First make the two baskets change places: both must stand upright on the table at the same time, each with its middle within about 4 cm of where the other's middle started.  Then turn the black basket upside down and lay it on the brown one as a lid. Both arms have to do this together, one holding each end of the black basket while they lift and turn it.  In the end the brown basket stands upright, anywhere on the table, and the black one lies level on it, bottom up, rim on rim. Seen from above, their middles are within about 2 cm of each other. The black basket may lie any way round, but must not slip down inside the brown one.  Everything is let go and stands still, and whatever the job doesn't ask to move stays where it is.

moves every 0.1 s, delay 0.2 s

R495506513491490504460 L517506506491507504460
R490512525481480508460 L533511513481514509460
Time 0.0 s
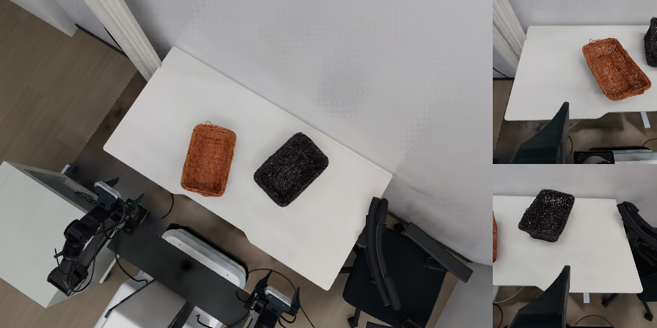C581 R531793198541563566586498448100 L397791277542563565585498447100

R482517538476470509469 L557517517476519507469
R476517545477466508489 L573517519477520503489
R469518549480463505500 L582518519480515499500
R464520551481462503500 L585518519483512499500
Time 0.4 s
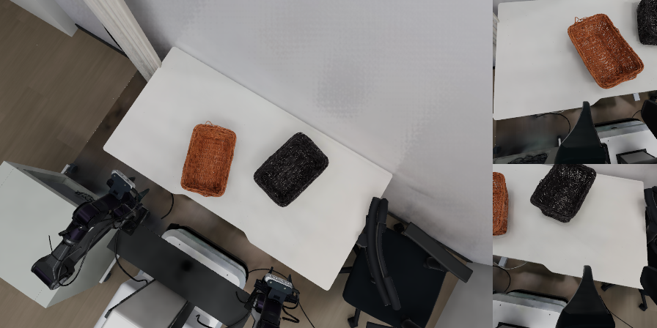C581 R526799207517582555596498474056 L411797281543581539575492434056

R459523552483461499500 L585520519485508501500
R457525553485461497500 L585521519486505503500
R453527555488460493500 L584525520487504506500
R452529557491460491500 L583528520487503509500
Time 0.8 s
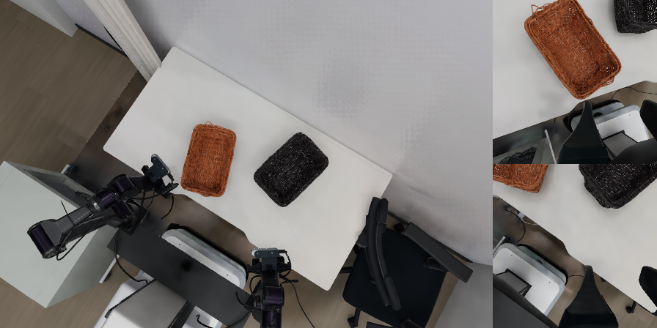C581 R513808222495593537598499518056 L437805286543589517566482427056

R448532558494460490500 L581531519489502510500
R447535558497460489500 L580533518490502511500
R446537556500461488500 L577536517492501509500
R444538555502463489500 L576537517494501508500
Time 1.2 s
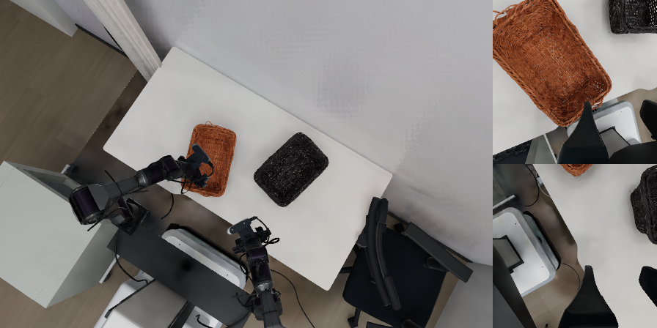C581 R497819239491597521581495558056 L464816293532595503565480427056

R444538553505465490500 L575537518497500503500
R443537552507467491500 L576536518499499500500
R445535549509470493500 L576535519502498494500
R448533546510473495500 L576534519503497490500
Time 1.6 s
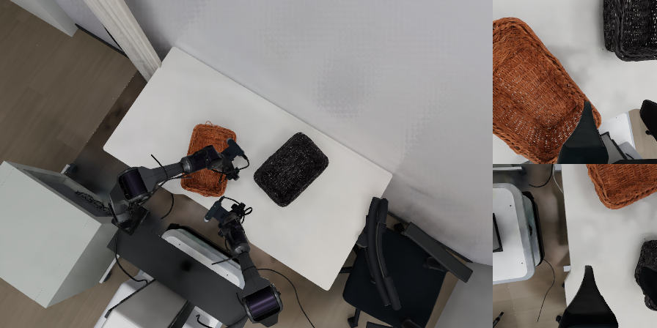C581 R480832255494598520552486584056 L490829300527596498566480427056

R455527539509478497500 L568529517504496488500
R461523533509481498500 L561524516505496487500
R476513521506488498500 L540512510503496491500
R487506512504493499500 L522503505502498494500
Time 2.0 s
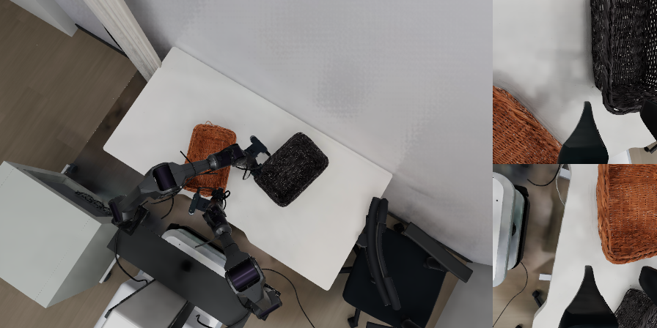C581 R465843268492596526528477593056 L512842305536593502566476428056

R495501506502497499500 L509497503501499497500
R497500504 L505496502
R497500504 L505496502
R498500503 L504496502
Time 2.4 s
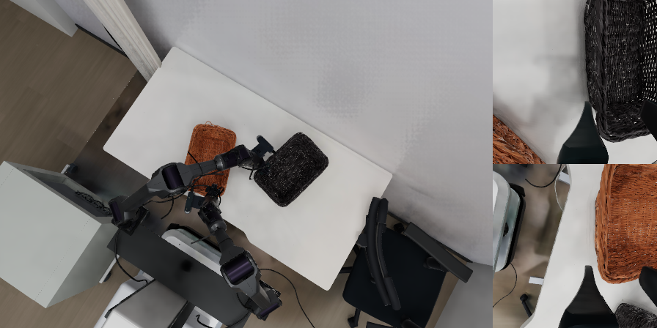C581 R462844270492596528524475594056 L516844306539592503566475429056

R498500502 L504497501
L502498501
hold
hold
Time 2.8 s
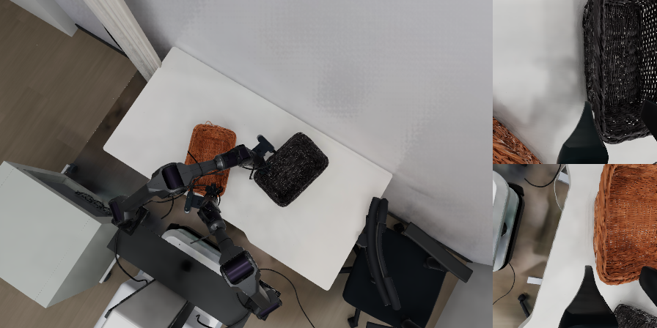C581 R462844271492596528522474594056 L517843306540592504566474429056

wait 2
R495521505 L506520503500499500500
R491541510 L511541507
R491548512 L514549507
R493544512 L514548505
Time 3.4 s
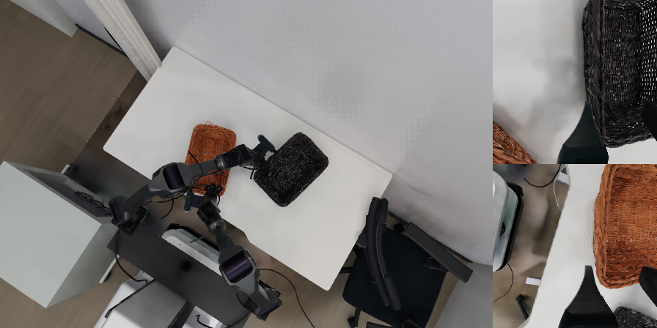C581 R461847272492595529522474594056 L519845307541591505566474429056

R496525508500501501460 L509527503500499500460
R498510506500501501460 L505510502500499499460
R501501503500501501460 L502500501500499499460
R501499502500501501477 L502498501500500499477
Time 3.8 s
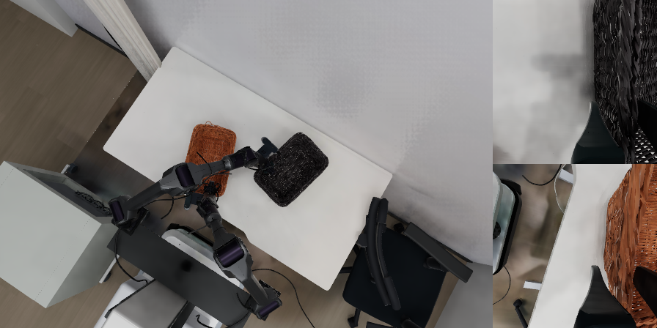C581 R458861274492596528521474594023 L522860308539592505567475430023

R502500500500501501488 L501498501500500500489
R502500500500501500488 L501499501500500500489
R502500500500501500488 L500499501500500500489
R502484499 L500483500
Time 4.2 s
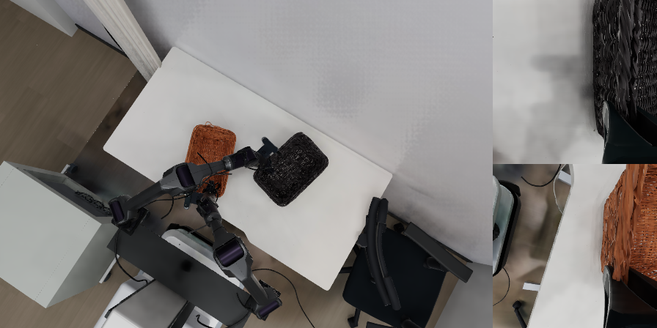C581 R458861275491595528521474594013 L522860308540592505567475430012

R502468499 L499467500
R502470499 L499469500
R499476501 L501474501
R498485503 L504481502
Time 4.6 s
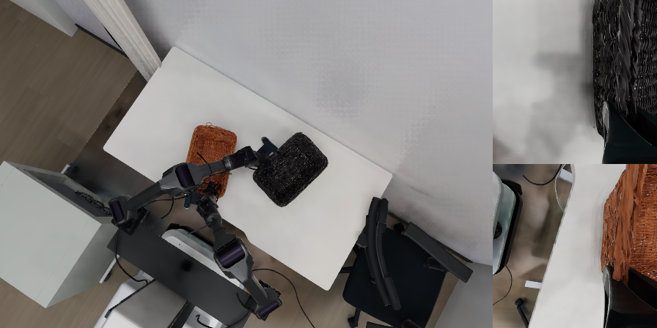C581 R459857274492596526522476594013 L521856308538593504567476430012

R499490503 L504486501
R499490503 L504486501
R498490503 L504486502
R498491503 L504488501
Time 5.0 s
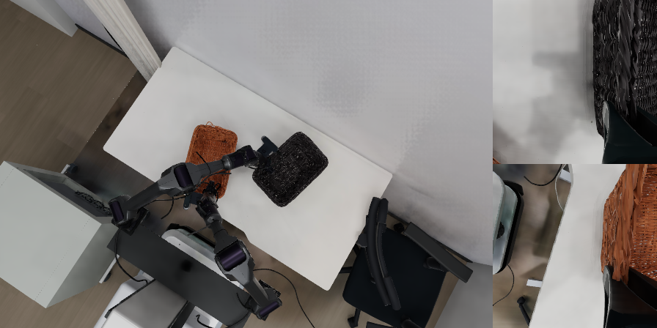C581 R459855274492596527522476594013 L521855308538592504567476430012

R499494502 L503492501
R500497501 L502496500
hold
hold
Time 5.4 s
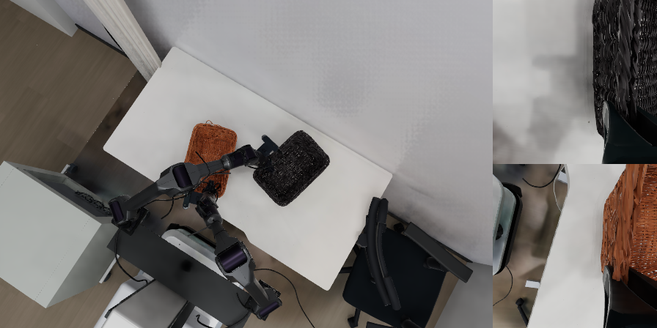C581 R459853274492596528522474594013 L522852309539592505567475430012

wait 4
R501502497501500501490 L495483506499498501490
R502503494501500503490 L489467512499496502490
R507504490501502504490 L478446522498493503490
R510504488502504505490 L470433530497492503490
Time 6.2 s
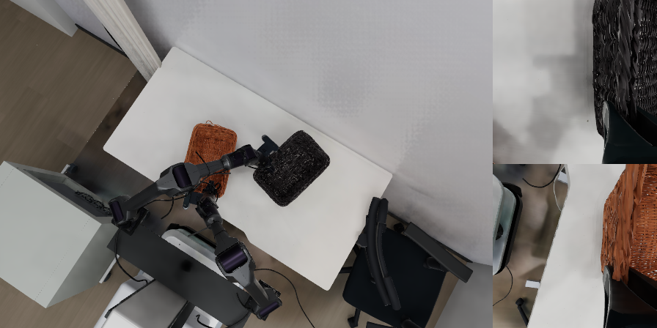C581 R459854273491596528522475594013 L521848308538592504568475431012

R520501487501511504490 L458435540497494502490
R529499486499516503490 L448444544498498503491
R542497487498523501490 L438467546498504501491
R551495487498528500490 L431485546497509499491
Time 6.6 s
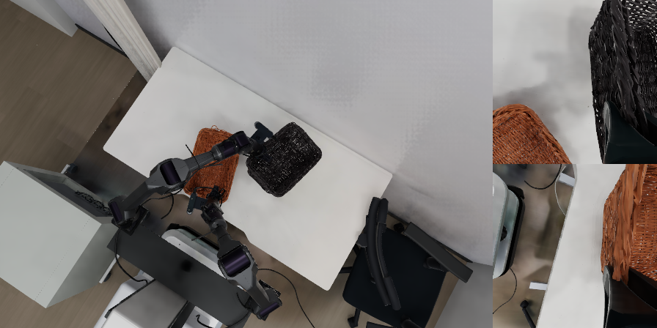C581 R465854268491595528530475592013 L511825320537593506573475436010

R557497489498531499490 L426504543496512496491
R560500490498532498490 L425513541495512494491
R562502495498534498490 L425522534497513493491
R564504498498536497490 L426527529499514493491
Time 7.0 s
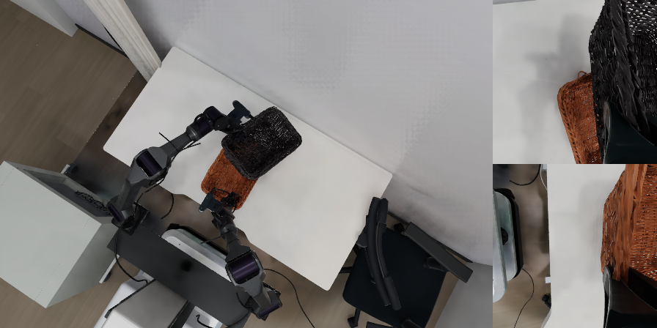C581 R482852264500596528558477578013 L488820336540592499565471430010

R564503506499538498490 L429538520503519496491
R564501512500539499490 L432547512506524500491
R559501520501537500490 L439553500506529502491
R553501528502534500490 L445555490505532503491
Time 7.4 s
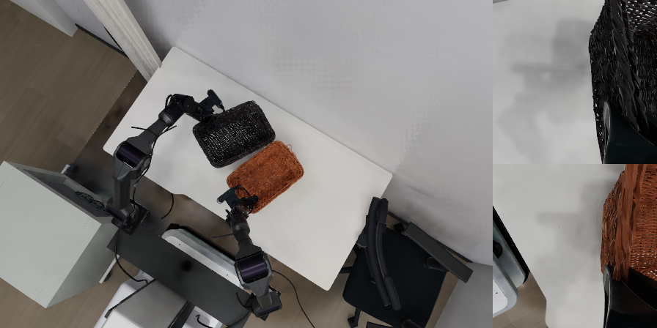C581 R501852266512596525584476549013 L464829346544589494550470419010

R539505534501524499490 L460555477501534503491
R529509536500515499490 L472555467498535502491
R515516533499505499490 L487551460495530501491
R505521529498498499490 L496548458493524501491
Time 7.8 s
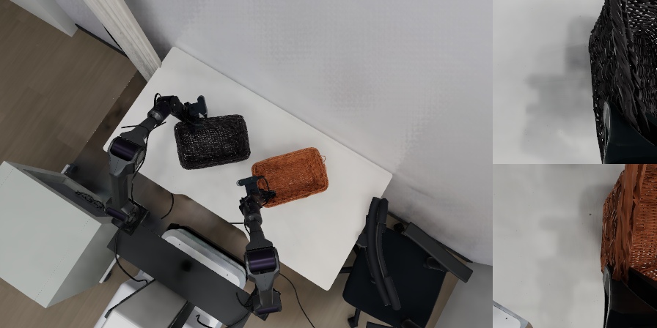C581 R514851276519595525594475522013 L451841345540591489522479405010

R501525517497497498490 L499541467493514501491
R501526507497498498490 L500535476493507500491
R502519500 L497527482494503501491
R502512499 L495525483494502502491
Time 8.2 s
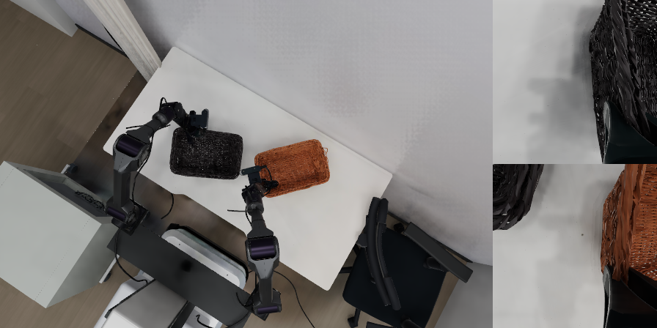C581 R516857285520595524594475523013 L450852337537591479498479402010

R501506500 L493523483494502503491
R501505501 L493523483494501503491
R501505501 L493523483494501503491
R501504501 L492523483494501503491
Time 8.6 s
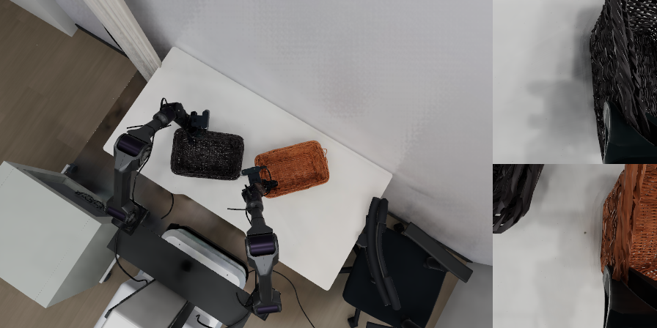C581 R516860284520595523594474523013 L451852337537590479497478402010

R500503500 L493520484494502503491
R500502499 L493514487496502503491
R500502499 L494510490497502502491
R500501499 L494511490497502502491
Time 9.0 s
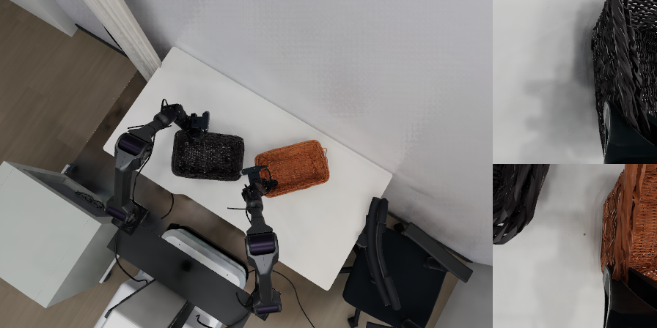C581 R516860285521595523594474523013 L451855336538590477499476403010

L495510490497502502491
L496508491497502502491
L496508492497502502491
L496508492497501502491
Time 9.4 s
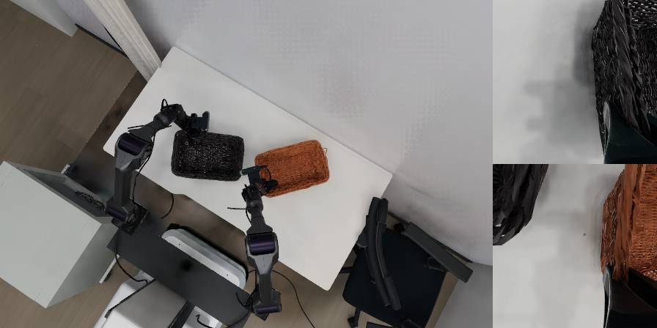C581 R516860285521595523594474523013 L450855336538590478498477403010

L496508492497501502491
L495508492497501502491
L496508492497501502491
L496508492497501502491
L496508492497501502491
L496508492497501502491
L496508492497501502491
L496507492497501502491
L496507492497501502491
R500501499500500500530 L496507492497501502533
R500501499500500500530 L496507492497501502533
R500500499500500500523 L497504494497500502525
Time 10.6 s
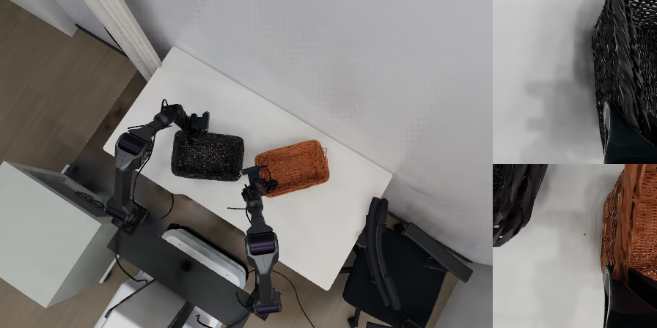C581 R516860285521595523594474523019 L450857335537590476497476403017

R500500499500500500505 L502492504500499499506
L504489507502498498500
L504489507
L503491506
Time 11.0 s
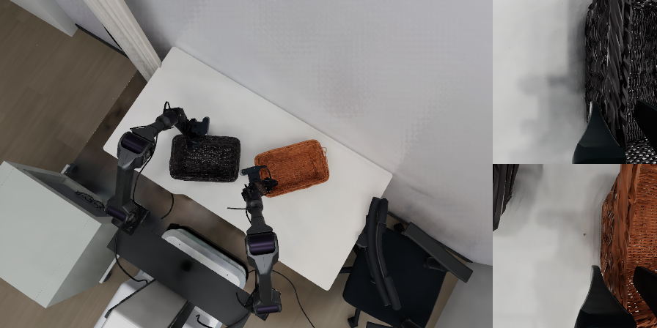C581 R516860285521595523594474523042 L448860331533590472496472404042

L503495504502498492460
L503499500503497485460
L502506497505498481473
L501512496506498480489
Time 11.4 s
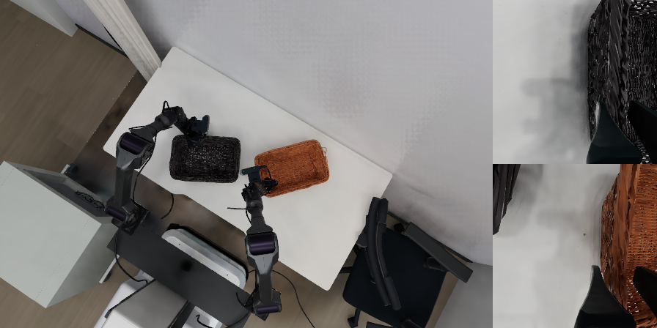C581 R516860285521595523594474523042 L449858333538589475496474404020

L501515498505499486489
L499518497503500492489
L497517497
L495515497
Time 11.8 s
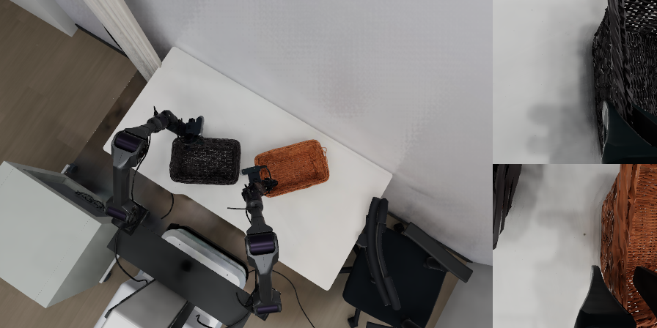C581 R516860285521595523594474523042 L450859332556581480494480402013

L495515496
L494515495
L494515495
L495514496
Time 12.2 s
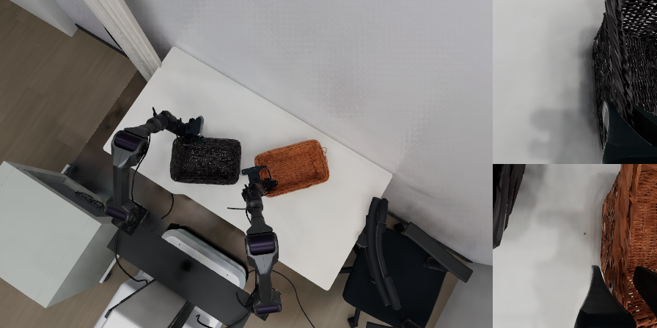C581 R516860285521595523594474523042 L451859333558579481494481402012

L494514495
L494514495
L494514495
L494514495499500503490
L494514495499500503490
L494514495
L495514495499500503490
L494514495499500503531
L494514495499500503531
L495512496499500503523
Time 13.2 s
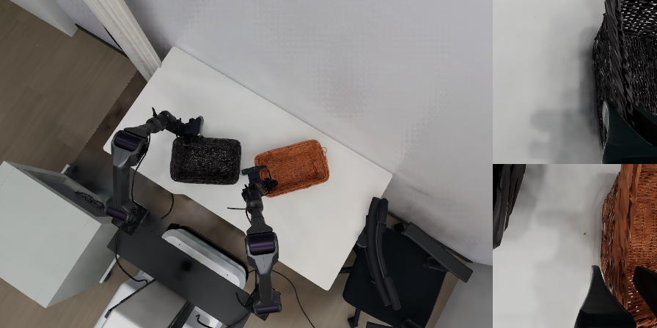C581 R516860285521595523594474523042 L451860333558579481494481402016

L499502497499500501505
L501497500
L500496500
L500496500
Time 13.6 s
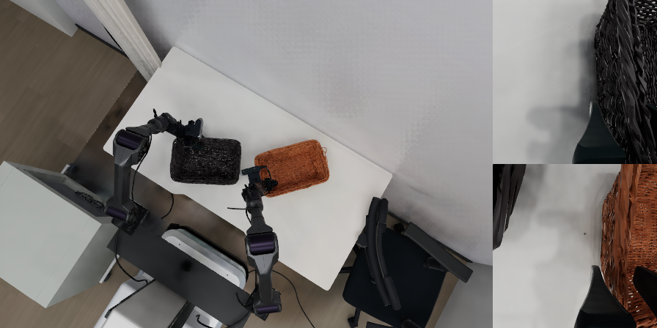C581 R516860285521595523594474523042 L449864331556581480495480402042

R498488497500500500513 L492485503500501499513
R495476493500500500513 L484473506500501500513
R492460489500500500507 L474458509500500500508
R489451485 L467449510
R504455485496502502500 L464450507496492502500
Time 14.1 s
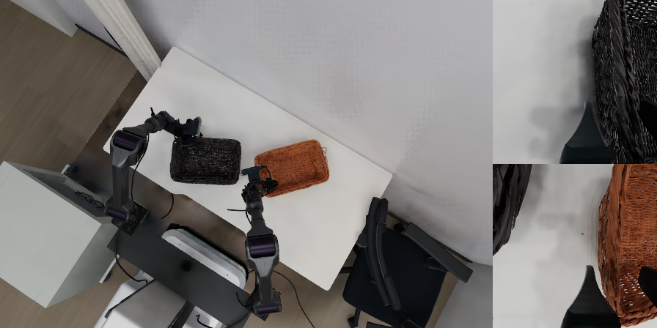C581 R516854284521595525594474522054 L445857333556581481494481402055

R520462487493504503500 L463454502493484505500
R542474491490506507500 L465466494488473509500
R558479497489507510500 L467475489485467511500
R569485504491505515500 L470486484484462512500
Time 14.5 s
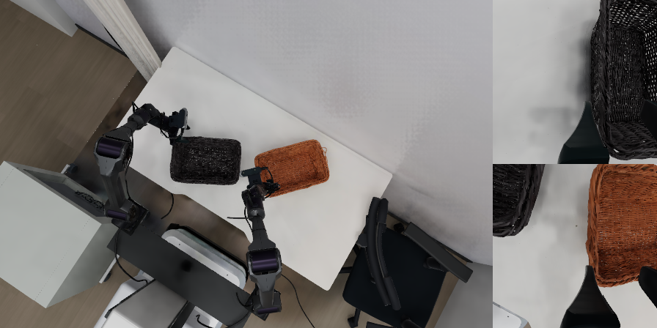C581 R520841280519596519595478520054 L434842336554583485509477403056

R574490507494503519500 L472493483484460514500
R577500510499501523500 L474501483486459514500
R577507511503499525500 L476505483487458514500
R576510515511496525500 L480509484488457513500
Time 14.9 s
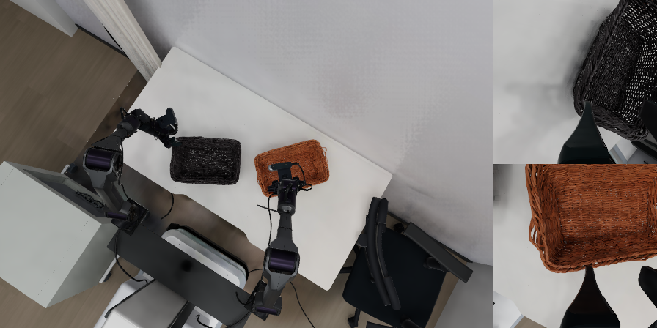C581 R545836282502599512599496514054 L425838329546588490551464422056

R574511518517495524500 L483511484489457512500
R569513520522494520500 L487512486490459510500
R565513522526494517500 L490513487491461508500
R552513520526495513500 L494512490493466506500
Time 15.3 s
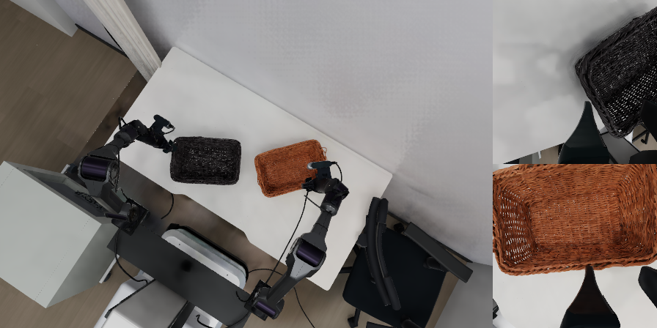C581 R569840287481595524598516515054 L419841323537593495582465454056

R542513518524497511500 L496511493495471505500
R522507513516497507500 L499506498498482503500
R507502508509498504500 L500502502500490502500
R498498505504498502500 L501500504501496501500
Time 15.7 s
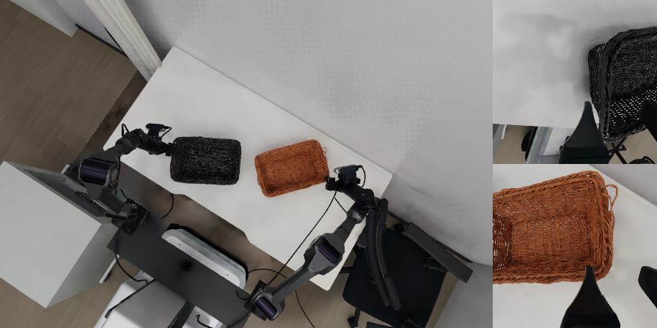C581 R589847292468581548594524522054 L417846318530595499595470492056

R496496504503498502500 L501499503
R496497504502498502500 L500499503
R496497504502498501500 L500499503
R496498503 L500499503
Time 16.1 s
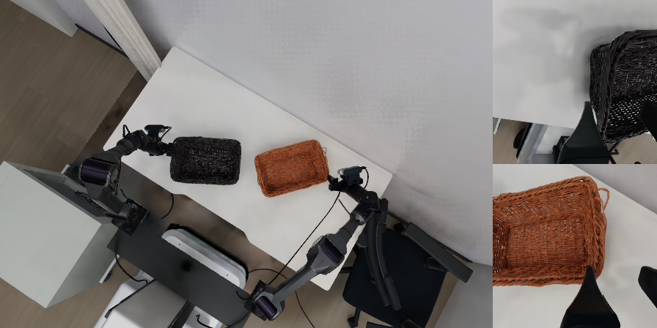C581 R590847292467580550594525523054 L417846318530595499595470495056

R497500501 L500499502
R498500501
hold
hold
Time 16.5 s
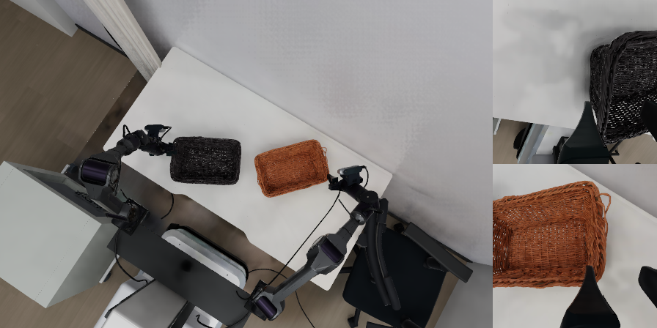C581 R589846293466579551594525524054 L417846318530595500595470495056

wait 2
R492520510 L505517503501501500500
R485538520 L509534505502501501500
R481546527 L511543504
R482544529 L511543501
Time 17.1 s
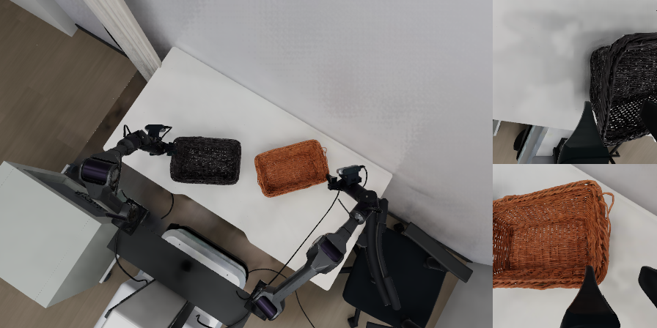C581 R587849294465579550593526525054 L418848319529596501595471494056

R492525520501501499460 L507528499499500501460
R500509511501502499460 L503515498499500500460
R505499505501502499460 L501506499499499500460
R507497502501502499478 L501503500499500500478
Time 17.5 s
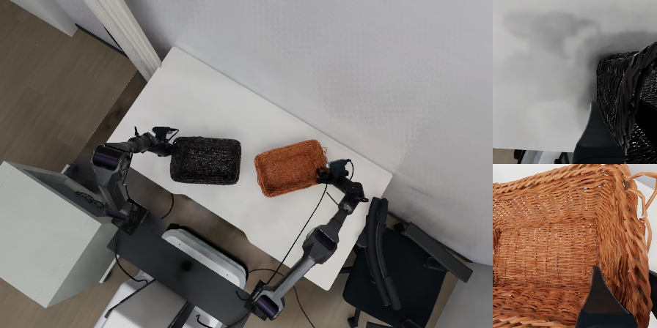C581 R580862302463579549593526527032 L420859320528596502596472493033

R507498500501501498487 L500503499499500500489
R507499500501501498487 L500503499499500500489
R507499500501501498487 L500503500499500500489
R505483499 L500487499
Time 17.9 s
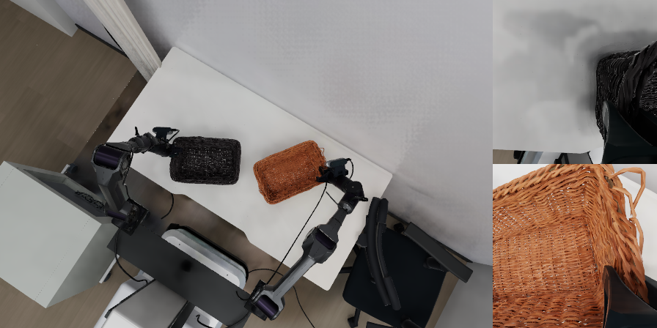C581 R580862302463579549593527526014 L421859320528596502596472493012

R505467499 L500470499500499499490
R504469499 L500472498
R503477500 L502479498
R502489500 L502490497
R499495499 L502493497
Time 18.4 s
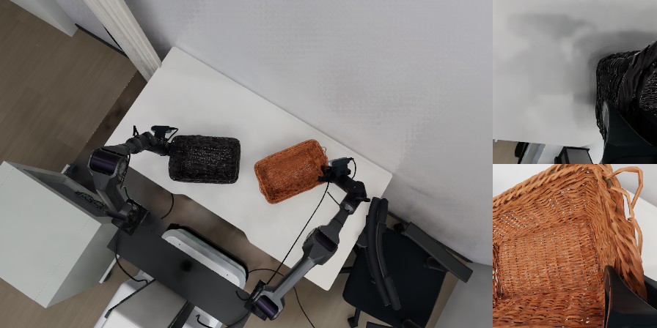C581 R582855303465579551593525526012 L420854320527596503596473494012

R498496499 L502493498
R498496499 L502493498
R499496499 L502495498
R499496500 L501497499
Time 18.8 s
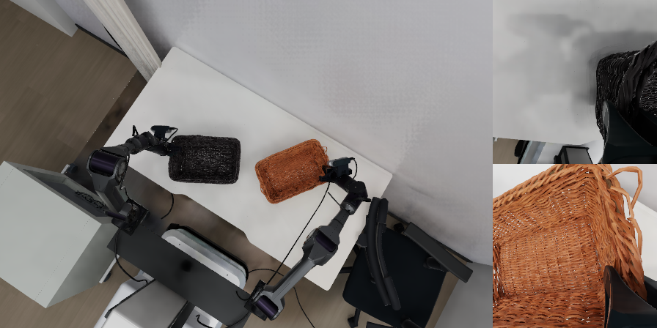C581 R582855302465579550593525525012 L421853320528596502596472493012

R499497501
R498497501
R498498501
R498498500
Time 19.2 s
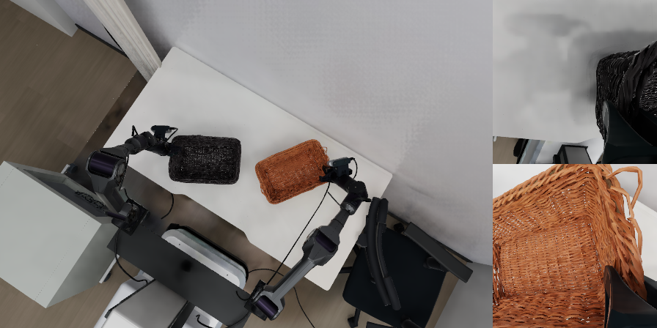C581 R582855302466580550594524526012 L421852320529596502596471493012

R499499500
hold
hold
hold
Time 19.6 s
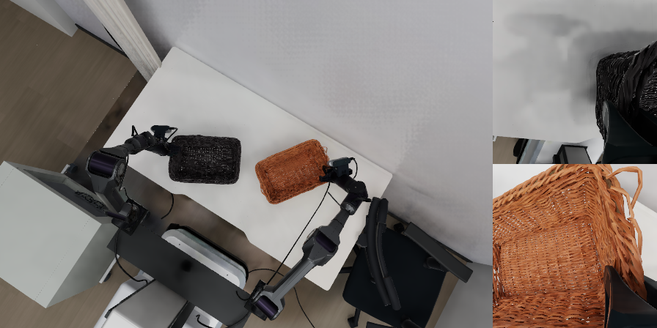C581 R582854302465579550593525526012 L421852320529596502596471493012

R495499506497509503490 L509499495501515500490
R490499511495518505490 L518497491503529500490
R482498519494526506490 L534496485503541500490
R475497526495529505490 L546496481503546500490
R465498530497528503490 L559499476501537499490
R458498531499527502490 L565502473499528499490
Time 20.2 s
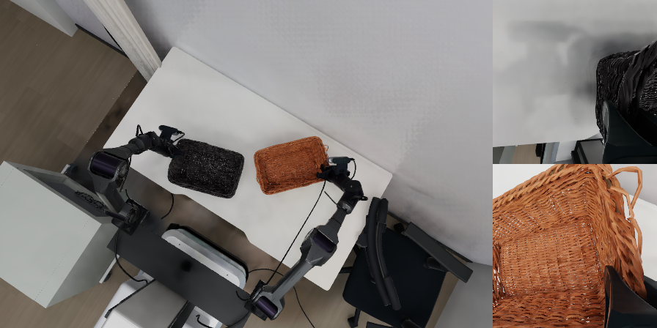C581 R577854305472581551595532501012 L429851316528596495587472460012

R454501529501524500490 L569506473498513499490
R453503527502521499490 L570508474497502499490
R460508524503518498490 L562513478498494500490
R466512521504515497490 L555517483499490499490
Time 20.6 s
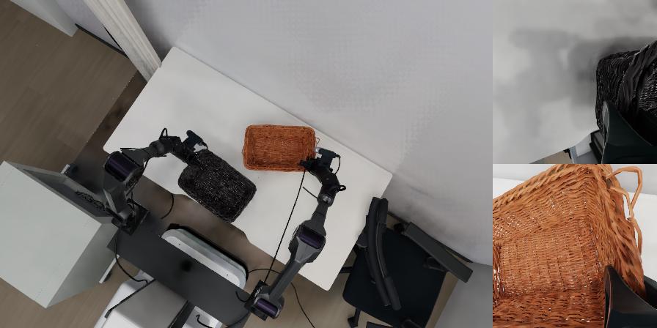C581 R561855314484582554591534476012 L450852307527595486575470441012

R482515514504510497490 L536520493501491499490
R495516509503506497490 L521521500501494498490
R504512505502503497490 L511514504501497498490
R507509502501501497490 L507507505
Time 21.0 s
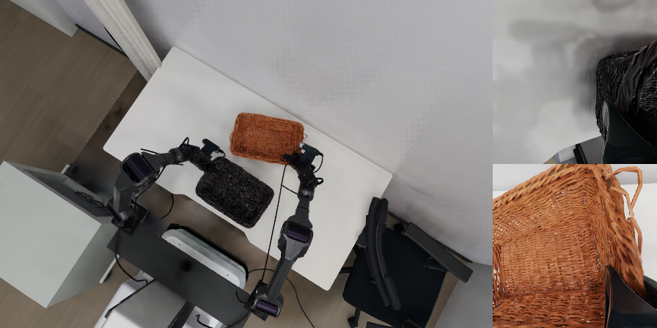C581 R551859319490581558587535466012 L462858301527595486580470448012

R506505502501500496490 L506502506
R506502503501500496490 L506501506503499499490
R506502503501500497490 L506501506
R506502503501500497490 L506501506
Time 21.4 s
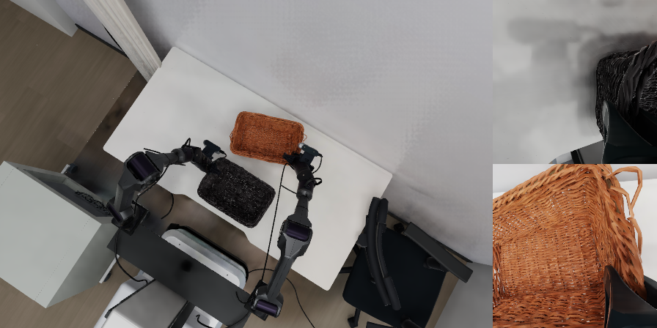C581 R551861318491581558587534465012 L462859301528595486580469448012

R505501502501500497490 L504501504
R505500502 L503501502
R504500502
R504499502
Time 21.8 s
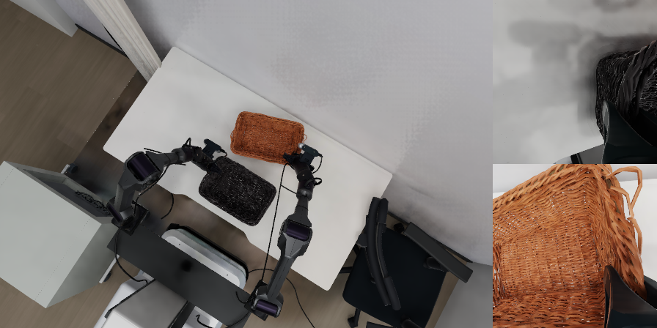C581 R551861319492581558587534465012 L463859302528595488580470448012

R502500501
hold
R500502499
R500502499
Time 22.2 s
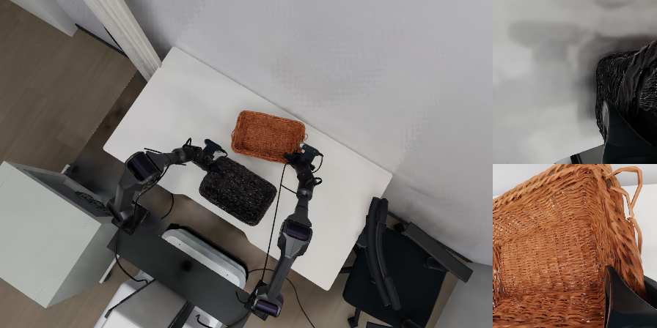C581 R552861319493581559588533465012 L464859302528595488580470448012

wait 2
R500501499500500499531
R500501499500500500531
R499502499500500500523
R496502498499499502505
R496502498
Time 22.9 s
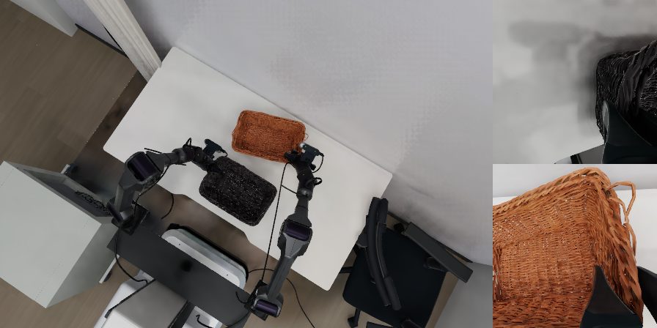C581 R553860320495580560589531466041 L464859302528595488580470448012

R496503498
R497502498
R499490489499500501513
R501478479499500500513
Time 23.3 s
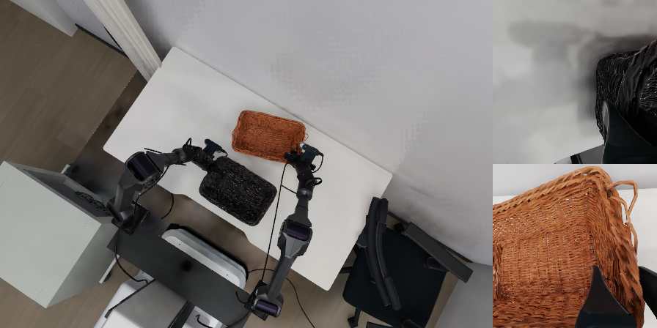C581 R553860320494580559588532466042 L464859302528595488580470448012

R503461468499500500507
R505448464
R492451451495499503500
R478461438490498506500
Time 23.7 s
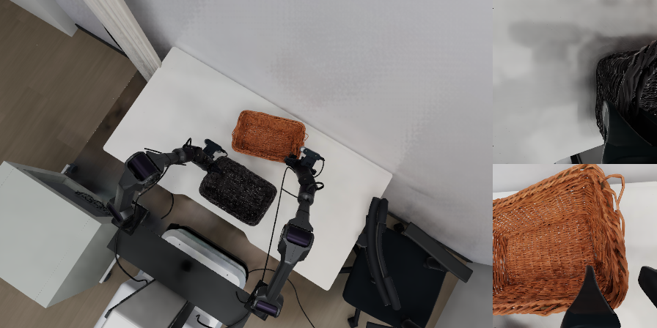C581 R553854312493581558588532465054 L464859302528595488580470448012

R462480429483498509500
R452494424478498510500
R449504424474500509500
R445509425472500508500
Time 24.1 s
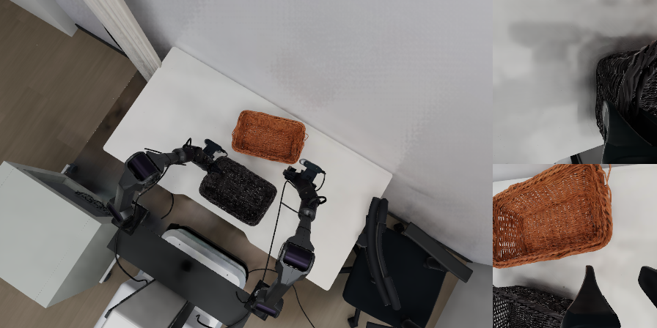C581 R545841291486588546585534460054 L464859302528595488580470448012

R451510434474500506500
R458510442477500503500
R475505463485500501500
R488502480492500500500
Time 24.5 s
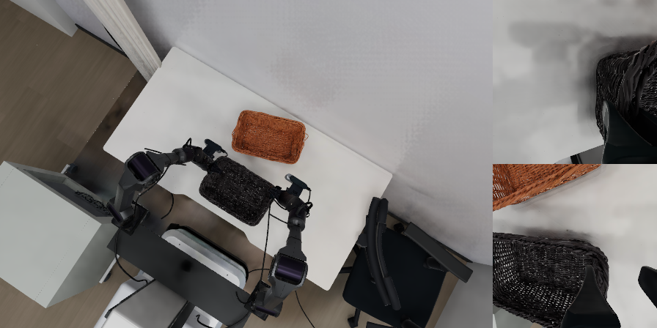C581 R528844269478596520582529451054 L464859302528595488580470448012

R497499492
R499499496
R499499496
R499499496
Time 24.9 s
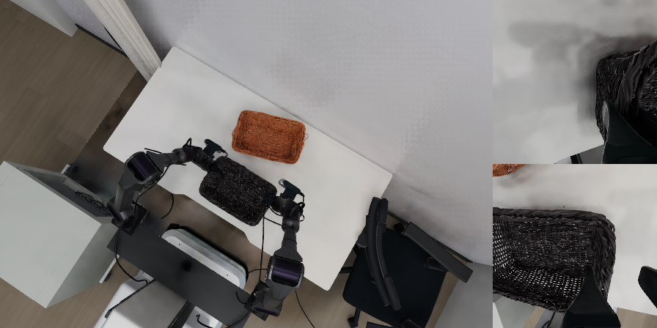C581 R525844265478597514582526449054 L464859302528595488580470448012

R499499497
R499500498
hold
hold
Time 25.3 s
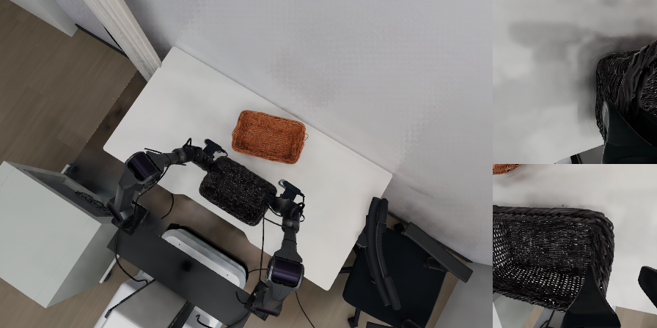C581 R525844264479597514582525449054 L464859302528595488580470448012

hold
R496518501
R492536502
R491545504
R491546506
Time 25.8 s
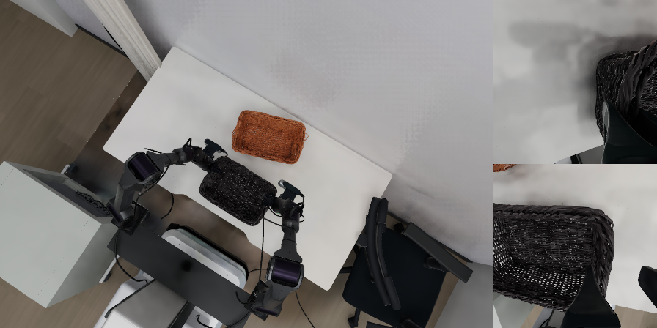C581 R524847264479597513583525449054 L464859302528595488580470448012

R495530506501500499460
R498517505501500499460
R500507503501500499473
R501505502501500500492
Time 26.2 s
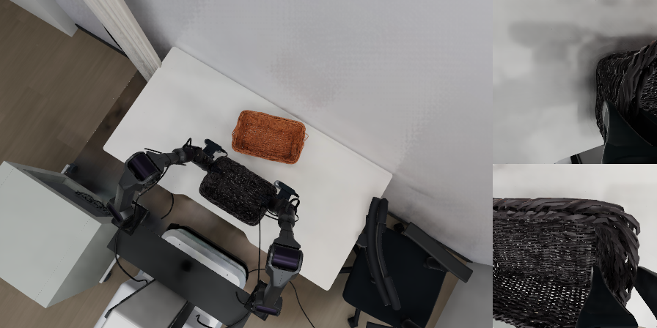C581 R522858265479597512583525450021 L464859302528595488580470448012

R501505502
R501505502
R502504501
R501502501
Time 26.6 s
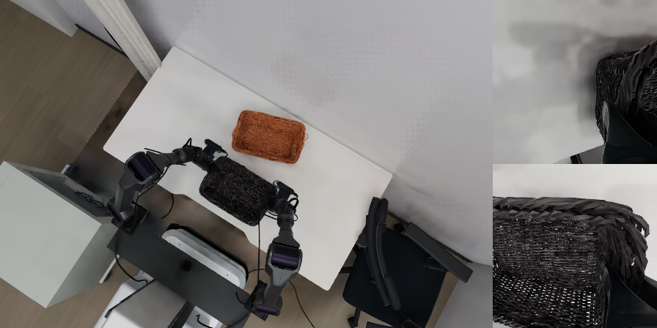C581 R521859265479597513583525450014 L464859302528595488580470448012

R501498502 L499494500503500499490
R502495502500499500500 L498487501506500499490
R503484504501496500500 L498477502512499496490
R504472507502495501500 L499467504517498493490
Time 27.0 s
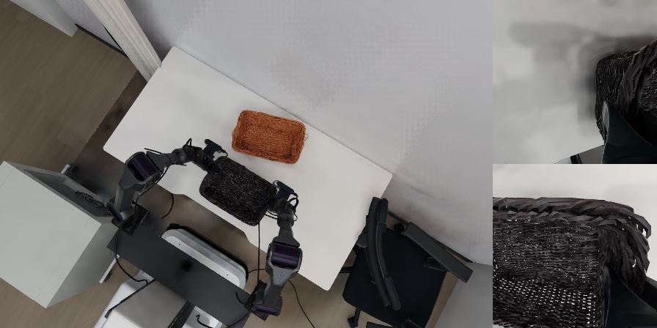C581 R521859265479597513583525450014 L464859302529595490580470448012

R506460510503493500500 L500458507522498489490
R509453512504492498500 L502453509525497487490
R510450513503492497500 L504449512527497485490
R511449513502492496500 L505447514529497484490
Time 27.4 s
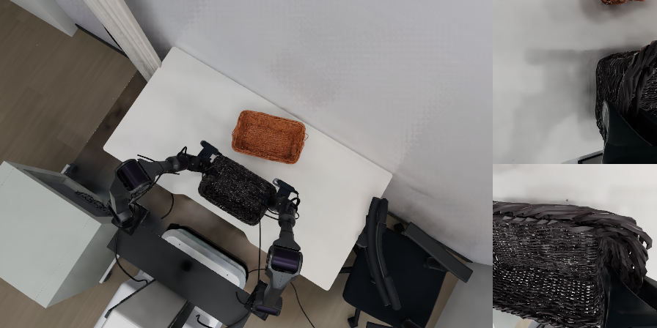C581 R522851267477596513586527457014 L463849303536593511579476444012

R512451513502493496500 L508447516530498482490
R513453513502493496500 L511447517530499481490
R515456513502494495500 L513448518530500481490
R517458514502494495500 L515448519531501481490
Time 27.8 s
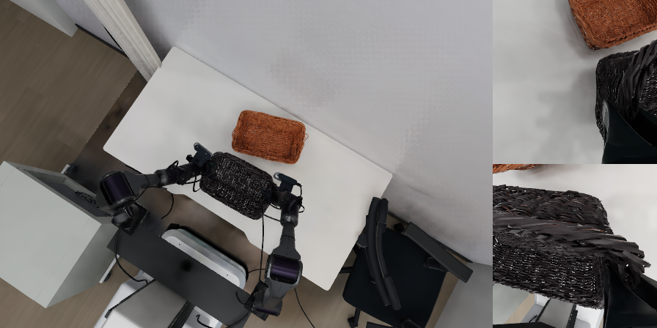C581 R524837272478597513590525465014 L464836306549578538576482438012

R519461514503495495500 L516450520531500482490
R520462515504496495500 L517451519531501483490
R521467517507497494500 L519456519528501484490
R522470519509499493500 L518460519526501485490
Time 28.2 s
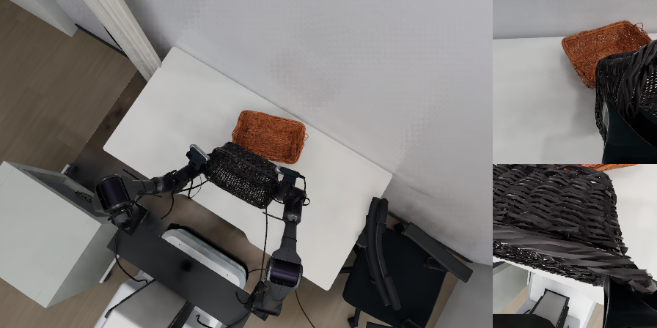C581 R528827276480597513594522473014 L468824312560554559574490433012

R523475521512500492500 L518466519523501487490
R523476523514501491500 L518469520520501488490
R524478526515502491486 L519471522518501489490
R524478529516502492486 L520472523517501490490
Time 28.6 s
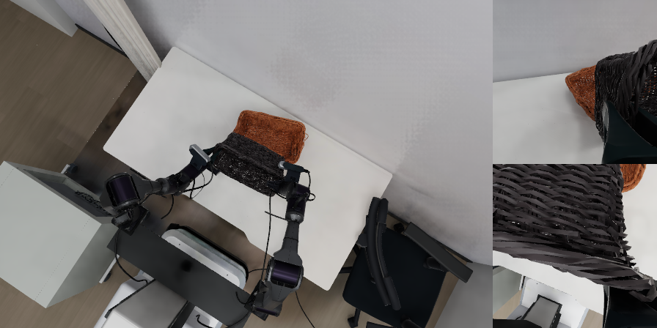C581 R532822281486597520596519477014 L473818318565532569573498432012

R524479529514502494487 L520474523514501491490
R523481529512502495490 L519476523512501493490
R517485521508502497490 L513480516509501494514
R511488514506502498490 L507484509506501496500
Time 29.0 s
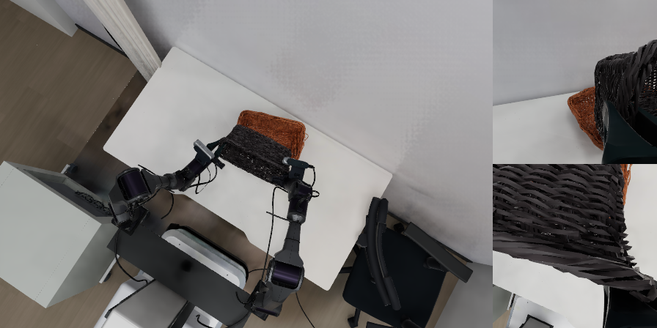C581 R538819289492594532597515479014 L479814325567519572573501431012

R508489508504502499490 L503486504504500497500
R505487508504501499490 L502490502502500498491
R504485508505501498490 L502492502502500498490
R503485508505501498490 L501492502502500498494
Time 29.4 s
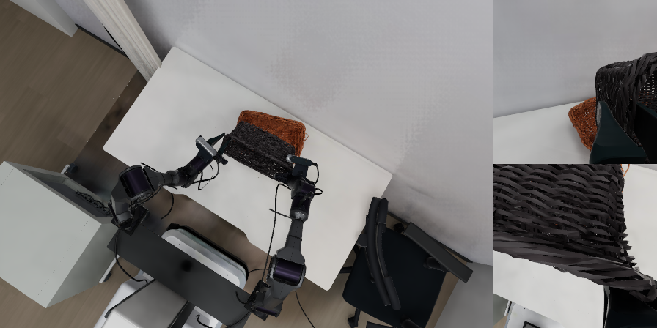C581 R540820290493594532597515478014 L480812327568515572572502431021

R503486507504501499490 L500493502
R502488506504501499490 L500495501
R501490504503501499490 L500496501
R506492508505501498490 L505494507501500500500
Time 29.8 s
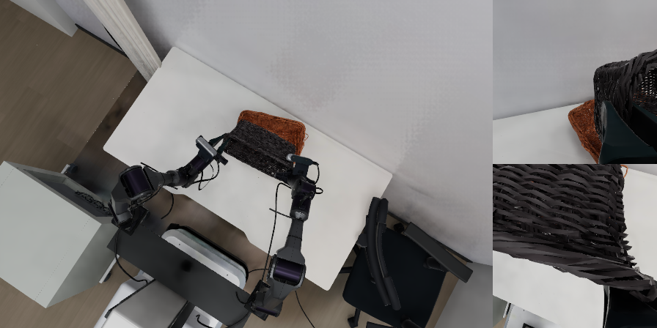C581 R541819291494594534597514479014 L481811327568513572572502431015

R510493514508501496490 L510492514502500500500
R514492519513501493490 L513492517502499503500
R516491521518500490490 L513495517501499505500
R517494520522501487490 L512503516500499507500
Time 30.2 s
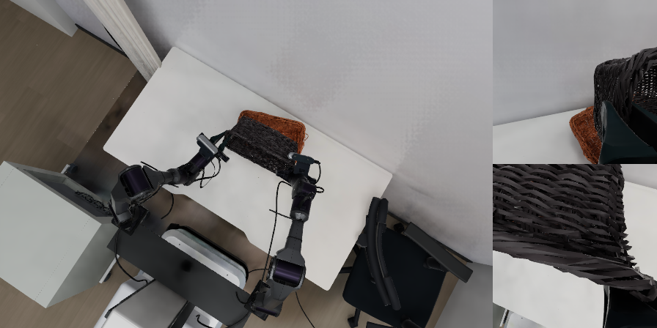C581 R543816295498591542597512479014 L483807331568510573573503432015

R516497518524501485490 L511507516500499508500
R514502518525502485490 L510514517500498508500
R512504518526502484490 L509519519499498508500
R510509518526503484490 L507525521499498507500
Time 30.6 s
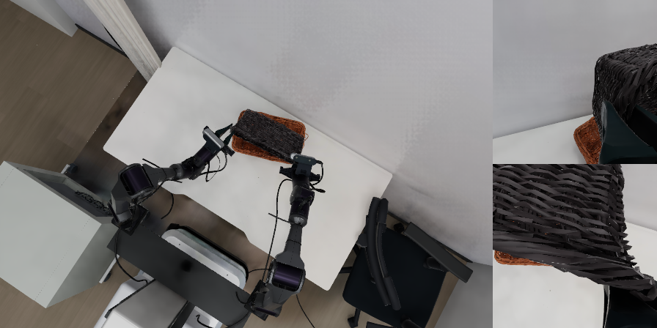C581 R550814302511577563598502480014 L488806336567511573572510432015

R508513518526504484490 L505529523499498507500
R506520519526505485490 L504535524499498507500
R505524518526505484490 L504537524499498507500
R504525516524505485490 L504537523500499505500
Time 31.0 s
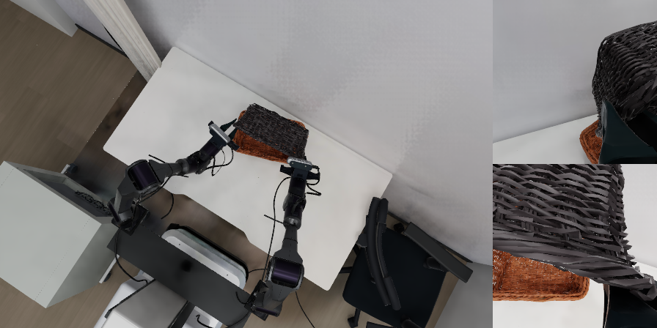C581 R553817308526552581597490476014 L491812343565514574573515433015

R504524514523505486490 L504535521501499504500
R503521511519504489490 L504529518503499502500
R502517509517504490490 L503523516505498499500
R501510507513503493490 L502515513506499497493
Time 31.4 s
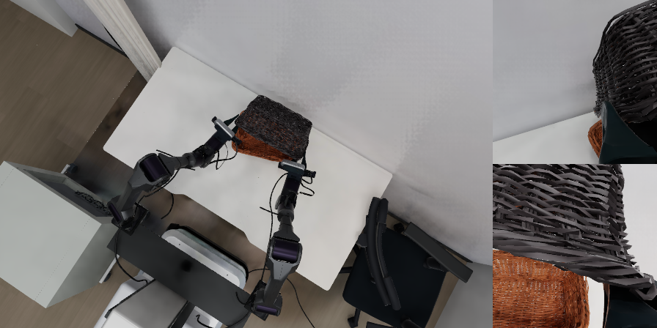C581 R554825314536526590593482468014 L493823350564516575573519434015

R500506505510502494490 L501510510506500496493
R500503502506501497490 L499506506504501497494
R500501501504501498490 L498504504501500498495
L498504502500500499495
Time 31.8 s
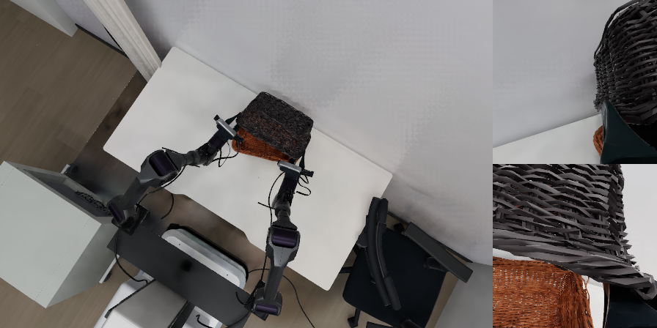C581 R555828316539514591591479464014 L494826353564509576573522436014

R499502500 L499504501
R499502499 L499505501
R499503499 L499505501
R499502499 L499504501
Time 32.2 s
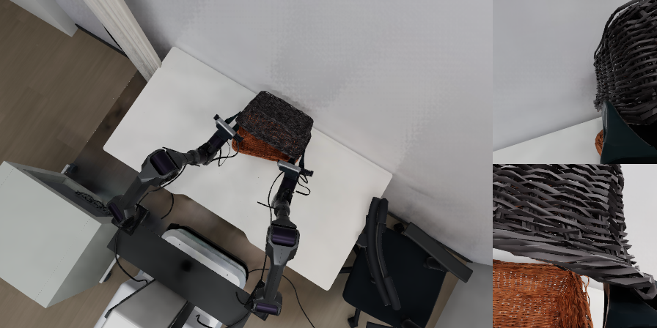C581 R554828316539513591591479464014 L493826353564508576574522436014

L499503501
L499502501
L499502501
L499502501
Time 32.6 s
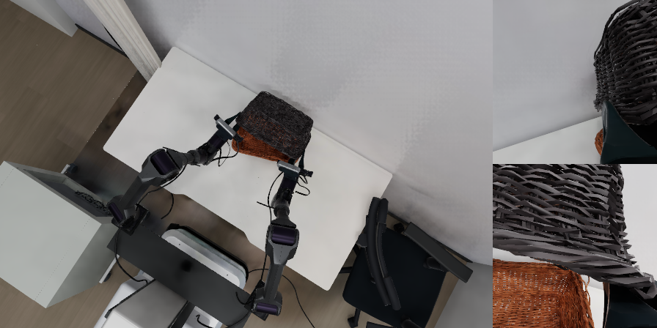C581 R554828316540512591591479463014 L494827353564508576573522436014

L499501501
L499501500
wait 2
R498508492499502501490 L500508497498502501490
R496515484498504502490 L500515494498504502490
R497518485498504502507 L500518495498503502507
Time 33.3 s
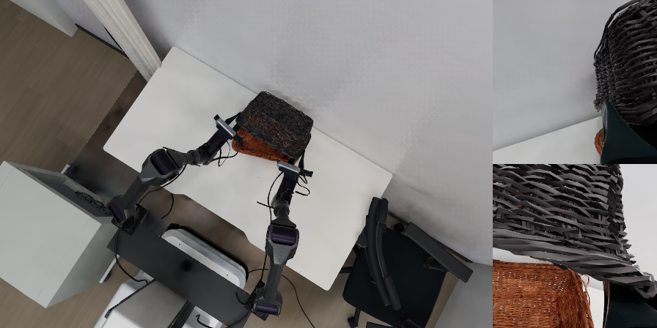C581 R554828316540511591590479463014 L494827353565508576573522435014

R498518490498502502500 L499518496498502502500
R499512496499501501509 L498512498499500501514
R499507497 L498505499
R499505498 L499500499502500501495
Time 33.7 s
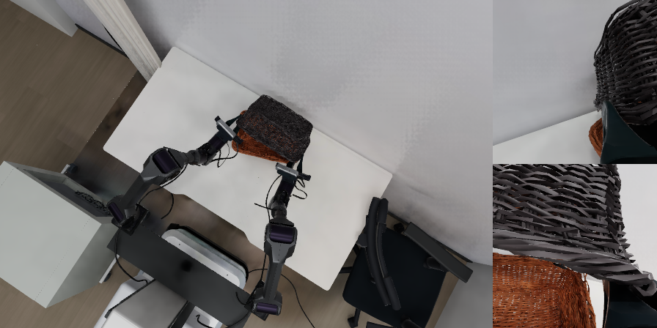C581 R554832313543513589589480460014 L494833352567511574571520433019

R499507498 L501498498503501501487
R500508497 L501498497503501501492
R501508497 L500498498
R501508498 L500498499
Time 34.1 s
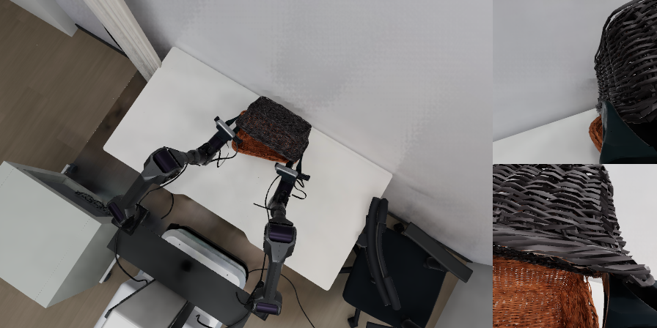C581 R553831313543511590590482460014 L493833352567512574571520433015

R501508498 L500498499
R501507498497500500514 L500498499502500501506
R501506498498500500506 L500498499501500500506
R500505498
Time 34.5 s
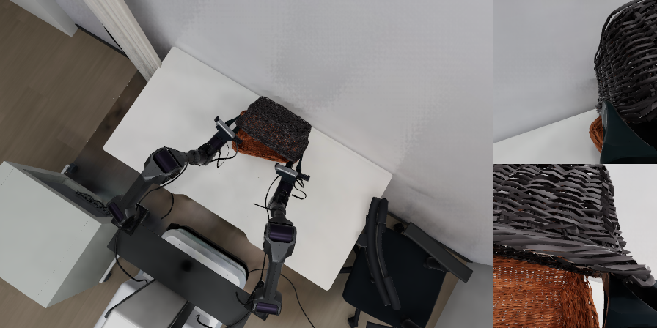C581 R553832313543511590590481460020 L493833352567510574571521433017

R500505499
R500504499
R500504499
R500503499
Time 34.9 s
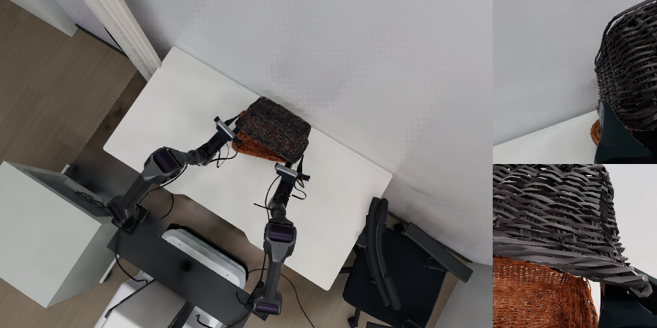C581 R553832313543512590589481460021 L493833352567510574571522433020

R495507497492500500511 L500504494496499506512
R490511495485501500511 L499509489494498512512
R484513492481501498517 L498512483495498518517
R480509491481500496511 L498512478497499520511
R478509489482499493512 L496512476499499520512
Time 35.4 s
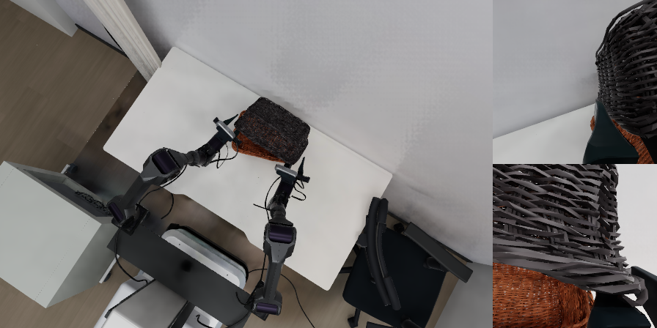C581 R553837310545523586588475461036 L492835350563520575570525434036

R479509487482499492507 L494513476500499520507
R481511486486499496500 L492515478498500516500
R483513487489499500500 L492516480496500512500
R485513489493499503500 L493516484494501507500
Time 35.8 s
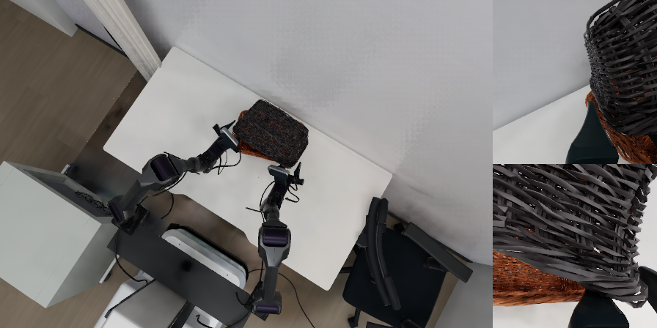C581 R547842305547537580586460468048 L489840343556534575564540434048

R487511491494499504500 L495515486494501505500
R488508493496499503500 L497512488496501503500
R489506495498499503500 L498510489497501502500
R491502498 L501505492
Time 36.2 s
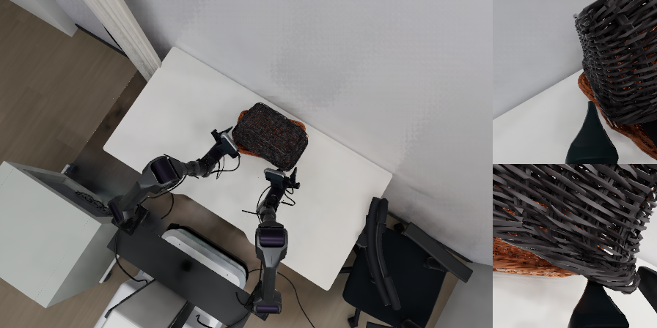C581 R545847301546544577587460470048 L486845339554542573561541432048

R493499500 L502503495
R494498502 L502501497
R495498502 L502501497
R495498502 L503501497
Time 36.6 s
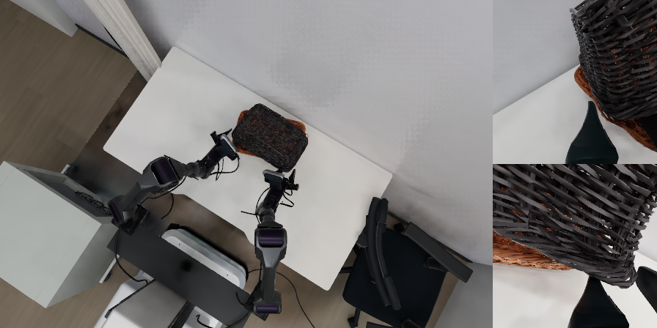C581 R543848300546546576587460471048 L485846337553544572560540431048

R494498502 L503501497
R495498502 L503501498
R496498502 L502501498
R499498501
R499498501
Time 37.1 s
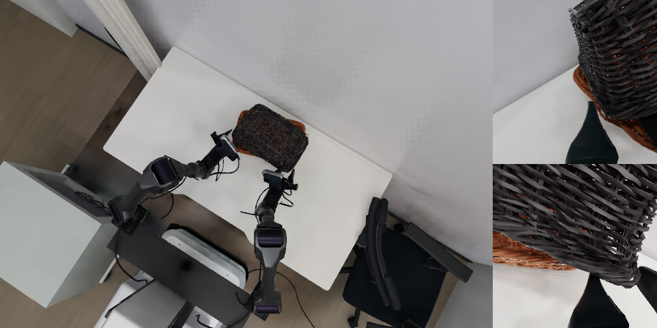C581 R542848300545546576588461471048 L486847337554544572560540431048

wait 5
R500498505 L500500505
R499498509 L499500509
R499498510 L499499510
R499498510 L499499510
R498500498494500503511 L492500501493500504511
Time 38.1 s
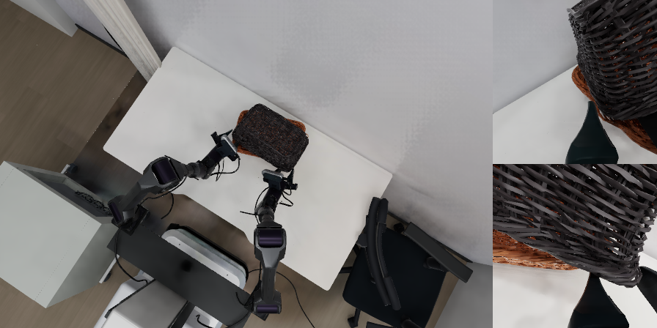C581 R542848301544547576588462472048 L486847337554544572560540431048

R497502486486500507511 L486502492486500508511
R493502475480500511515 L479501481480500512515
R490502467477500513510 L473501475478500514510
R489499458481501511517 L465499469481500513518
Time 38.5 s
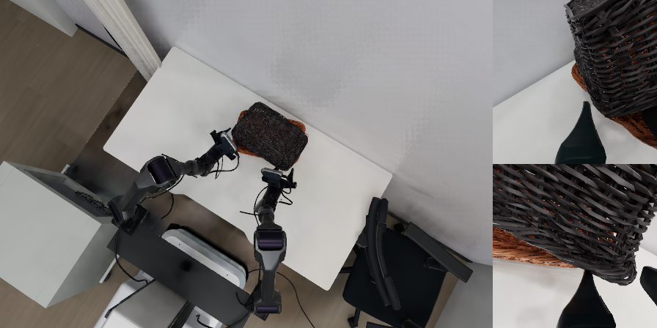C581 R539847299540558571591465478062 L484846335551555566558534426063

R489495452484501509513 L460496466484501511513
R494498464490501506507 L470497476491500507507
R497502480494500503500 L483499488495500504500
R500504493 L492500497
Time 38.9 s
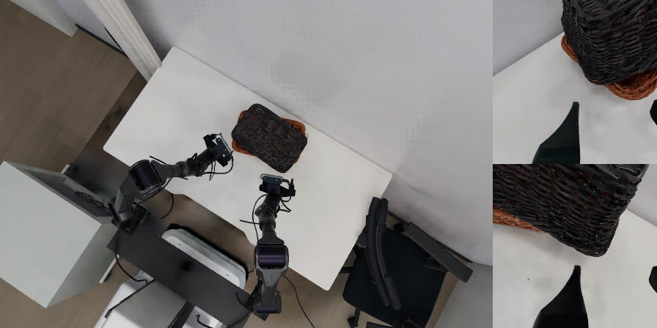C581 R536845286533573559594471482079 L474845326544571554554527420080

R501504496 L494500499
R501504497 L495500500
R501503497 L495500500
R500503498 L496501500
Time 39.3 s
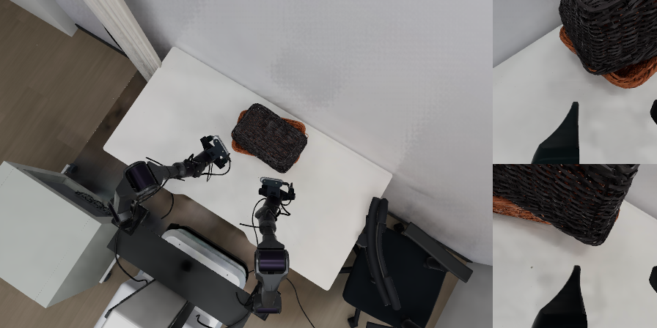C581 R535845285533574559594472483079 L473844325544572554554527420080

R500502498 L497501500
R501502499
hold
hold
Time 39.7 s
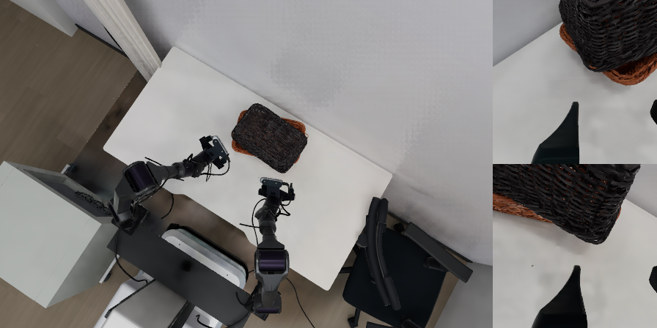C581 R535845284532575558595472483079 L472845325543573553553527420080

hold
hold
hold
hold
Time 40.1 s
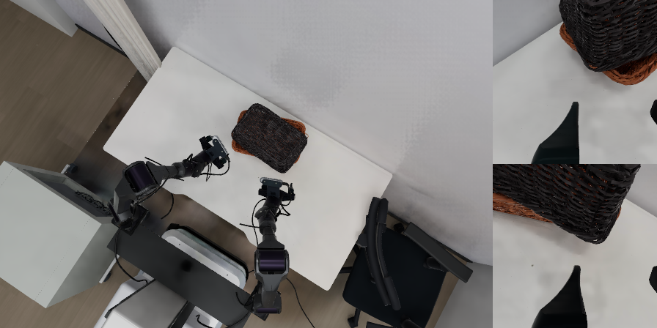C581 R535845284532575558595472483079 L472845325543573553554527420080

hold
hold
hold
hold
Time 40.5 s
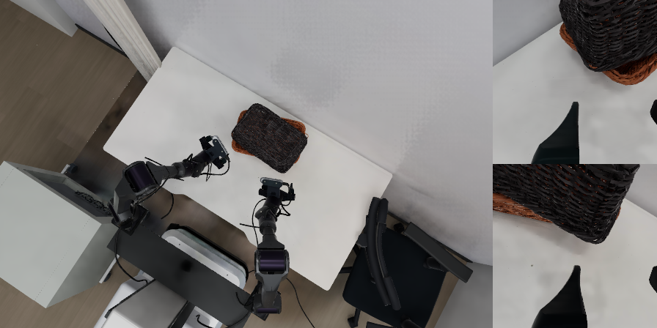C581 R535845284532575558595472483079 L472845325543573553554527420080

hold
hold
hold
hold
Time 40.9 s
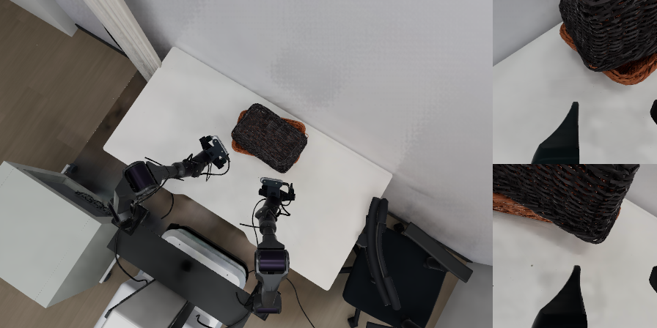C581 R535845284532575558595472483079 L472845325543573553554527420080

done
